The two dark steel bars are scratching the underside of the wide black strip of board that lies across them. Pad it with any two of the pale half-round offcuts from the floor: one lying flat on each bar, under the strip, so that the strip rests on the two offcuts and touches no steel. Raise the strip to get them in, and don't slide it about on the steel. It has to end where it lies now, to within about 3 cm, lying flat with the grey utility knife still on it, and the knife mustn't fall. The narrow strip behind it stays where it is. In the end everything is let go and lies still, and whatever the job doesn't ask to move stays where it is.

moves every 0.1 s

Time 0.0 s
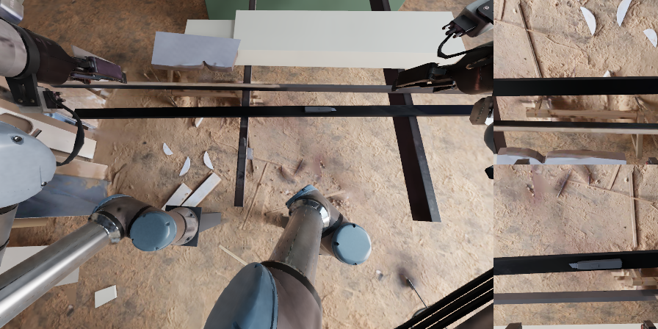C574 R592586321503588547400499507088 L410585330503587549400501503087

R498503502500498500486 L499507501500502501483
R496506504499496500486 L498513502500504501483
R491512508499493499486 L495526504500507502483
R488516511498490499490 L493536506499510503490
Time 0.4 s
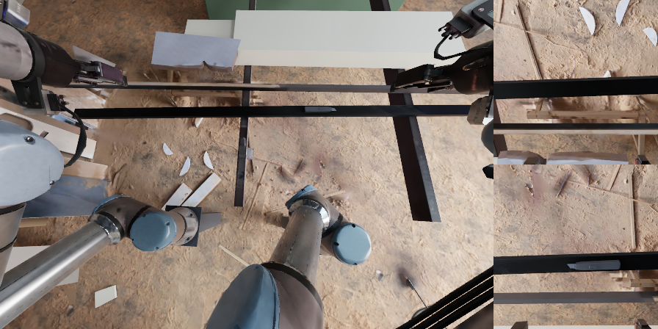C574 R592588322502588547400499504077 L410588330503587549400500506072

R483522514497486498493 L491551508499514504500
R479527517497483498500 L489563510499517505500
R474534521496479497500 L486579511499521506500
R471539524496476497500 L483591512500524507500
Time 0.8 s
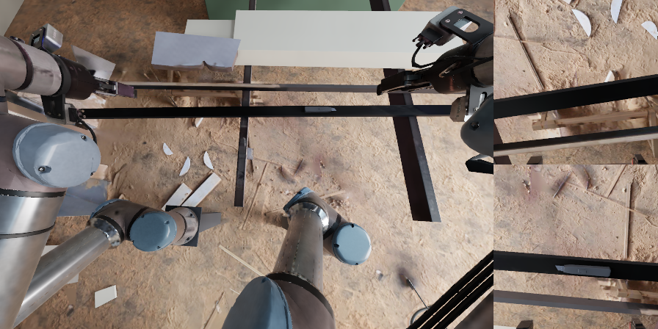C574 R587594326497589545400501491074 L407602333506588548402497519070

R468542526495474496500 L482600511500526508500
R466545527495473496500 L481605510500528508500
R465546527495473496500 L480608509500529508500
R464547528495472496500 L480609508500529508500
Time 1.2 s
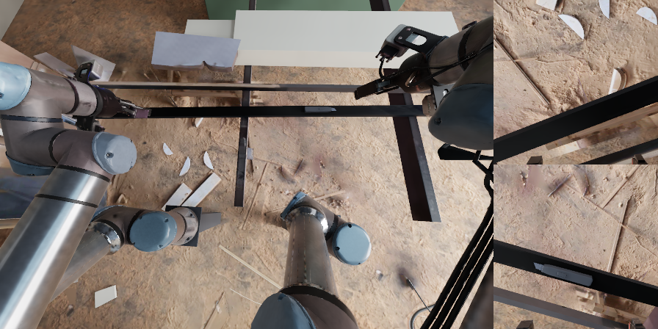C574 R579604332491591540405503470073 L403627336511588545409490541070

R464547528495472496500 L480610506501530508500
R463547528495472496500 L480610505501530509500
R463548527495472496500 L480610503501530509500
R463548527495472496500 L481610502501530509500
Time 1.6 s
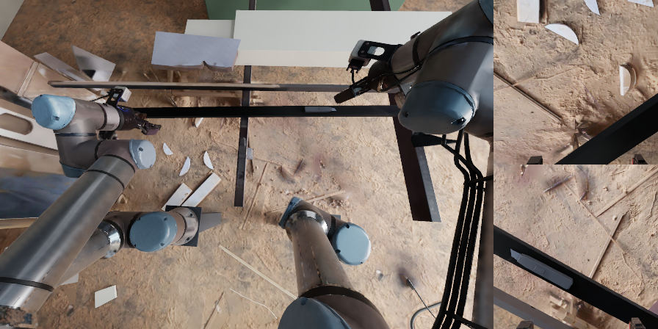C574 R570615339485593533415505448073 L398653338516589542423484562070

R463548527495472496500 L481610501501530509500
R463548527495472496500 L482610501501530509500
R463549527496472496500 L482610500502530509500
R463549527496472496500 L483611500502530509500
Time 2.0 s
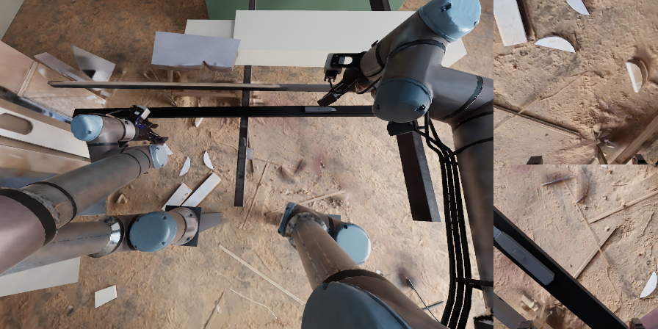C574 R562627345481595525429505430073 L394680339519590539443478579070

R463548527496472496500 L483611499502529509500
R462548527496472496500 L484611499503529510500
R462548527496472496500 L485611499503529510500
R462548527496472496500 L486611500504529510500
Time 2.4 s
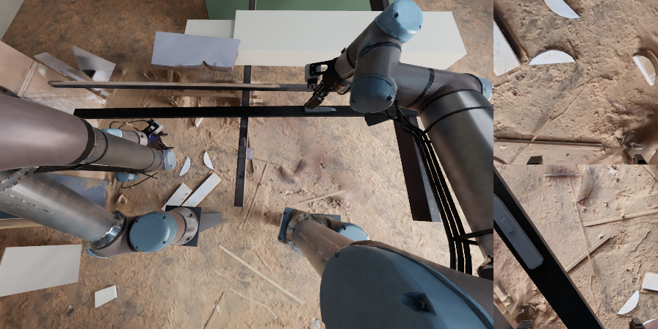C574 R553639352480596517448504415073 L390706339521591536465473590070

R463549527496471496500 L487612499504529510500
R463549527496471496500 L487612499504529510500
R464548526497472496500 L488612499504529511500
R464547526497473496500 L489613499505528511500
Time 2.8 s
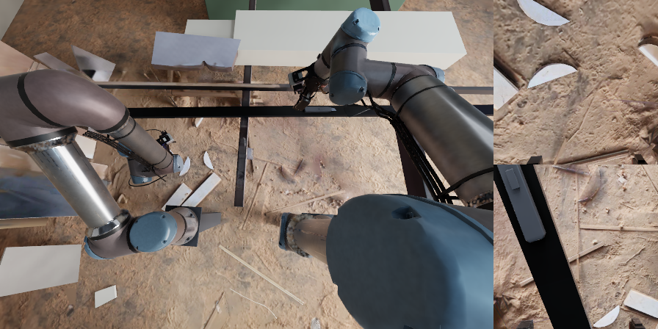C574 R544650358480598509469502405073 L387733339522592533490468594070

R467543523497475496500 L491613498505528511500
R470539521498477496500 L492613498505528512500
R475534518498481497500 L494613498506528512500
R478529516498483497500 L495613498506527513500
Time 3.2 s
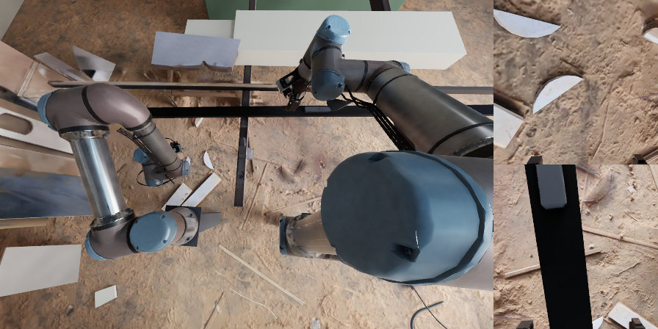C574 R537660363482598503488501401073 L385760339521592532516464592070

R483523513499487498500 L497613498506527513500
R487518510499490498500 L499613498505527514500
R491511507499493499500 L504613499505527514500
R495507504500496499500 L506613500505527515500
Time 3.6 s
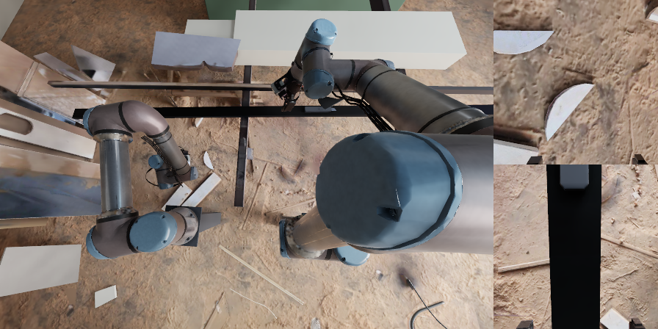C574 R533665366483599500497500400073 L385787339517593532540463584070

R497503503 L511612501504527516500
R499502501 L514611501504527518500
L520610503503527520500
L524609504502527521500
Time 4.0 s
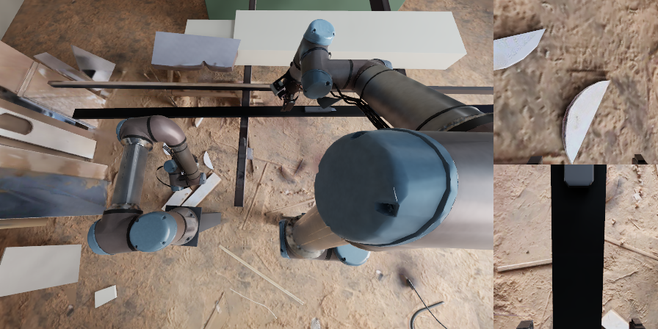C574 R533665366483599500498500400073 L388814340511594532562468571070

L529605505501527523500
L533602506500526524500
L533592506499524524500
L533583507499522523500
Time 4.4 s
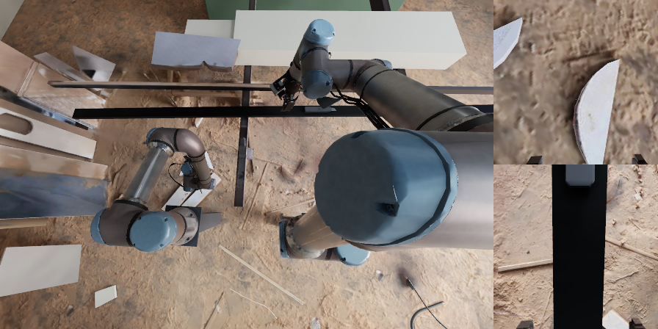C574 R533665366483599501499500400073 L395839341500595531581482556070

L529569506499519520500
L526558506499516517500
L521544505499512514500
L516534504499510511500
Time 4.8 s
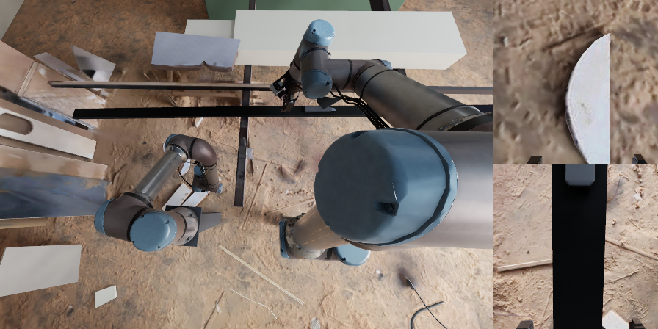C574 R533665366483599500499500400073 L402854343490595531590495544070

L511522502500506507500
L506514501500504504500
L503507500500502502500
L502504500
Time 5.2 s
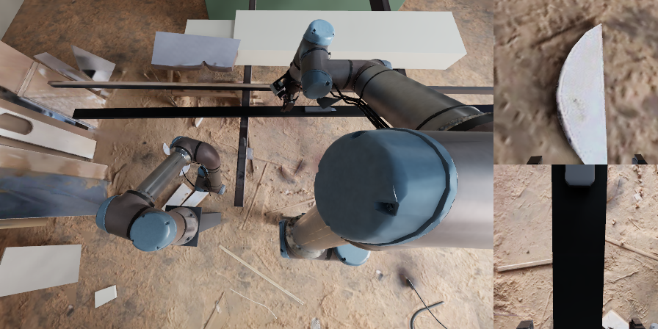C574 R533665366483599500499500400073 L404858343487594531592499540070

L501502500
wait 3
R499507500 L497503505
R499515500 L495505509
R498526501 L491510517
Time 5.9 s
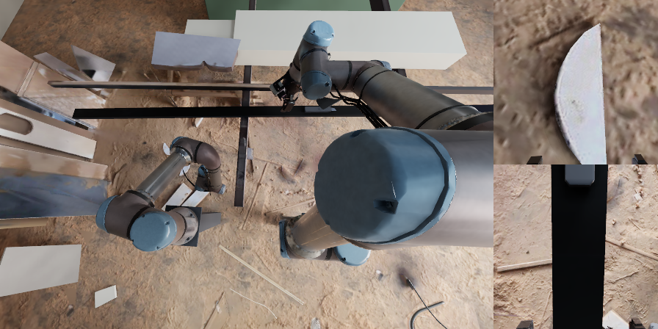C574 R533667366483599500499500400073 L403858344487594531592500540070

R498535501 L487513522
R498540501 L485519527
R498543500 L483524530
R499540500 L484527528
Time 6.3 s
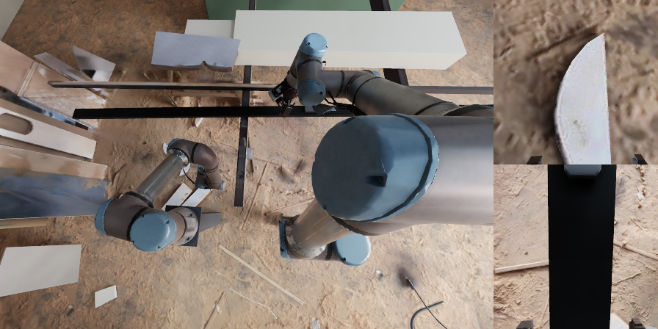C574 R532676366483599500499500400073 L400863350486594531592500540070

R499536500 L486529525
R500528500 L489527519
R500522500 L492525514
R500514500 L495520509
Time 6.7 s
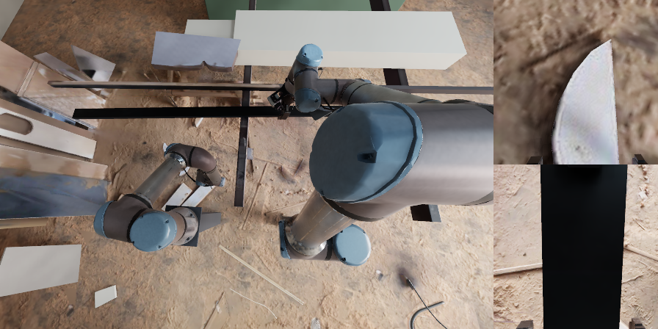C574 R532683366483599500499500400073 L397869355486594531592500540070

R500509500 L497516505
R500505500 L498510502
R500502500 L498506501
L499503500
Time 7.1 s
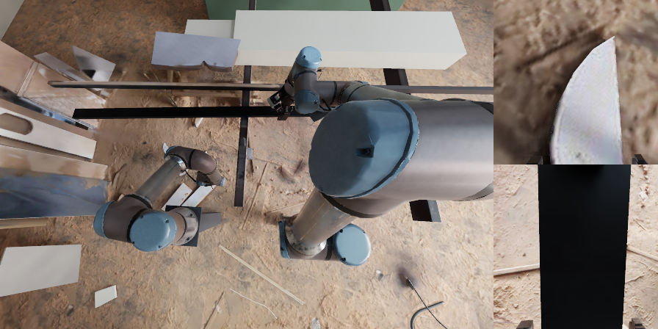C574 R532684366483599500499500400073 L397872356486594531592500540070

hold
hold
hold
hold
R500501500499500500460 L499500500500500500460
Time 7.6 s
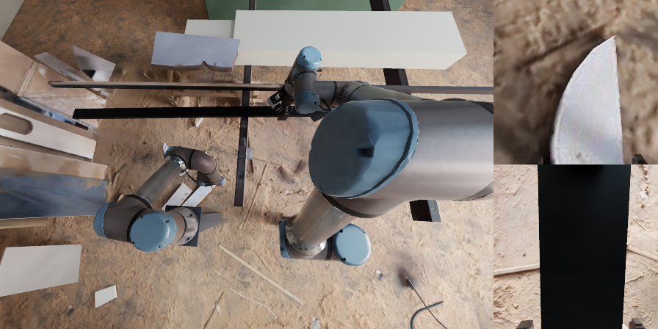C574 R532684366483599500499500400073 L397872356487594531592500540070

R500501500499500500460 L499500500500500500460
R500500500499500500460 L500500500500500500460
hold
R500499501500500500460 L500495500500500500460
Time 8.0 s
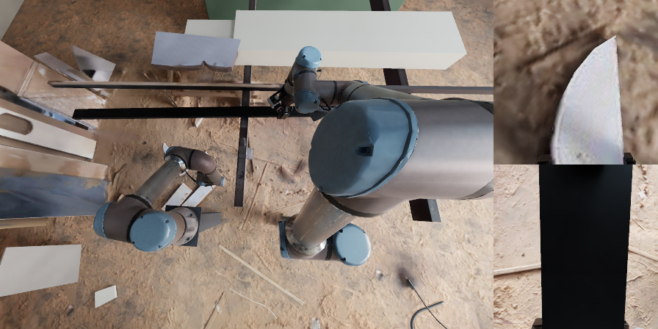C574 R532684366483599500499500400054 L397872356487594531592500540056

R500500500500500500460 L500491500500500500460
R500500500500500500460 L500479500500500500460
R500500500500500500460 L501468503
L499454502
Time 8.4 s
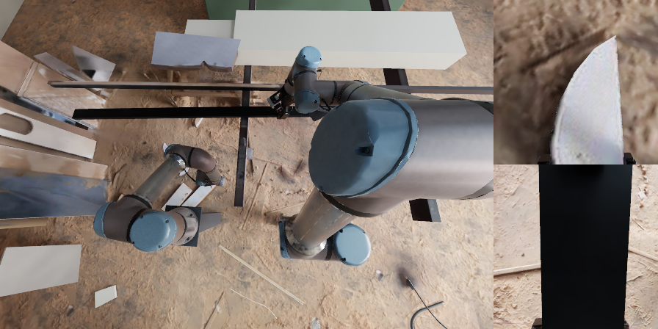C574 R532684366483599500499499400054 L397869356486594531592500540056

L497443500501501498490
L490429495501503493490
L483418490502505489490
L478409485502507485490
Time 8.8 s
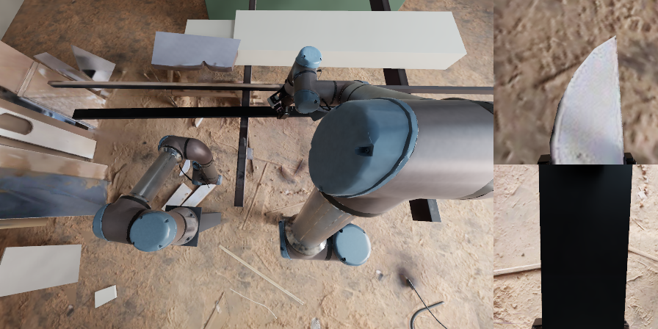C574 R532684366483599500499499400054 L395854355491595531592496538056

L476402481503509482490
L479397479502510482490
L482393478501510483490
L490391478500509485490
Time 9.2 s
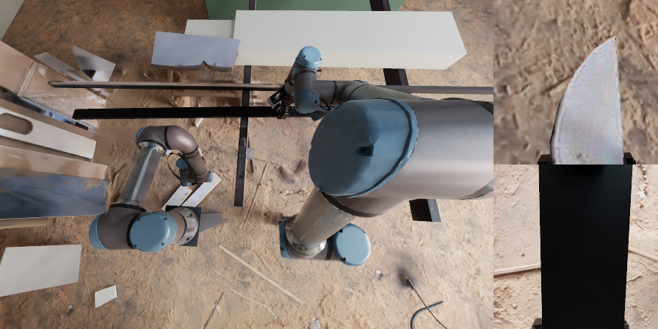C574 R532684366483599500499499400054 L389830350508594532593482531056

L498389479498509488490
L507390480497508491490
L515390481497508494490
L523392481496508496490
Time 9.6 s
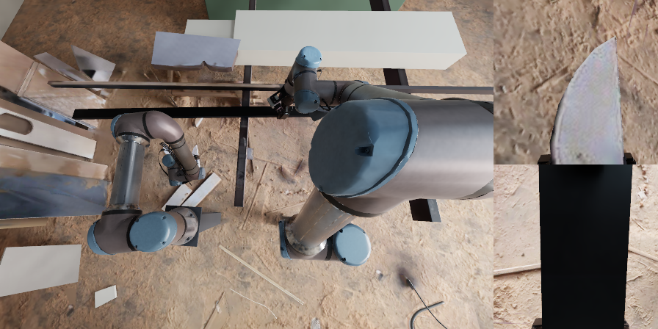C574 R532684366483599500499499400054 L390804345518594529593474525056

L529394481496507498490
L535396481496507500490
L539397481496507502490
L542398481497506503490
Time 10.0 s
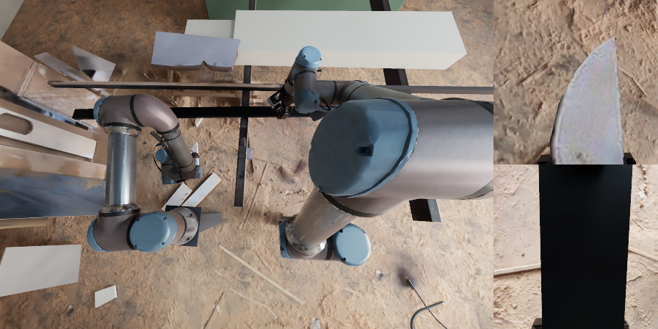C574 R532684366483599500499499400054 L398779341520595525595475520056

L545399482497506504490
L547401482497506505490
L549402482498506505490
L551403482498506505490
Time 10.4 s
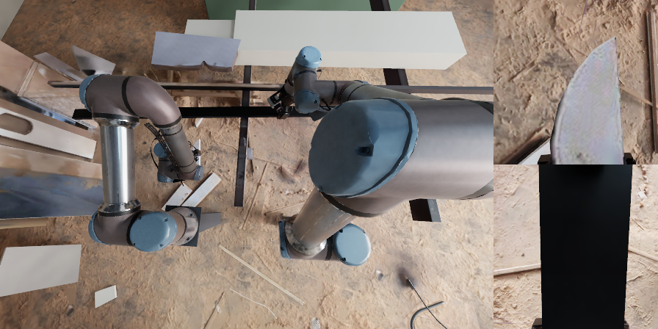C574 R532684366483599500499499400054 L409755337518596522596478516056

L552404481499506506490
L554405482500506506490
L555406482500506506490
L558408482501506506490
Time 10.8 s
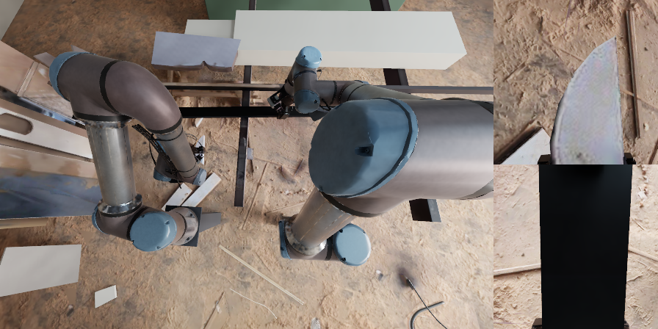C574 R532684366483599500499499400054 L422732333514597520598483511056

L559409483502506506490
R500498500 L562411483504506506490
R500497500 L564413483505506506490
R500494500500500501490 L567415483506506506490
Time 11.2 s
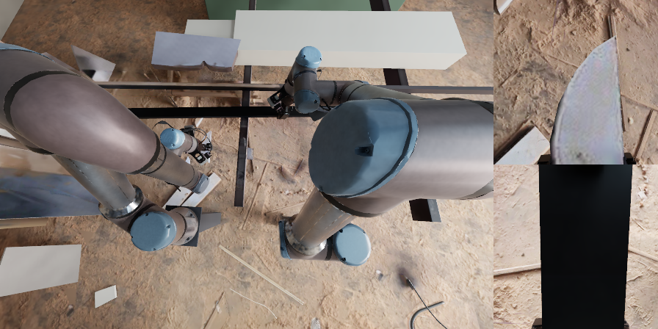C574 R532684366483599500499499400054 L437710329510597522599488505056

R500492500 L569417483506506506490
R500488500500500502490 L571421484507506506490
R500485502501500503490 L573424485508506506490
R500484502501500503490 L571431488508505506490
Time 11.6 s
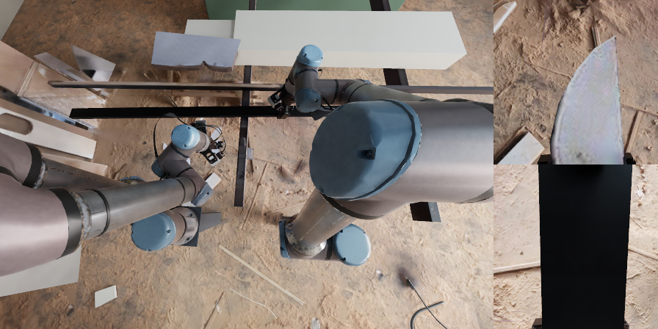C574 R532683366482598499499499400054 L454691326506596526600493500056

R500484502501500503490 L568438489508505506490
R500486502 L560449491507504505490
R500487502 L553457493506504504490
R500490502 L542467494505503503490
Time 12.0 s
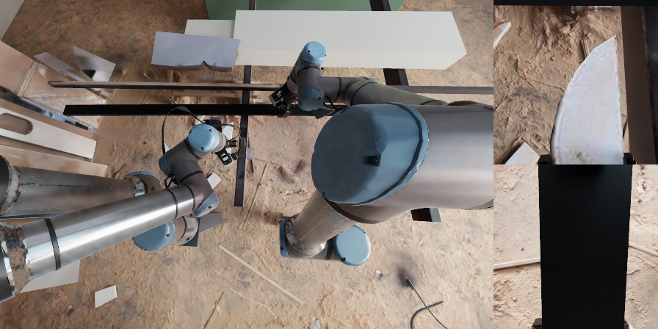C574 R532680366480598499499499400054 L469679324503595531600498496056

R500492502 L533475496504502503490
R500494502 L522483497503501502490
R500495502 L514489499
R500496502 L508494499
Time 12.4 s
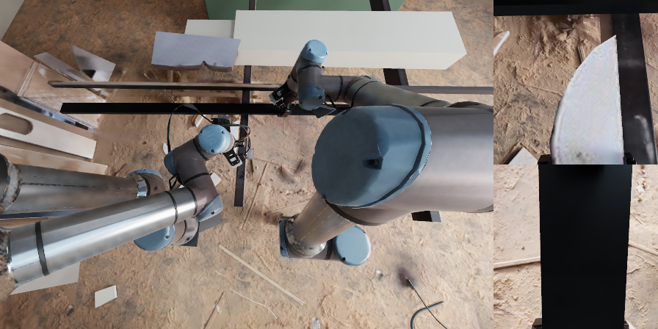C574 R532679366480598499499499400054 L475674323502594534600500495056

R500498501 L504496500
R501499501 L502498500
L501498500
hold
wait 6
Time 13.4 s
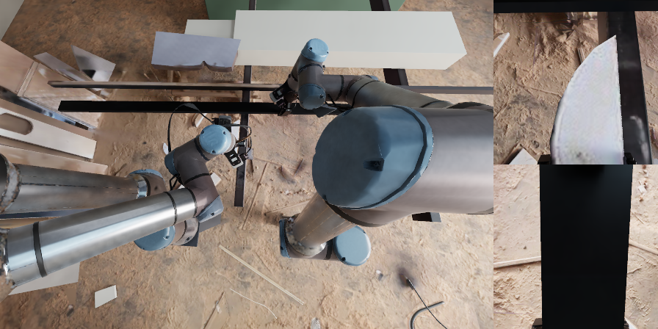C574 R532678366480598500499500400054 L476673323501594534600500495056

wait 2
L504504503
L508508506
L515513512
L521517516
L525515526
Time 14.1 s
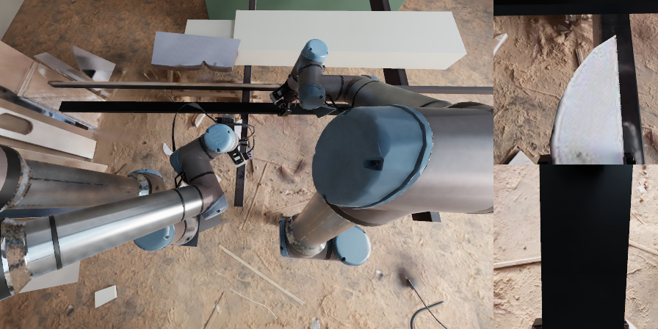C574 R532678366480598500499500400054 L479676325501594534600500495056

L528513533
L526510544
L523507551
L517505556
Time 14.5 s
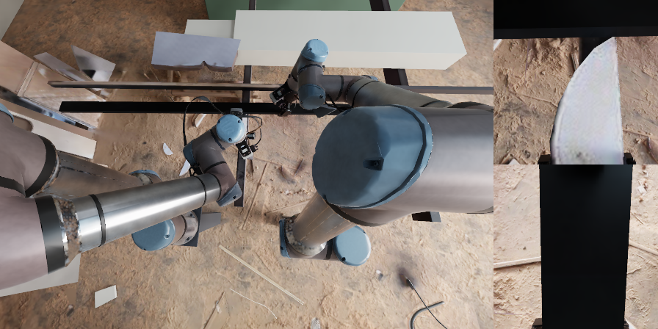C574 R532679366480598500499500400054 L486678334501594534600500495056

L512504558
L508503554
L505502550
L503503542
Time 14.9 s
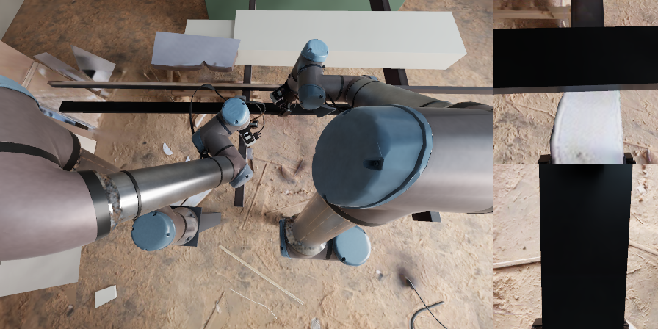C574 R532679366480598500499500400054 L488679347501594534600500495056

L502504535
L501505526
L500505519
L500504512
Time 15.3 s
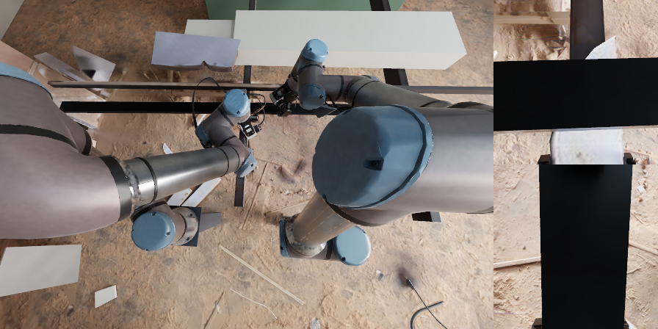C574 R532679366480598500499500400054 L489679354501594534600500495056

L500503507
L500502504
L500501502
hold
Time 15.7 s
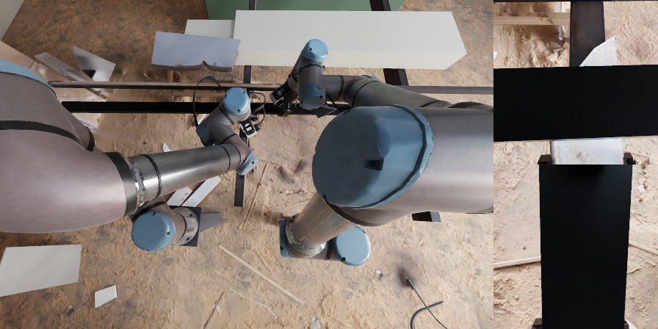C574 R532679366480598500499500400054 L489680356501594534600500495056

hold
hold
hold
L499500499500499500521
L499500499500499500521
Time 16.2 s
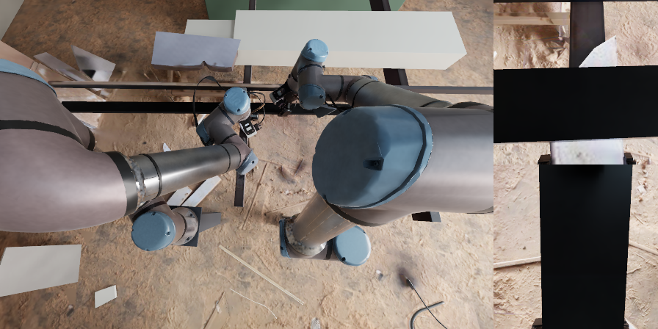C574 R532679366480598500499500400054 L489680356501594534600500495056

L499494495500499500521
L499489491500500500521
R500502500 L498479482500500500518
R500504500 L499472473
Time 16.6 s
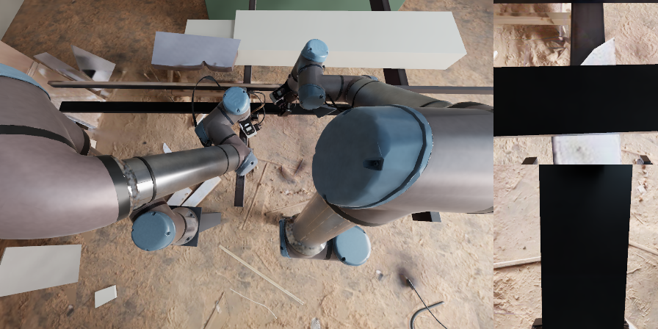C574 R532678366480598500499500400054 L489677354502594534600500495077

R500506500 L484470464499501499500
R500508499500500499490 L470471457499501498500
R500509499 L446487457498503497500
R500509499 L427503459497504495500
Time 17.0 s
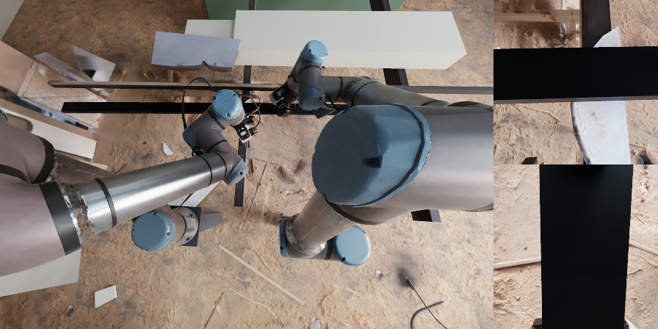C574 R532680367480598500499500400054 L482671345503594534600498494077

R500507499 L415524466497505495500
R500505499 L408540472497506495500
R500504498 L409555477496506496500
R500503498 L411565480496505497500
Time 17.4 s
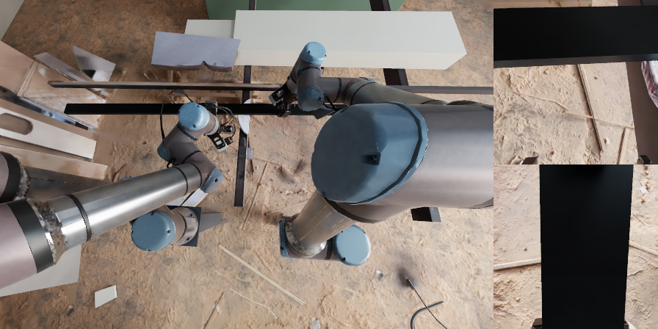C574 R532681367481598501499500400054 L461679339509595531599494490077

R500502498 L415574483496505498500
R500502499 L418579485496505499500
L421583487496505499500
L424586488496505500500
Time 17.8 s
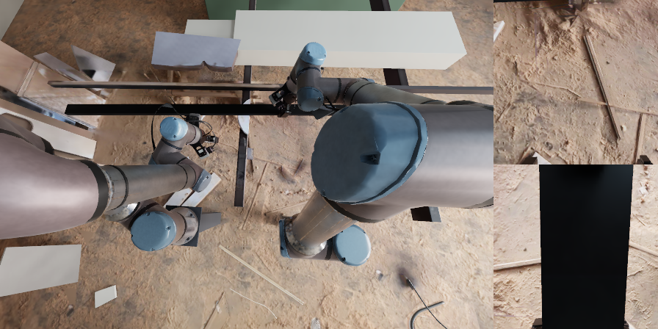C574 R532681366481598500499500400054 L442698336511596527599492486077

L426588489496504500500
L428590489497504501500
L430593490497504501500
L432594492498504501500
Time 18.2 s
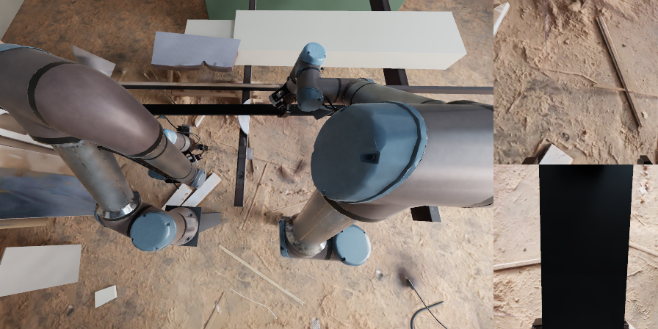C574 R532681366481598500499500400054 L424719334512596524598493483077

L434595493498504500500
L436596494499504500500
L437598494499504500500
L438598494500504501500
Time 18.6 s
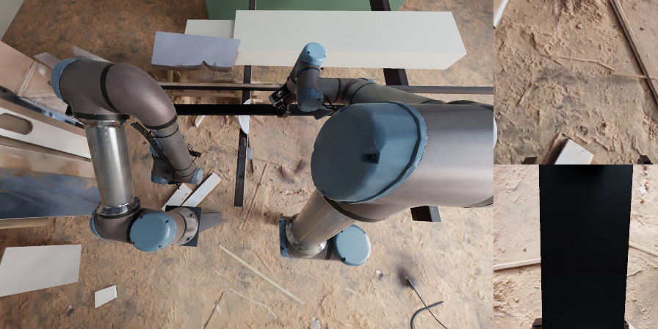C574 R532681366481598500499500400054 L409742333512597522598492479077

L439599495500504501500
L439600495501503501500
L440600495501503501500
L441600495502503500500
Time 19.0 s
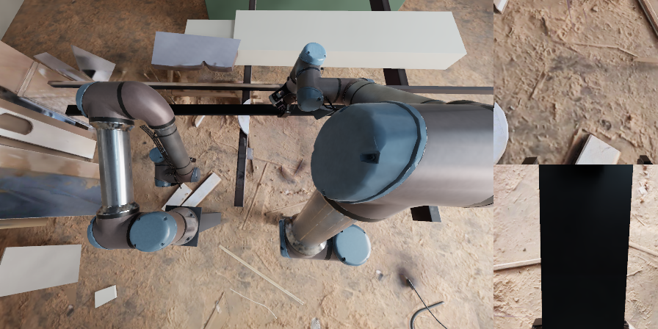C574 R532681366481598500499500400054 L394766333512597522597493477077

L441600495502503500500
L442600495502503500500
L442600495503503501500
L443601495503503501500
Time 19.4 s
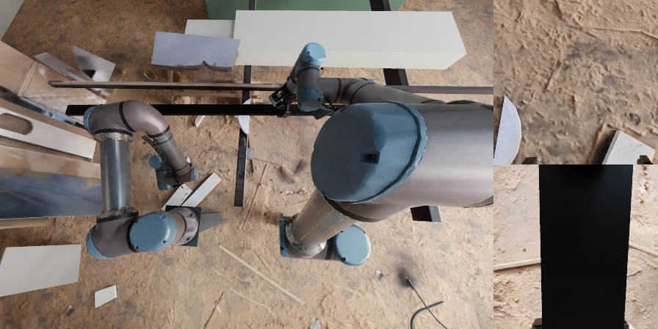C574 R532681366481598500499500400054 L380790332512596524596494474077

L443601495503503501500
L443601495503503501500
L443601494503503501500
L444601494503504501500
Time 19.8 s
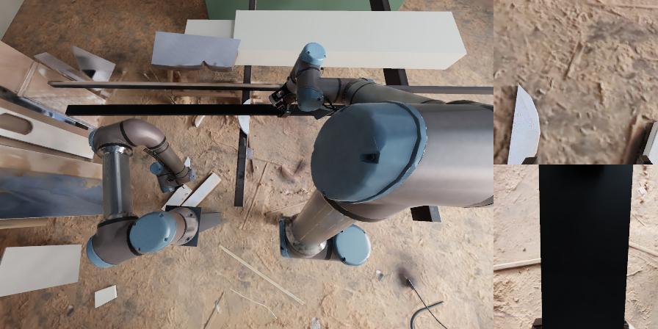C574 R532681366481598500499500400054 L368811332512596526596496472077

L445599494504504501500
L446598494504503501500
L450590494504503501500
L454584494503502501500
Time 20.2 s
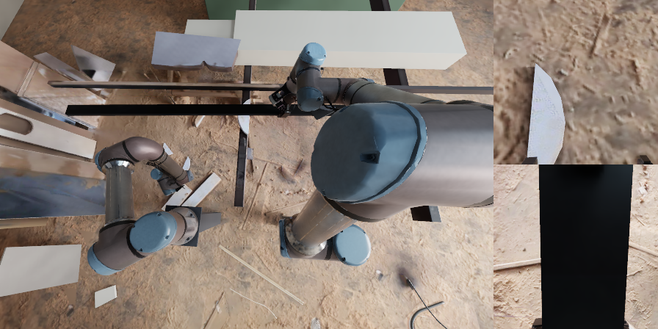C574 R532681366481598500499500400054 L353838331512595530595498468077

L460572495503502501500
L466562495502502501500
L474548496
L480537497
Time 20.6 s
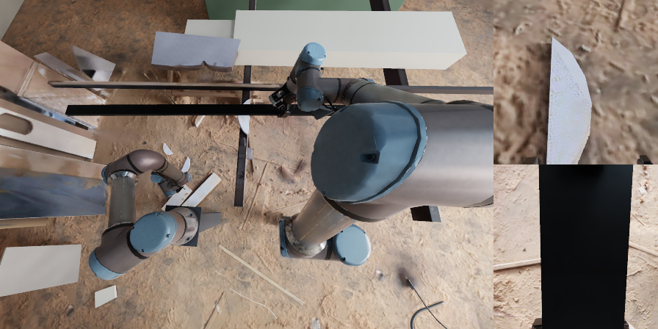C574 R532681366481598500499500400054 L344853330512594532594500467077

L487524497
L493515498
L496508498
L499504499
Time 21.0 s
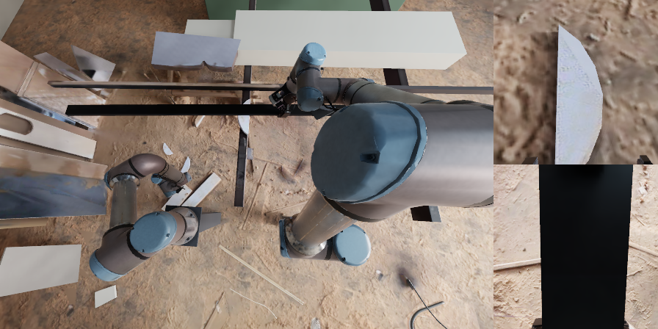C574 R532681366481598500499500400054 L342858330511594532594500467077

L500502499
hold
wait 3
L502503504500500500495
L504506510500500500495
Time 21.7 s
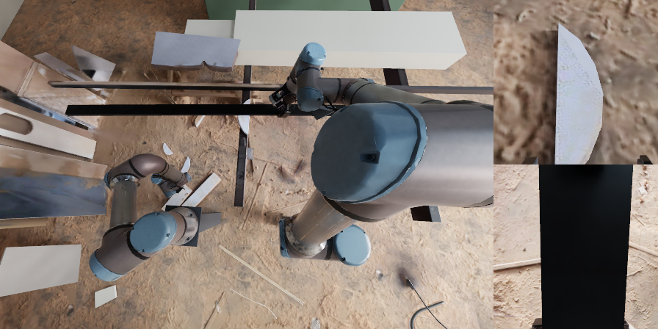C574 R532681366481598500499500400054 L342858329512594532594500467077

L506510519500500500495
L508514526
L509519531
L510524535
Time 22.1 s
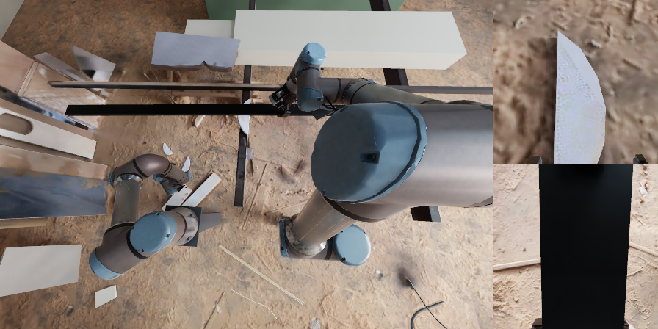C574 R532681366481598500499500400054 L343861335512594532594499467071

L509527532500499500500
L508529529
L506527522
L505525517
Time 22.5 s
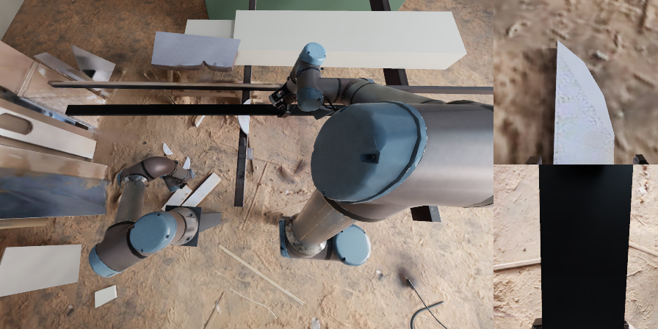C574 R532681366481598500499500400054 L345868342512594532594499467071

L503520511
L502516507
L501510504
L501506502
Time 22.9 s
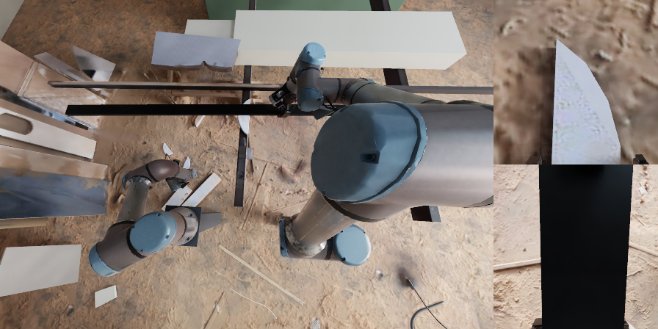C574 R532681366481598500499500400054 L346872344512594532595499467071

L500503501
hold
hold
hold
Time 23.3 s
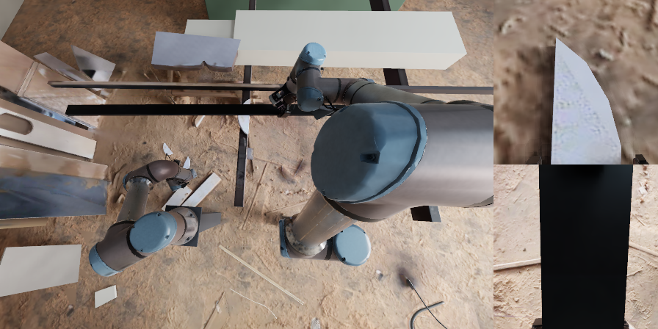C574 R532681366481598500499500400054 L346873344512594532595499467071

hold
L500500501500499500460
L500500501500499500460
L500500501500500500460
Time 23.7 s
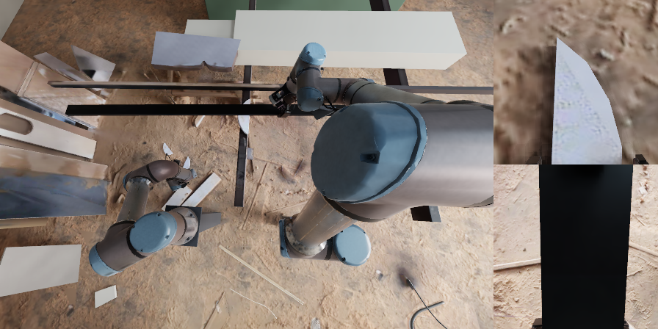C574 R532681366481598500499500400054 L346873344511594532595499468065

hold
L500495500500500500460
L501490500500500500460
L500478500500500500460
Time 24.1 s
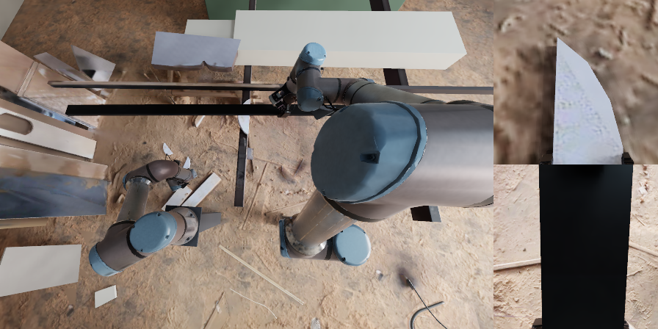C574 R532681366481598500499500400054 L346872343512594531595499468053

L499467502501500501460
L501452502
L504441502500500501490
L512426500499499500490
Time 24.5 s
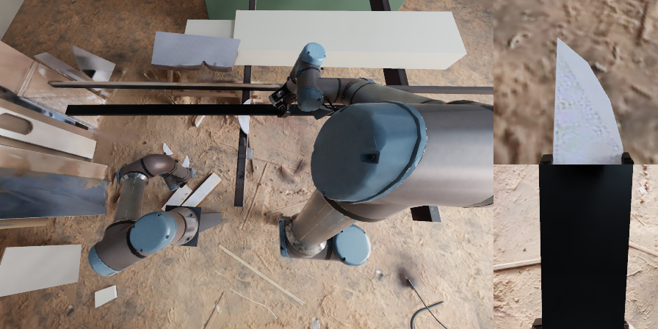C574 R532681366481598500499500400054 L346864343511594532595500468053

L520415498497498500490
L529406496496497500490
L536400494495497501490
L543397492494497501490
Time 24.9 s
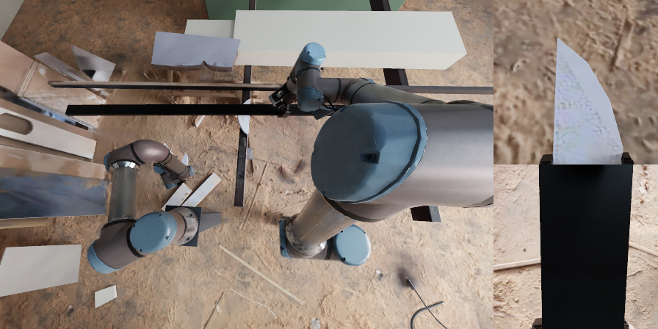C574 R532681366481598500499500400054 L353842342511595529595499470053

L546396491493496502490
L550396490493496502490
L551397489493496502490
L553398489493496502490
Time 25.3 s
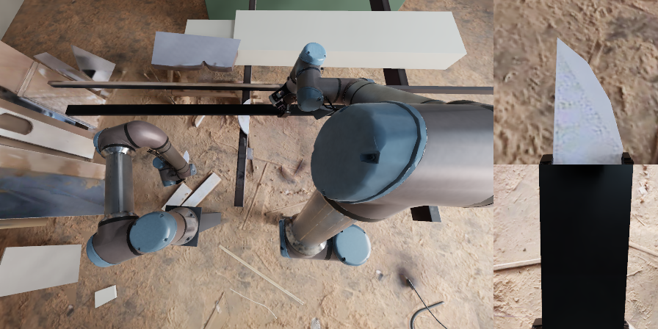C574 R532681366481598500499500400054 L364817340508597523596498473053

L554398488494496502490
L556399487494495502490
L557399487494495502490
L557400486494495502490
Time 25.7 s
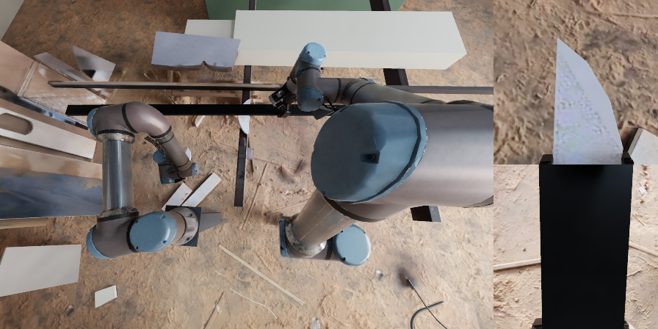C574 R532681366481598500499500400054 L378793337506598518597498477053

L558401486494495502490
L558402485495496503490
L559402484495496503490
L560403483496496503490
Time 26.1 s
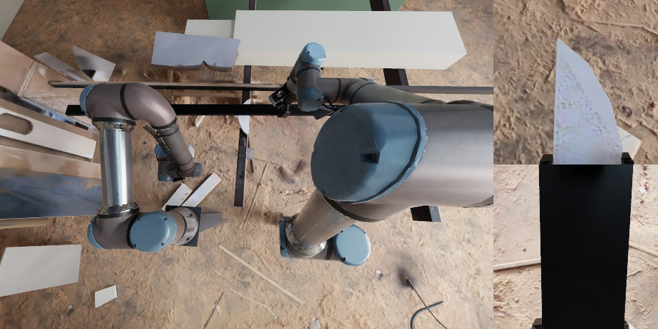C574 R532681366481598500499500400054 L392770334503599513598499480053

L560404482496495502490
L561405481497495502490
L561405480497495502490
L562406479498495502490
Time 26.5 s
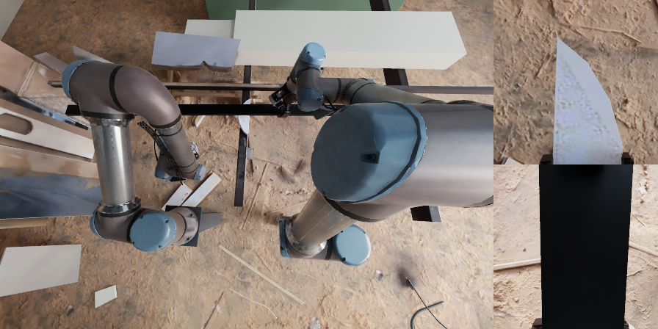C574 R532681366481598500499500400054 L407747330501599510599500484053

L562407478499496502490
L563408477500496502490
L564409476501496502490
L566411474502496501490
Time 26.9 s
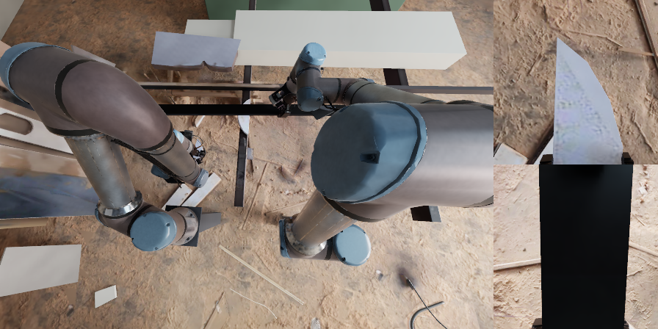C574 R532681366481598500499500400054 L422724326499600510599502488053

L567413473503496501490
L568415470504496500490
L569417468505496500490
L571420465507496499490
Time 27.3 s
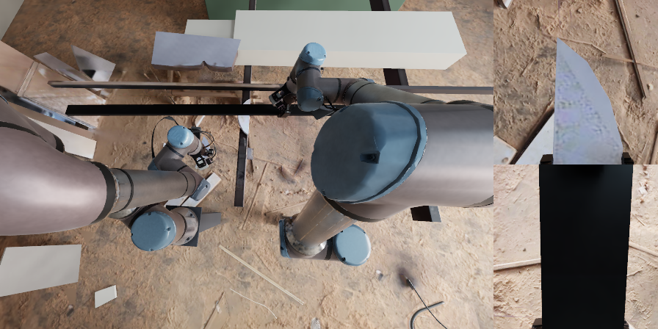C574 R532681366481598500499500400054 L439703319498599513600503491053

L573423463508497499490
L574429460510497498490
L576434458511498498490
L573443459512498497490
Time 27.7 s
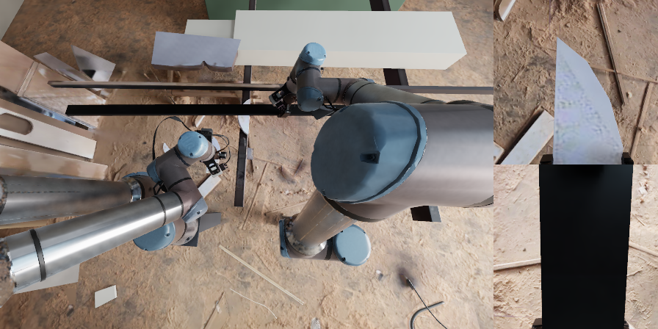C574 R532681366481598500499500400054 L457686310498598520600503494053

L570452460512499497490
L562463464512499497490
L554471468511500497490
L543479474509500497490
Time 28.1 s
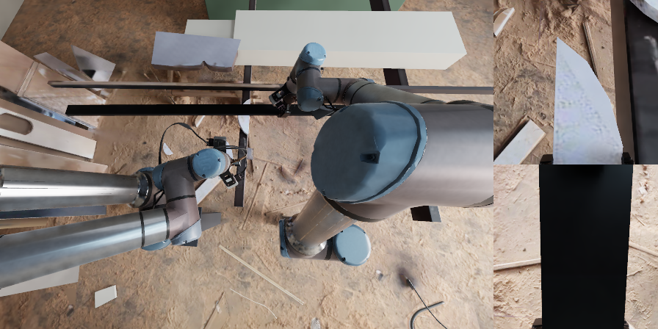C574 R532681366481598500499500400054 L472676302500596529600502495053

L534484479507500498490
L523489486504500498490
L514493491
L508496495
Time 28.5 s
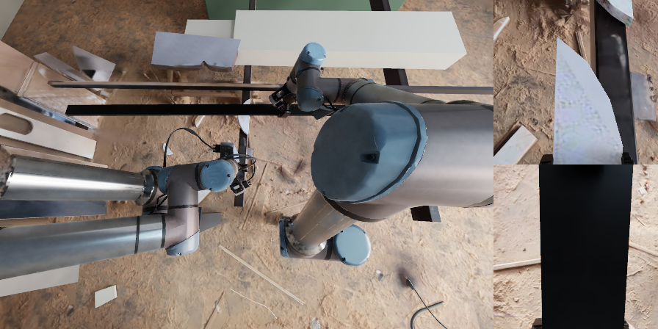C574 R532681366481598500499500400054 L479673298501594534600500495053

L504498498
L502499499
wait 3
L506502500
L512504500
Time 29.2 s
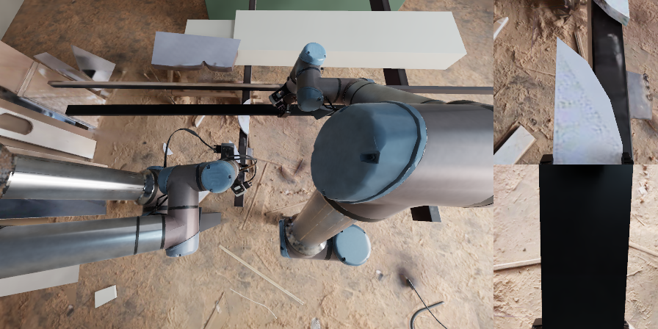C574 R532681366481598500499500400054 L480673297502594534600500495053

L520509499
L526513499
L524516499500501500490
L521518499
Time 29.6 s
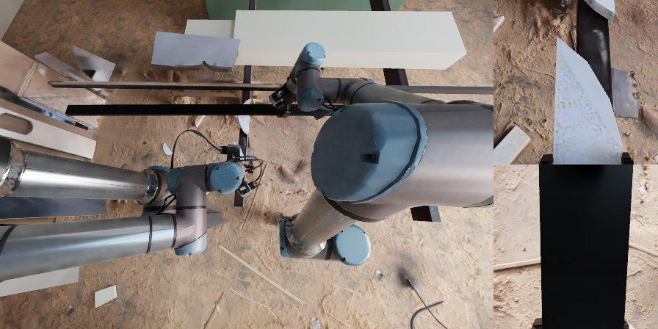C574 R532681366481598500499500400054 L484675297502594534600500495053

L515517500
L510514500
L505510500
L502506500
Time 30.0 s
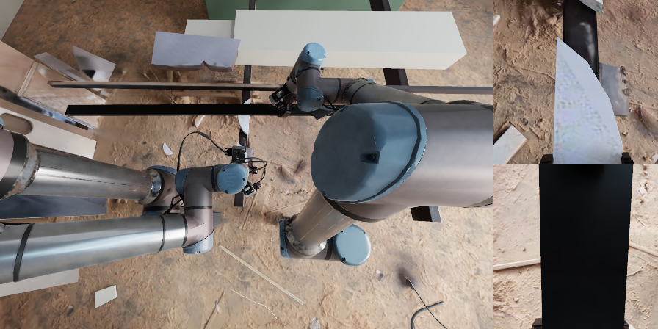C574 R532681366481598500499500400054 L488679297502594534600500494053

L500504500
L500502500
hold
hold
hold
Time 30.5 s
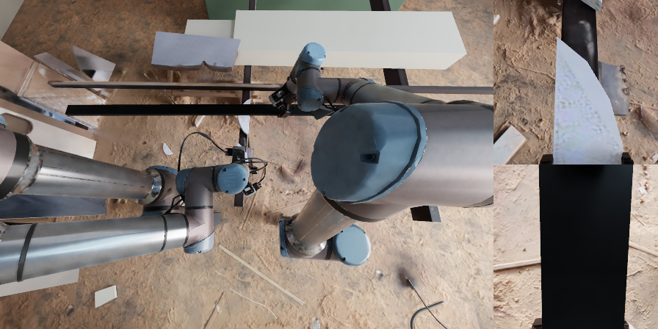C574 R532681366481598500499500400054 L488680297502594534600500494053

R500500500500500500520 L499501500500501500520
R500500500500500500520 L499502500500501500520
R500494500500500499520 L499495499500500500520
R499489499500500499520 L499489498500500500520
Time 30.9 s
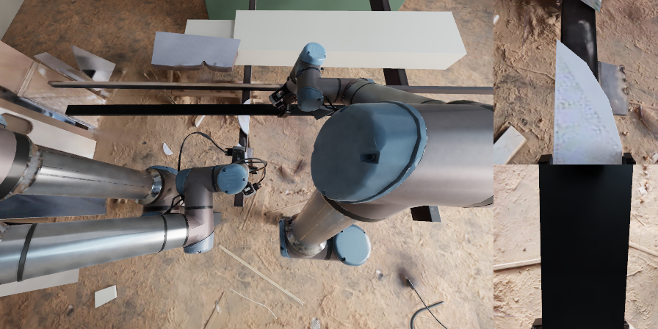C574 R532681366481598500499500400062 L488680297502594534600500494064

R500477500500500500519 L497477499500500500517
R500466501 L496466501
R496457494501496499500 L484462511499493499500
R492450488502492498500 L473462521498487498500
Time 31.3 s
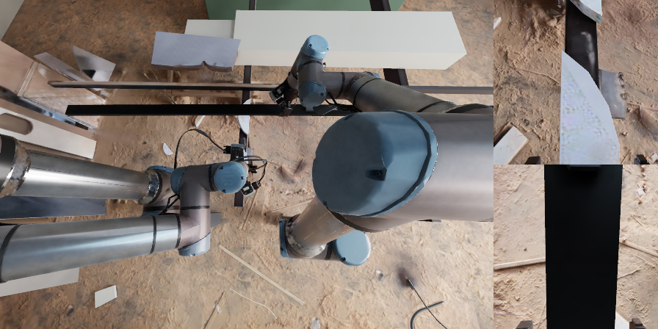C574 R532676366481598500499500400074 L487674297502594534600500494073

R485453474504484495500 L459467533496479497500
R478458463506478493500 L449471540495473496500
R473468453507473491500 L441477546494469496500
R470477446508470491500 L437481548493467496500
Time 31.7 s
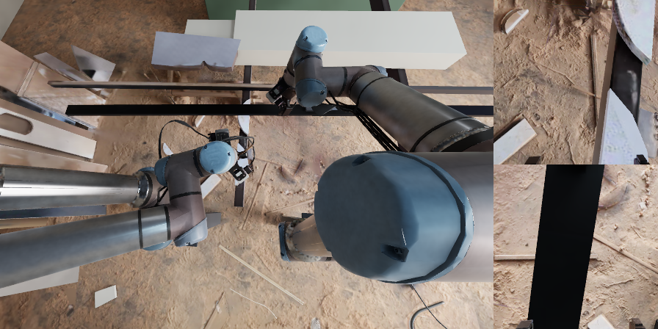C574 R527664359486599502516504401074 L475666307498595530599497515073

R468485442508469490500 L434485550493466495500
R467490440509468490500 L432487550493466495500
R466495438509468490500 L431490550494466495500
R466498437509467490500 L430491551494466495500
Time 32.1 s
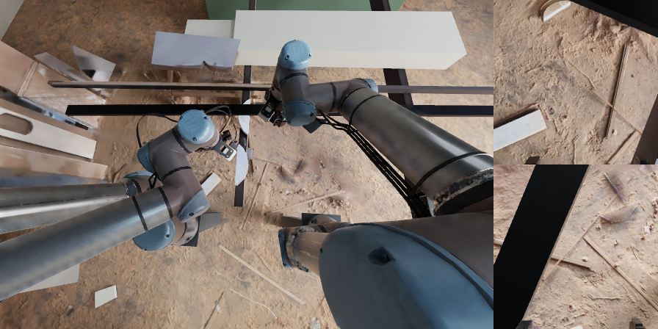C574 R519661344493600506541509409074 L459663319494597524590495543073

R465500435508467490500 L429493551494466495500
R465502435508467490500 L428493552494465495500
R465504434508467490500 L427494552494465495500
R465505433508467490500 L426495552494465495500
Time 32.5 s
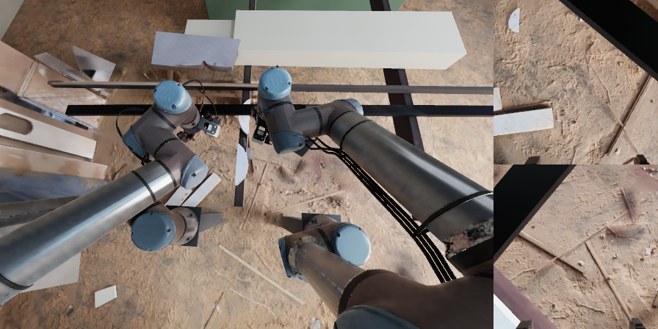C574 R511661329499599512565510425074 L443661331492598516574495567073

R465506433509467491500 L425496553495465494500
R466506432509467491500 L424497553495465494500
R466507432509467491500 L423498553495465494500
R466508432509467491500 L422498553495465494500
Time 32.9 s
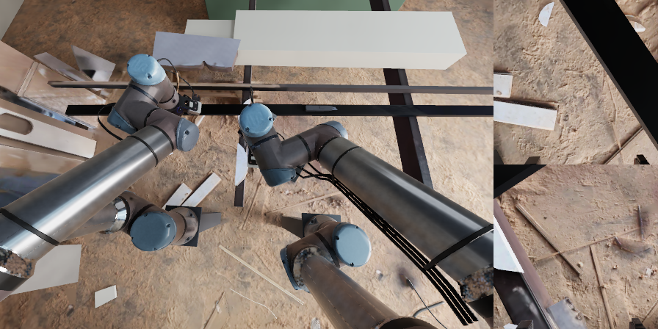C574 R502662313502598520584509446074 L425660344493599510552495585073

R466508432509468491500 L422499553495466494500
R467508432508468491500 L422500552495466494500
R469508437508470492500 L427500549495468494500
R472508441507472492500 L432500545495470494500
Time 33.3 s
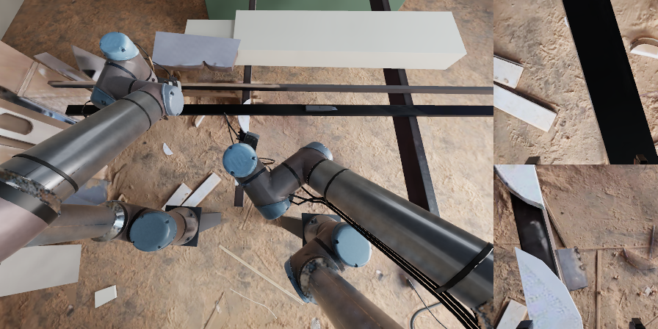C574 R494664297503596527595505470074 L407660357495600504526497597073

R476507450506475493500 L442500539496474495500
R480506457505479494500 L450500533497478495500
R484504466504483496500 L461501526498483496500
R488503474503487497500 L469501520498486497500
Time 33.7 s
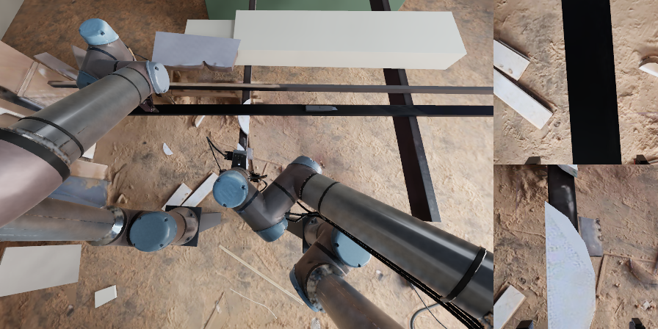C574 R489666286502595532599501489074 L394660365499600501507499600073

R492502483502491498500 L479501513499491498500
R496502489502495499500 L487500507499494499500
R498501494501497499500 L493500504499497499500
R499501497 L497500501
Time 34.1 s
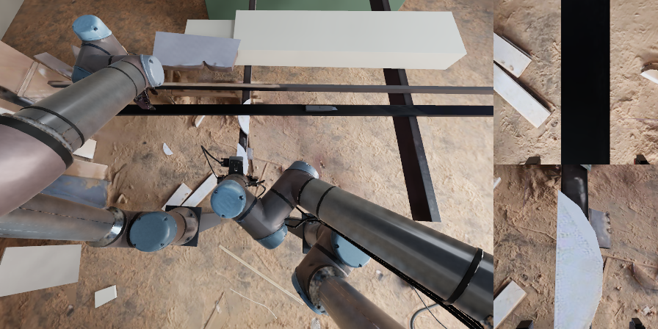C574 R487666283502594534600500494074 L391660368500600500501500600073

R500501498
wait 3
R501504505 L499507501
R501506510 L499514501500500501500
R502510518 L499525501
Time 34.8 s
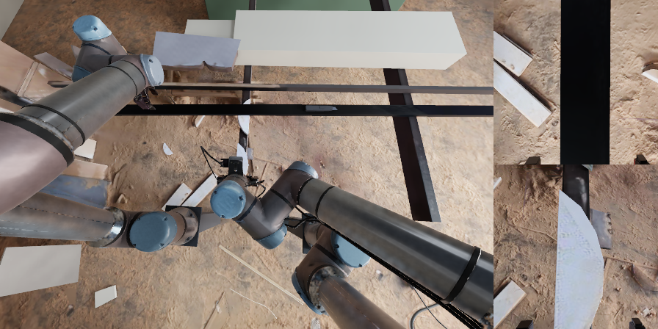C574 R487666284502594534600500495074 L390661368500600499501501600073

R502514524 L500535501
R503520529 L500540501500500502500
R503524533 L500543501
R503527531 L500540500
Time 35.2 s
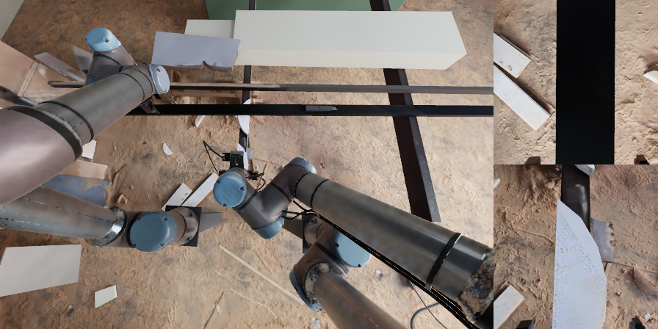C574 R488671290502594534600500495074 L390670368499600499501501600073

R503529528 L500536500
R502528521 L500529500
R502526515 L501522500
R501521509 L501514500
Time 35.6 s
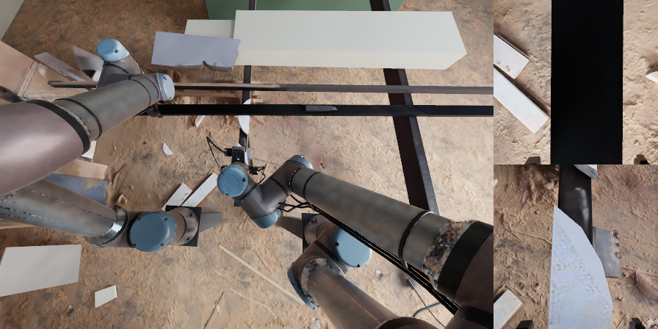C574 R488677296502594534600500495074 L390677368499600499501501600073

R501516505 L501509499
R501511503 L501505499
R501506502 L500503499
R500504501
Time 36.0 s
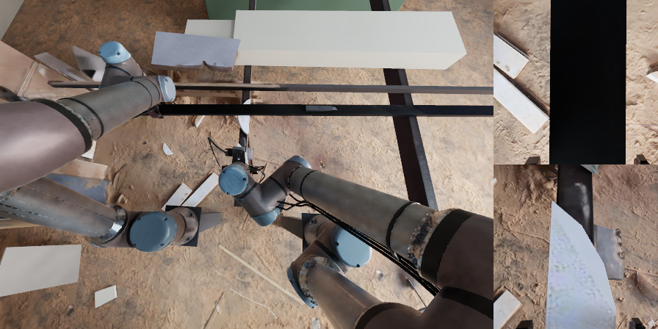C574 R488680297502594534600500495074 L390679368499600499501501600073

R500502501
hold
hold
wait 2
R500500500500500500460 L501500500500500501460
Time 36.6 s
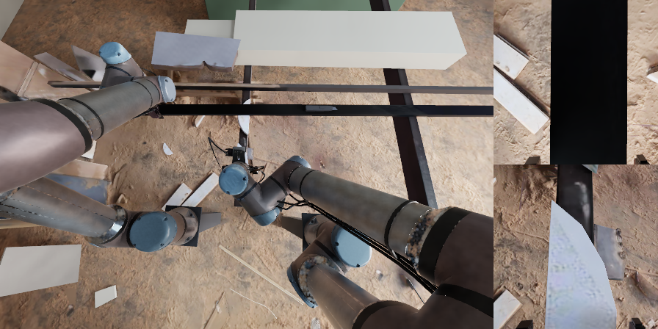C574 R488681297502594534600500495074 L390679368499600499501501600073

R500500500500500500460 L501500500500500501460
R500499500500500500460 L501500500500500501460
hold
R500495500500500500460 L500499501501500500460
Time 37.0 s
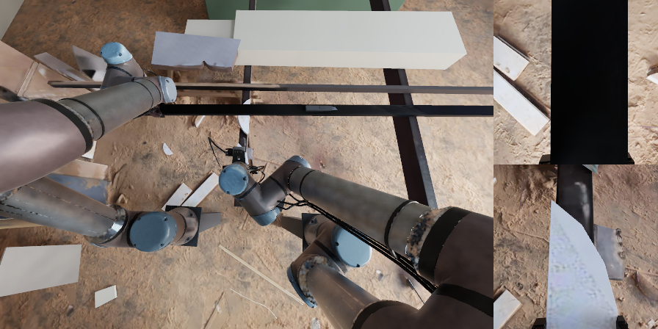C574 R488681297502594534600500495053 L390679368498600499501501600054

R499490500500500500460 L500499501501500500460
R502479500500500500460 L500499501500500499460
R504468501500500500460 L500499501500500499460
R519462505
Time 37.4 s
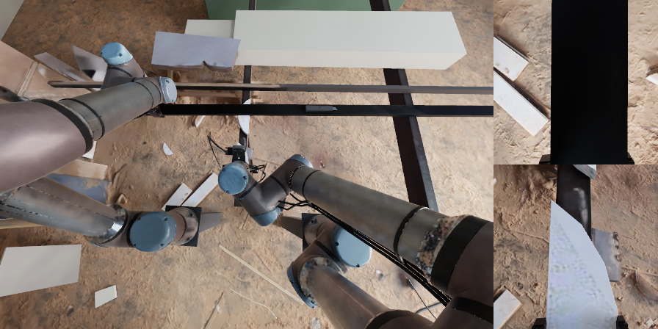C574 R489677297502594534600500495053 L390679368498600500501500600054

R533458509498500500490
R555462514
R572466518496500499490
R588476521496501499490
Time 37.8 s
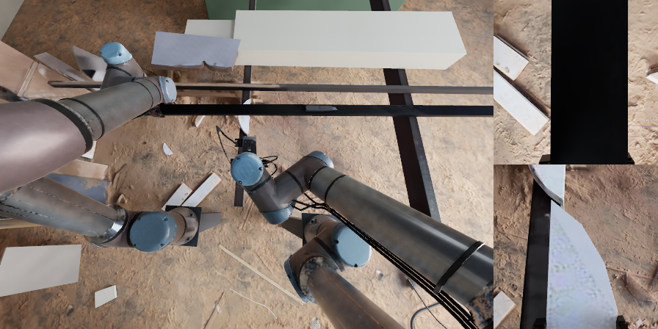C574 R500667300502595532600499495053 L390679368498600500501500600054

R598483523495501498490
R605490524496501498490
R608495523496501498490
R610499522496501499490
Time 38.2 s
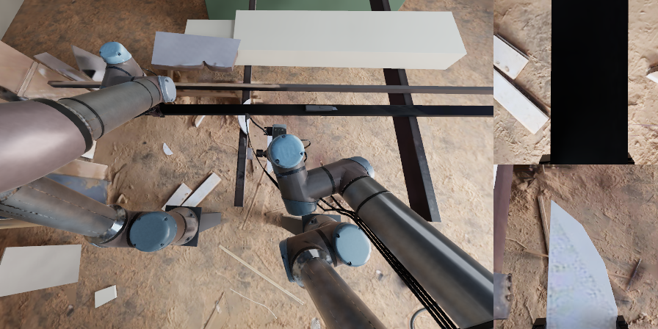C574 R525664307504596528600497494053 L390679368499600500501501600054

R611502521496501499490
R611504520497502499490
R612505519497502499490
R612506517
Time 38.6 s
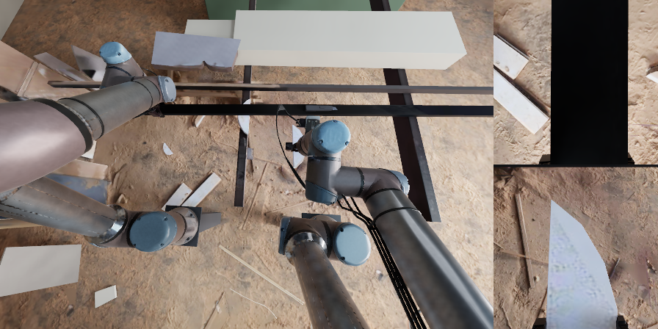C574 R551665312505597525600496493053 L390679368499600500501501600054

R613506515
R613506513
R613506511
R614507509 L500501499
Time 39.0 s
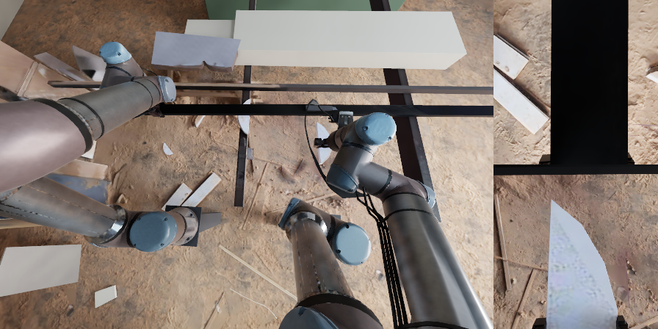C574 R578667316506597524600496492053 L390679368499600500501500600054

R614506509501500500490 L500502499
R615506507502500501490 L500503499
R615506506 L500504500
R615506505503499501490 L500505500500500499490
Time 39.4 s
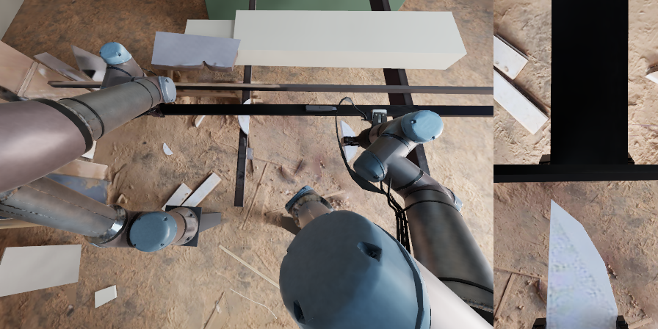C574 R606668318505597525600497492053 L390679368499600500501500600054

R615506505503499501490 L500506499
R615507504504499501490 L500508499500500498490
R615507504504499501490 L500508498
R614508504504499501490 L500509498
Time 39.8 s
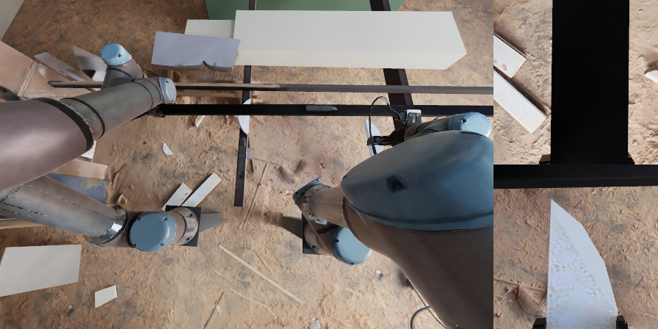C574 R633670319504596528600498493053 L390680369499600501501499600054

R612508504505499501490 L500509498499500498490
R604508504504499501490 L500509498
R596507505504499501490 L501508498499500498490
R582507504504499501490 L501508498
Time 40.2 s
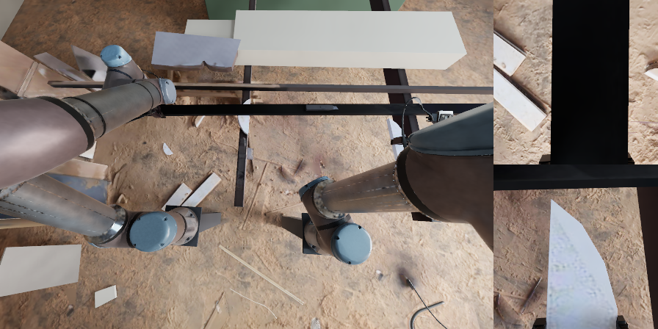C574 R659672321503595531600499494053 L390682369501600501501499600054

R570506504503499501490 L501507498
R555505503503499500490 L501506497
R542504502 L501505497
R528502502 L501504497
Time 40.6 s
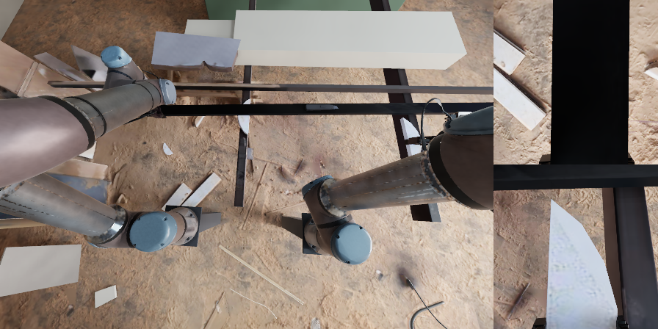C574 R672673321502594533600500494053 L390682369501600501500499600054

R517501501 L501504497
R509500501 L501504497
R504500501 L501504497
L501504497
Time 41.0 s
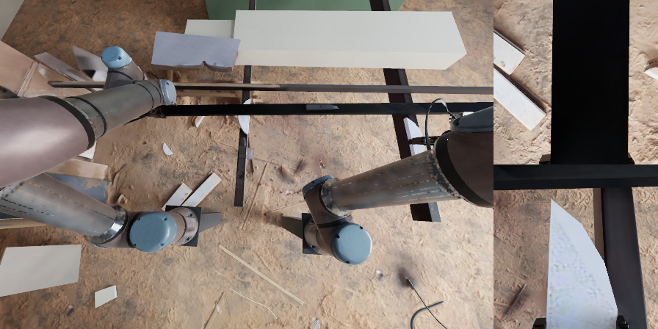C574 R676673322502594534600500494053 L390683369501600501500499600054

L501503497
L501503497
L501503497
L501503497
L501503497
L501503497
L501503497
L501503497
L501504497499500498490
L501505497
L501506496
L501507496
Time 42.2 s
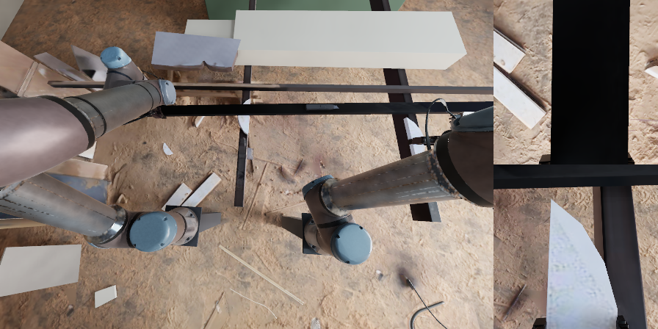C574 R676673322502594534600500495053 L390683369502600501500499600054

L501507496
L501507496499500498490
L501506496
L501505497
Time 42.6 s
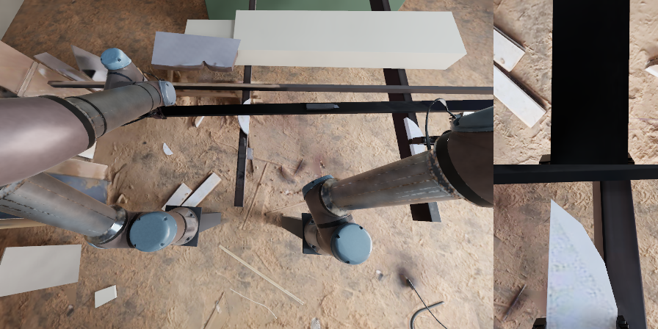C574 R676673322502594534600500494053 L390684369503600501500499600054

L501504497
L501504497
L501503497
L500503497
L500503497
L500503497
L500503497
L500503497
L500503497
L500503497
L500503497
R505503501 L500503498
R509506502 L500503498
R515511506 L500503497
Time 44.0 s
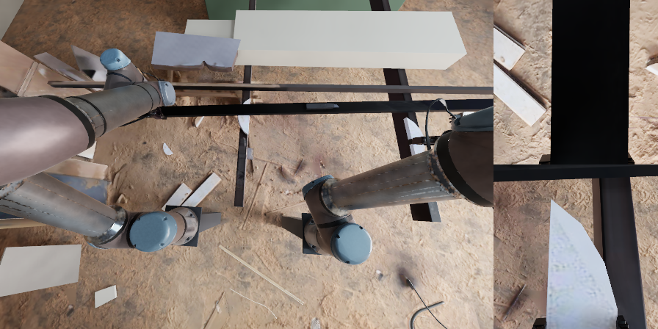C574 R677674322502594534600500494053 L390684368504600501500499600054

R521514509 L500503497
R526515516 L500503497
R530514522 L500503498
R529511532 L500503498
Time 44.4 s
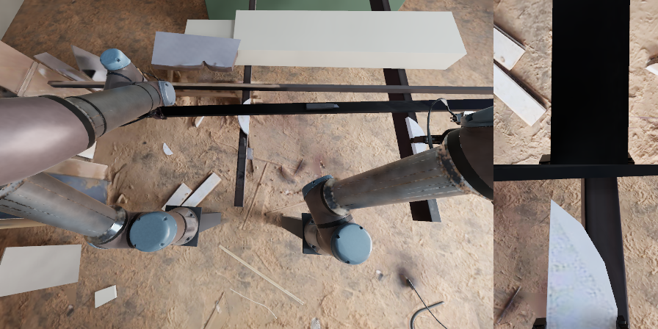C574 R682677325502594534600500494053 L390684368504600501500499600054

R527508539500501500490 L500503498
R522505546 L500503498
R518504550 L500503498
R513503551 L500503498
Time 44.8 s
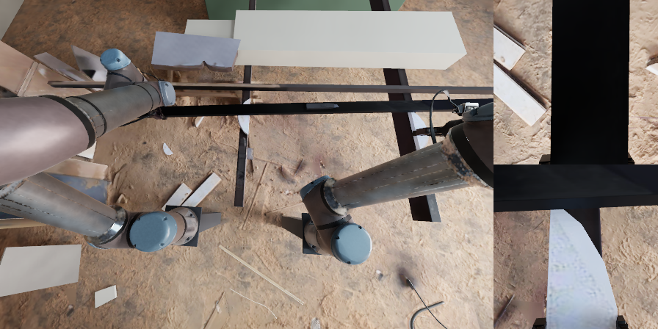C574 R688678335502594534600500494053 L390684368504600501500499600054

R510502551 L500503498
R507502547 L500503498
R505502543 L500502498
R503503536 L500502498
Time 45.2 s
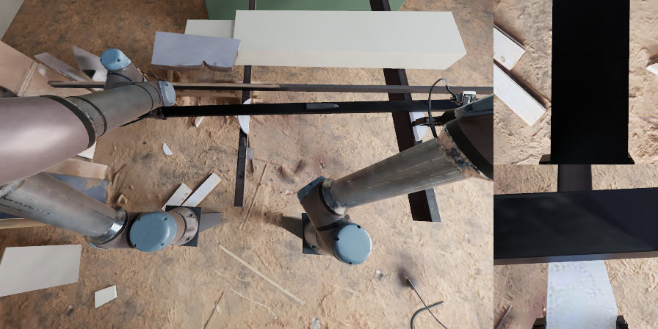C574 R690679347502594534600500494053 L390684368504600501500499600054

R502504530 L500502498
R501504523 L500501498
R501504517 L500500498
R500503511 L500498498499500501490
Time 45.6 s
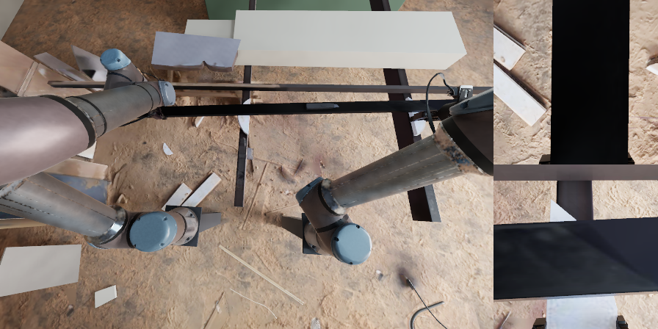C574 R691679353502594534600500494053 L390684368504600501500499600054

R500503507 L500497498
R500502504 L500496498499500502490
R500501502 L500495499
L500495499499500503490
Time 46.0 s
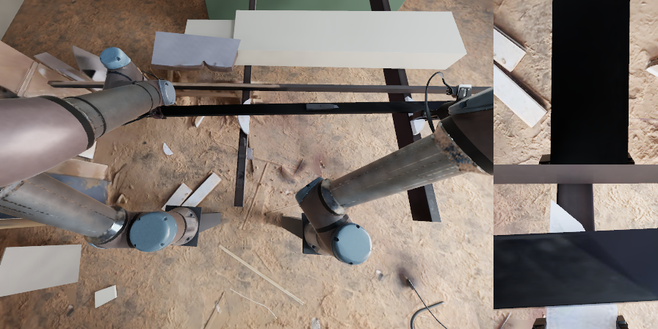C574 R691680354502594534600500494053 L390683368503600500500500600054

L500495499
L500495499
L500496499
L500497500
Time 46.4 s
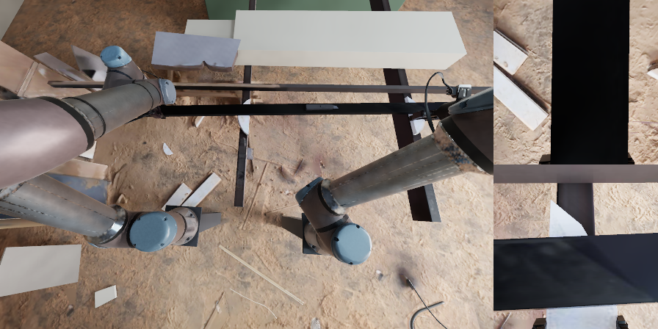C574 R691680354502594534600500494053 L390682368501600500500500600054

L500497500
L500498501
hold
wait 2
R501500500500500500520 L500499500500501501519
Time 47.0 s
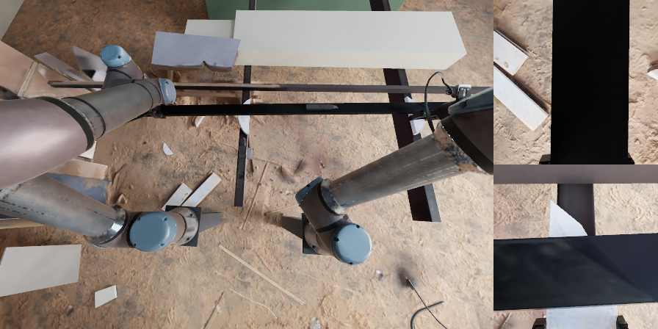C574 R691680354502594534600500494053 L390682368501600500500500600054

R500500500500500500520 L500499500500501501519
R500496497500500500520 L500495500500501501519
R500493494500500500520 L500490500500500500519
R500486487500500500520 L501480500500500500516
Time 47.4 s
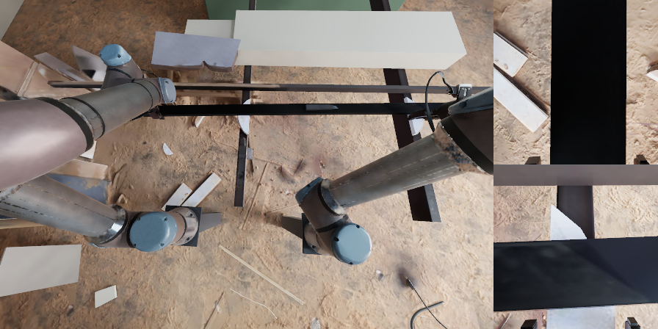C574 R691679354502594534600500494070 L390680368500600500500500600072

R499480479500500500505 L501471500
R497474468 L501457499
R497469460 L501447499
R496467452 L501444499
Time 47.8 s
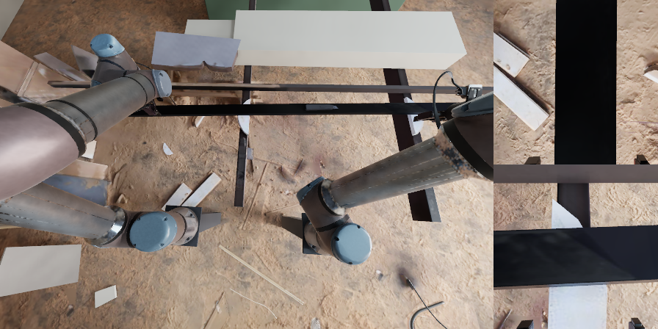C574 R691673348503594534600500494073 L390671368500600500500500600073

R496467447 L501444499
R496471449 L501453499
R496475452 L501462499
R496480460 L500474499
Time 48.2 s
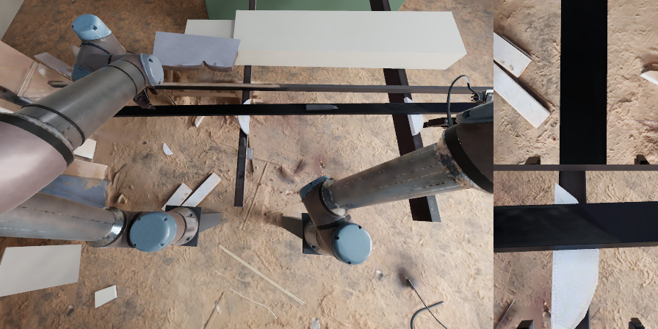C574 R690665336503594534600499494073 L390659368500600500500500600073

R496485468 L500484500
R497491478 L500492500
R497495486 L500496500
R498498491
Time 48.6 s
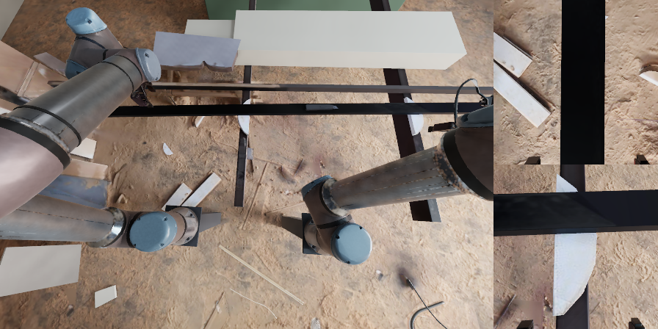C574 R690662330503594534600499494073 L390657368500600500500500600073

R498500495
R498501496
R498501497
R498501498
R498501498
R498501498
R499501498
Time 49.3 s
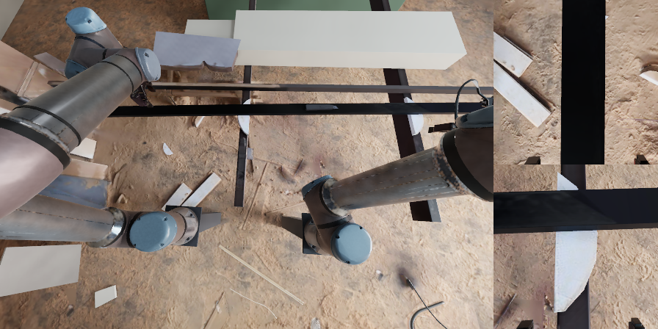C574 R690662329503594534600500494073 L390656368500600500500500600073

hold
hold
hold
hold
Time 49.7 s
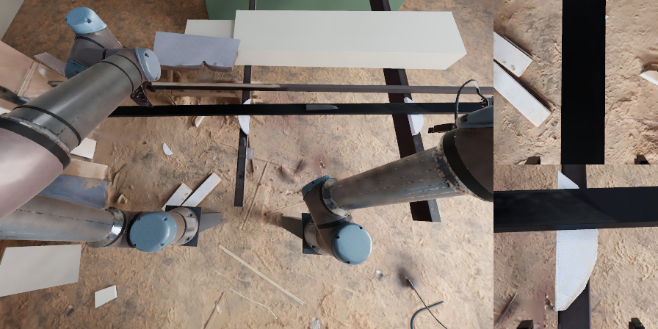C574 R689662329502594534600500494073 L390656368500600500500500600073

hold
hold
hold
hold
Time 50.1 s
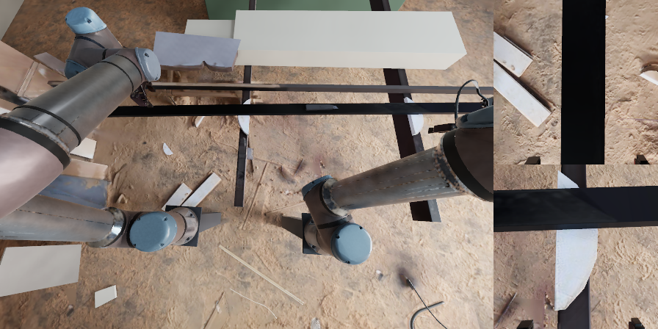C574 R689662329502594534600500494073 L390656368500600500500500600073

hold
hold
hold
hold
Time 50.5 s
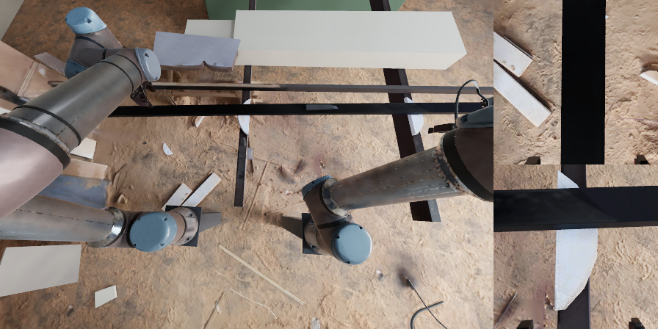C574 R689662329502594534600500494073 L390656368500600500500500600073

done
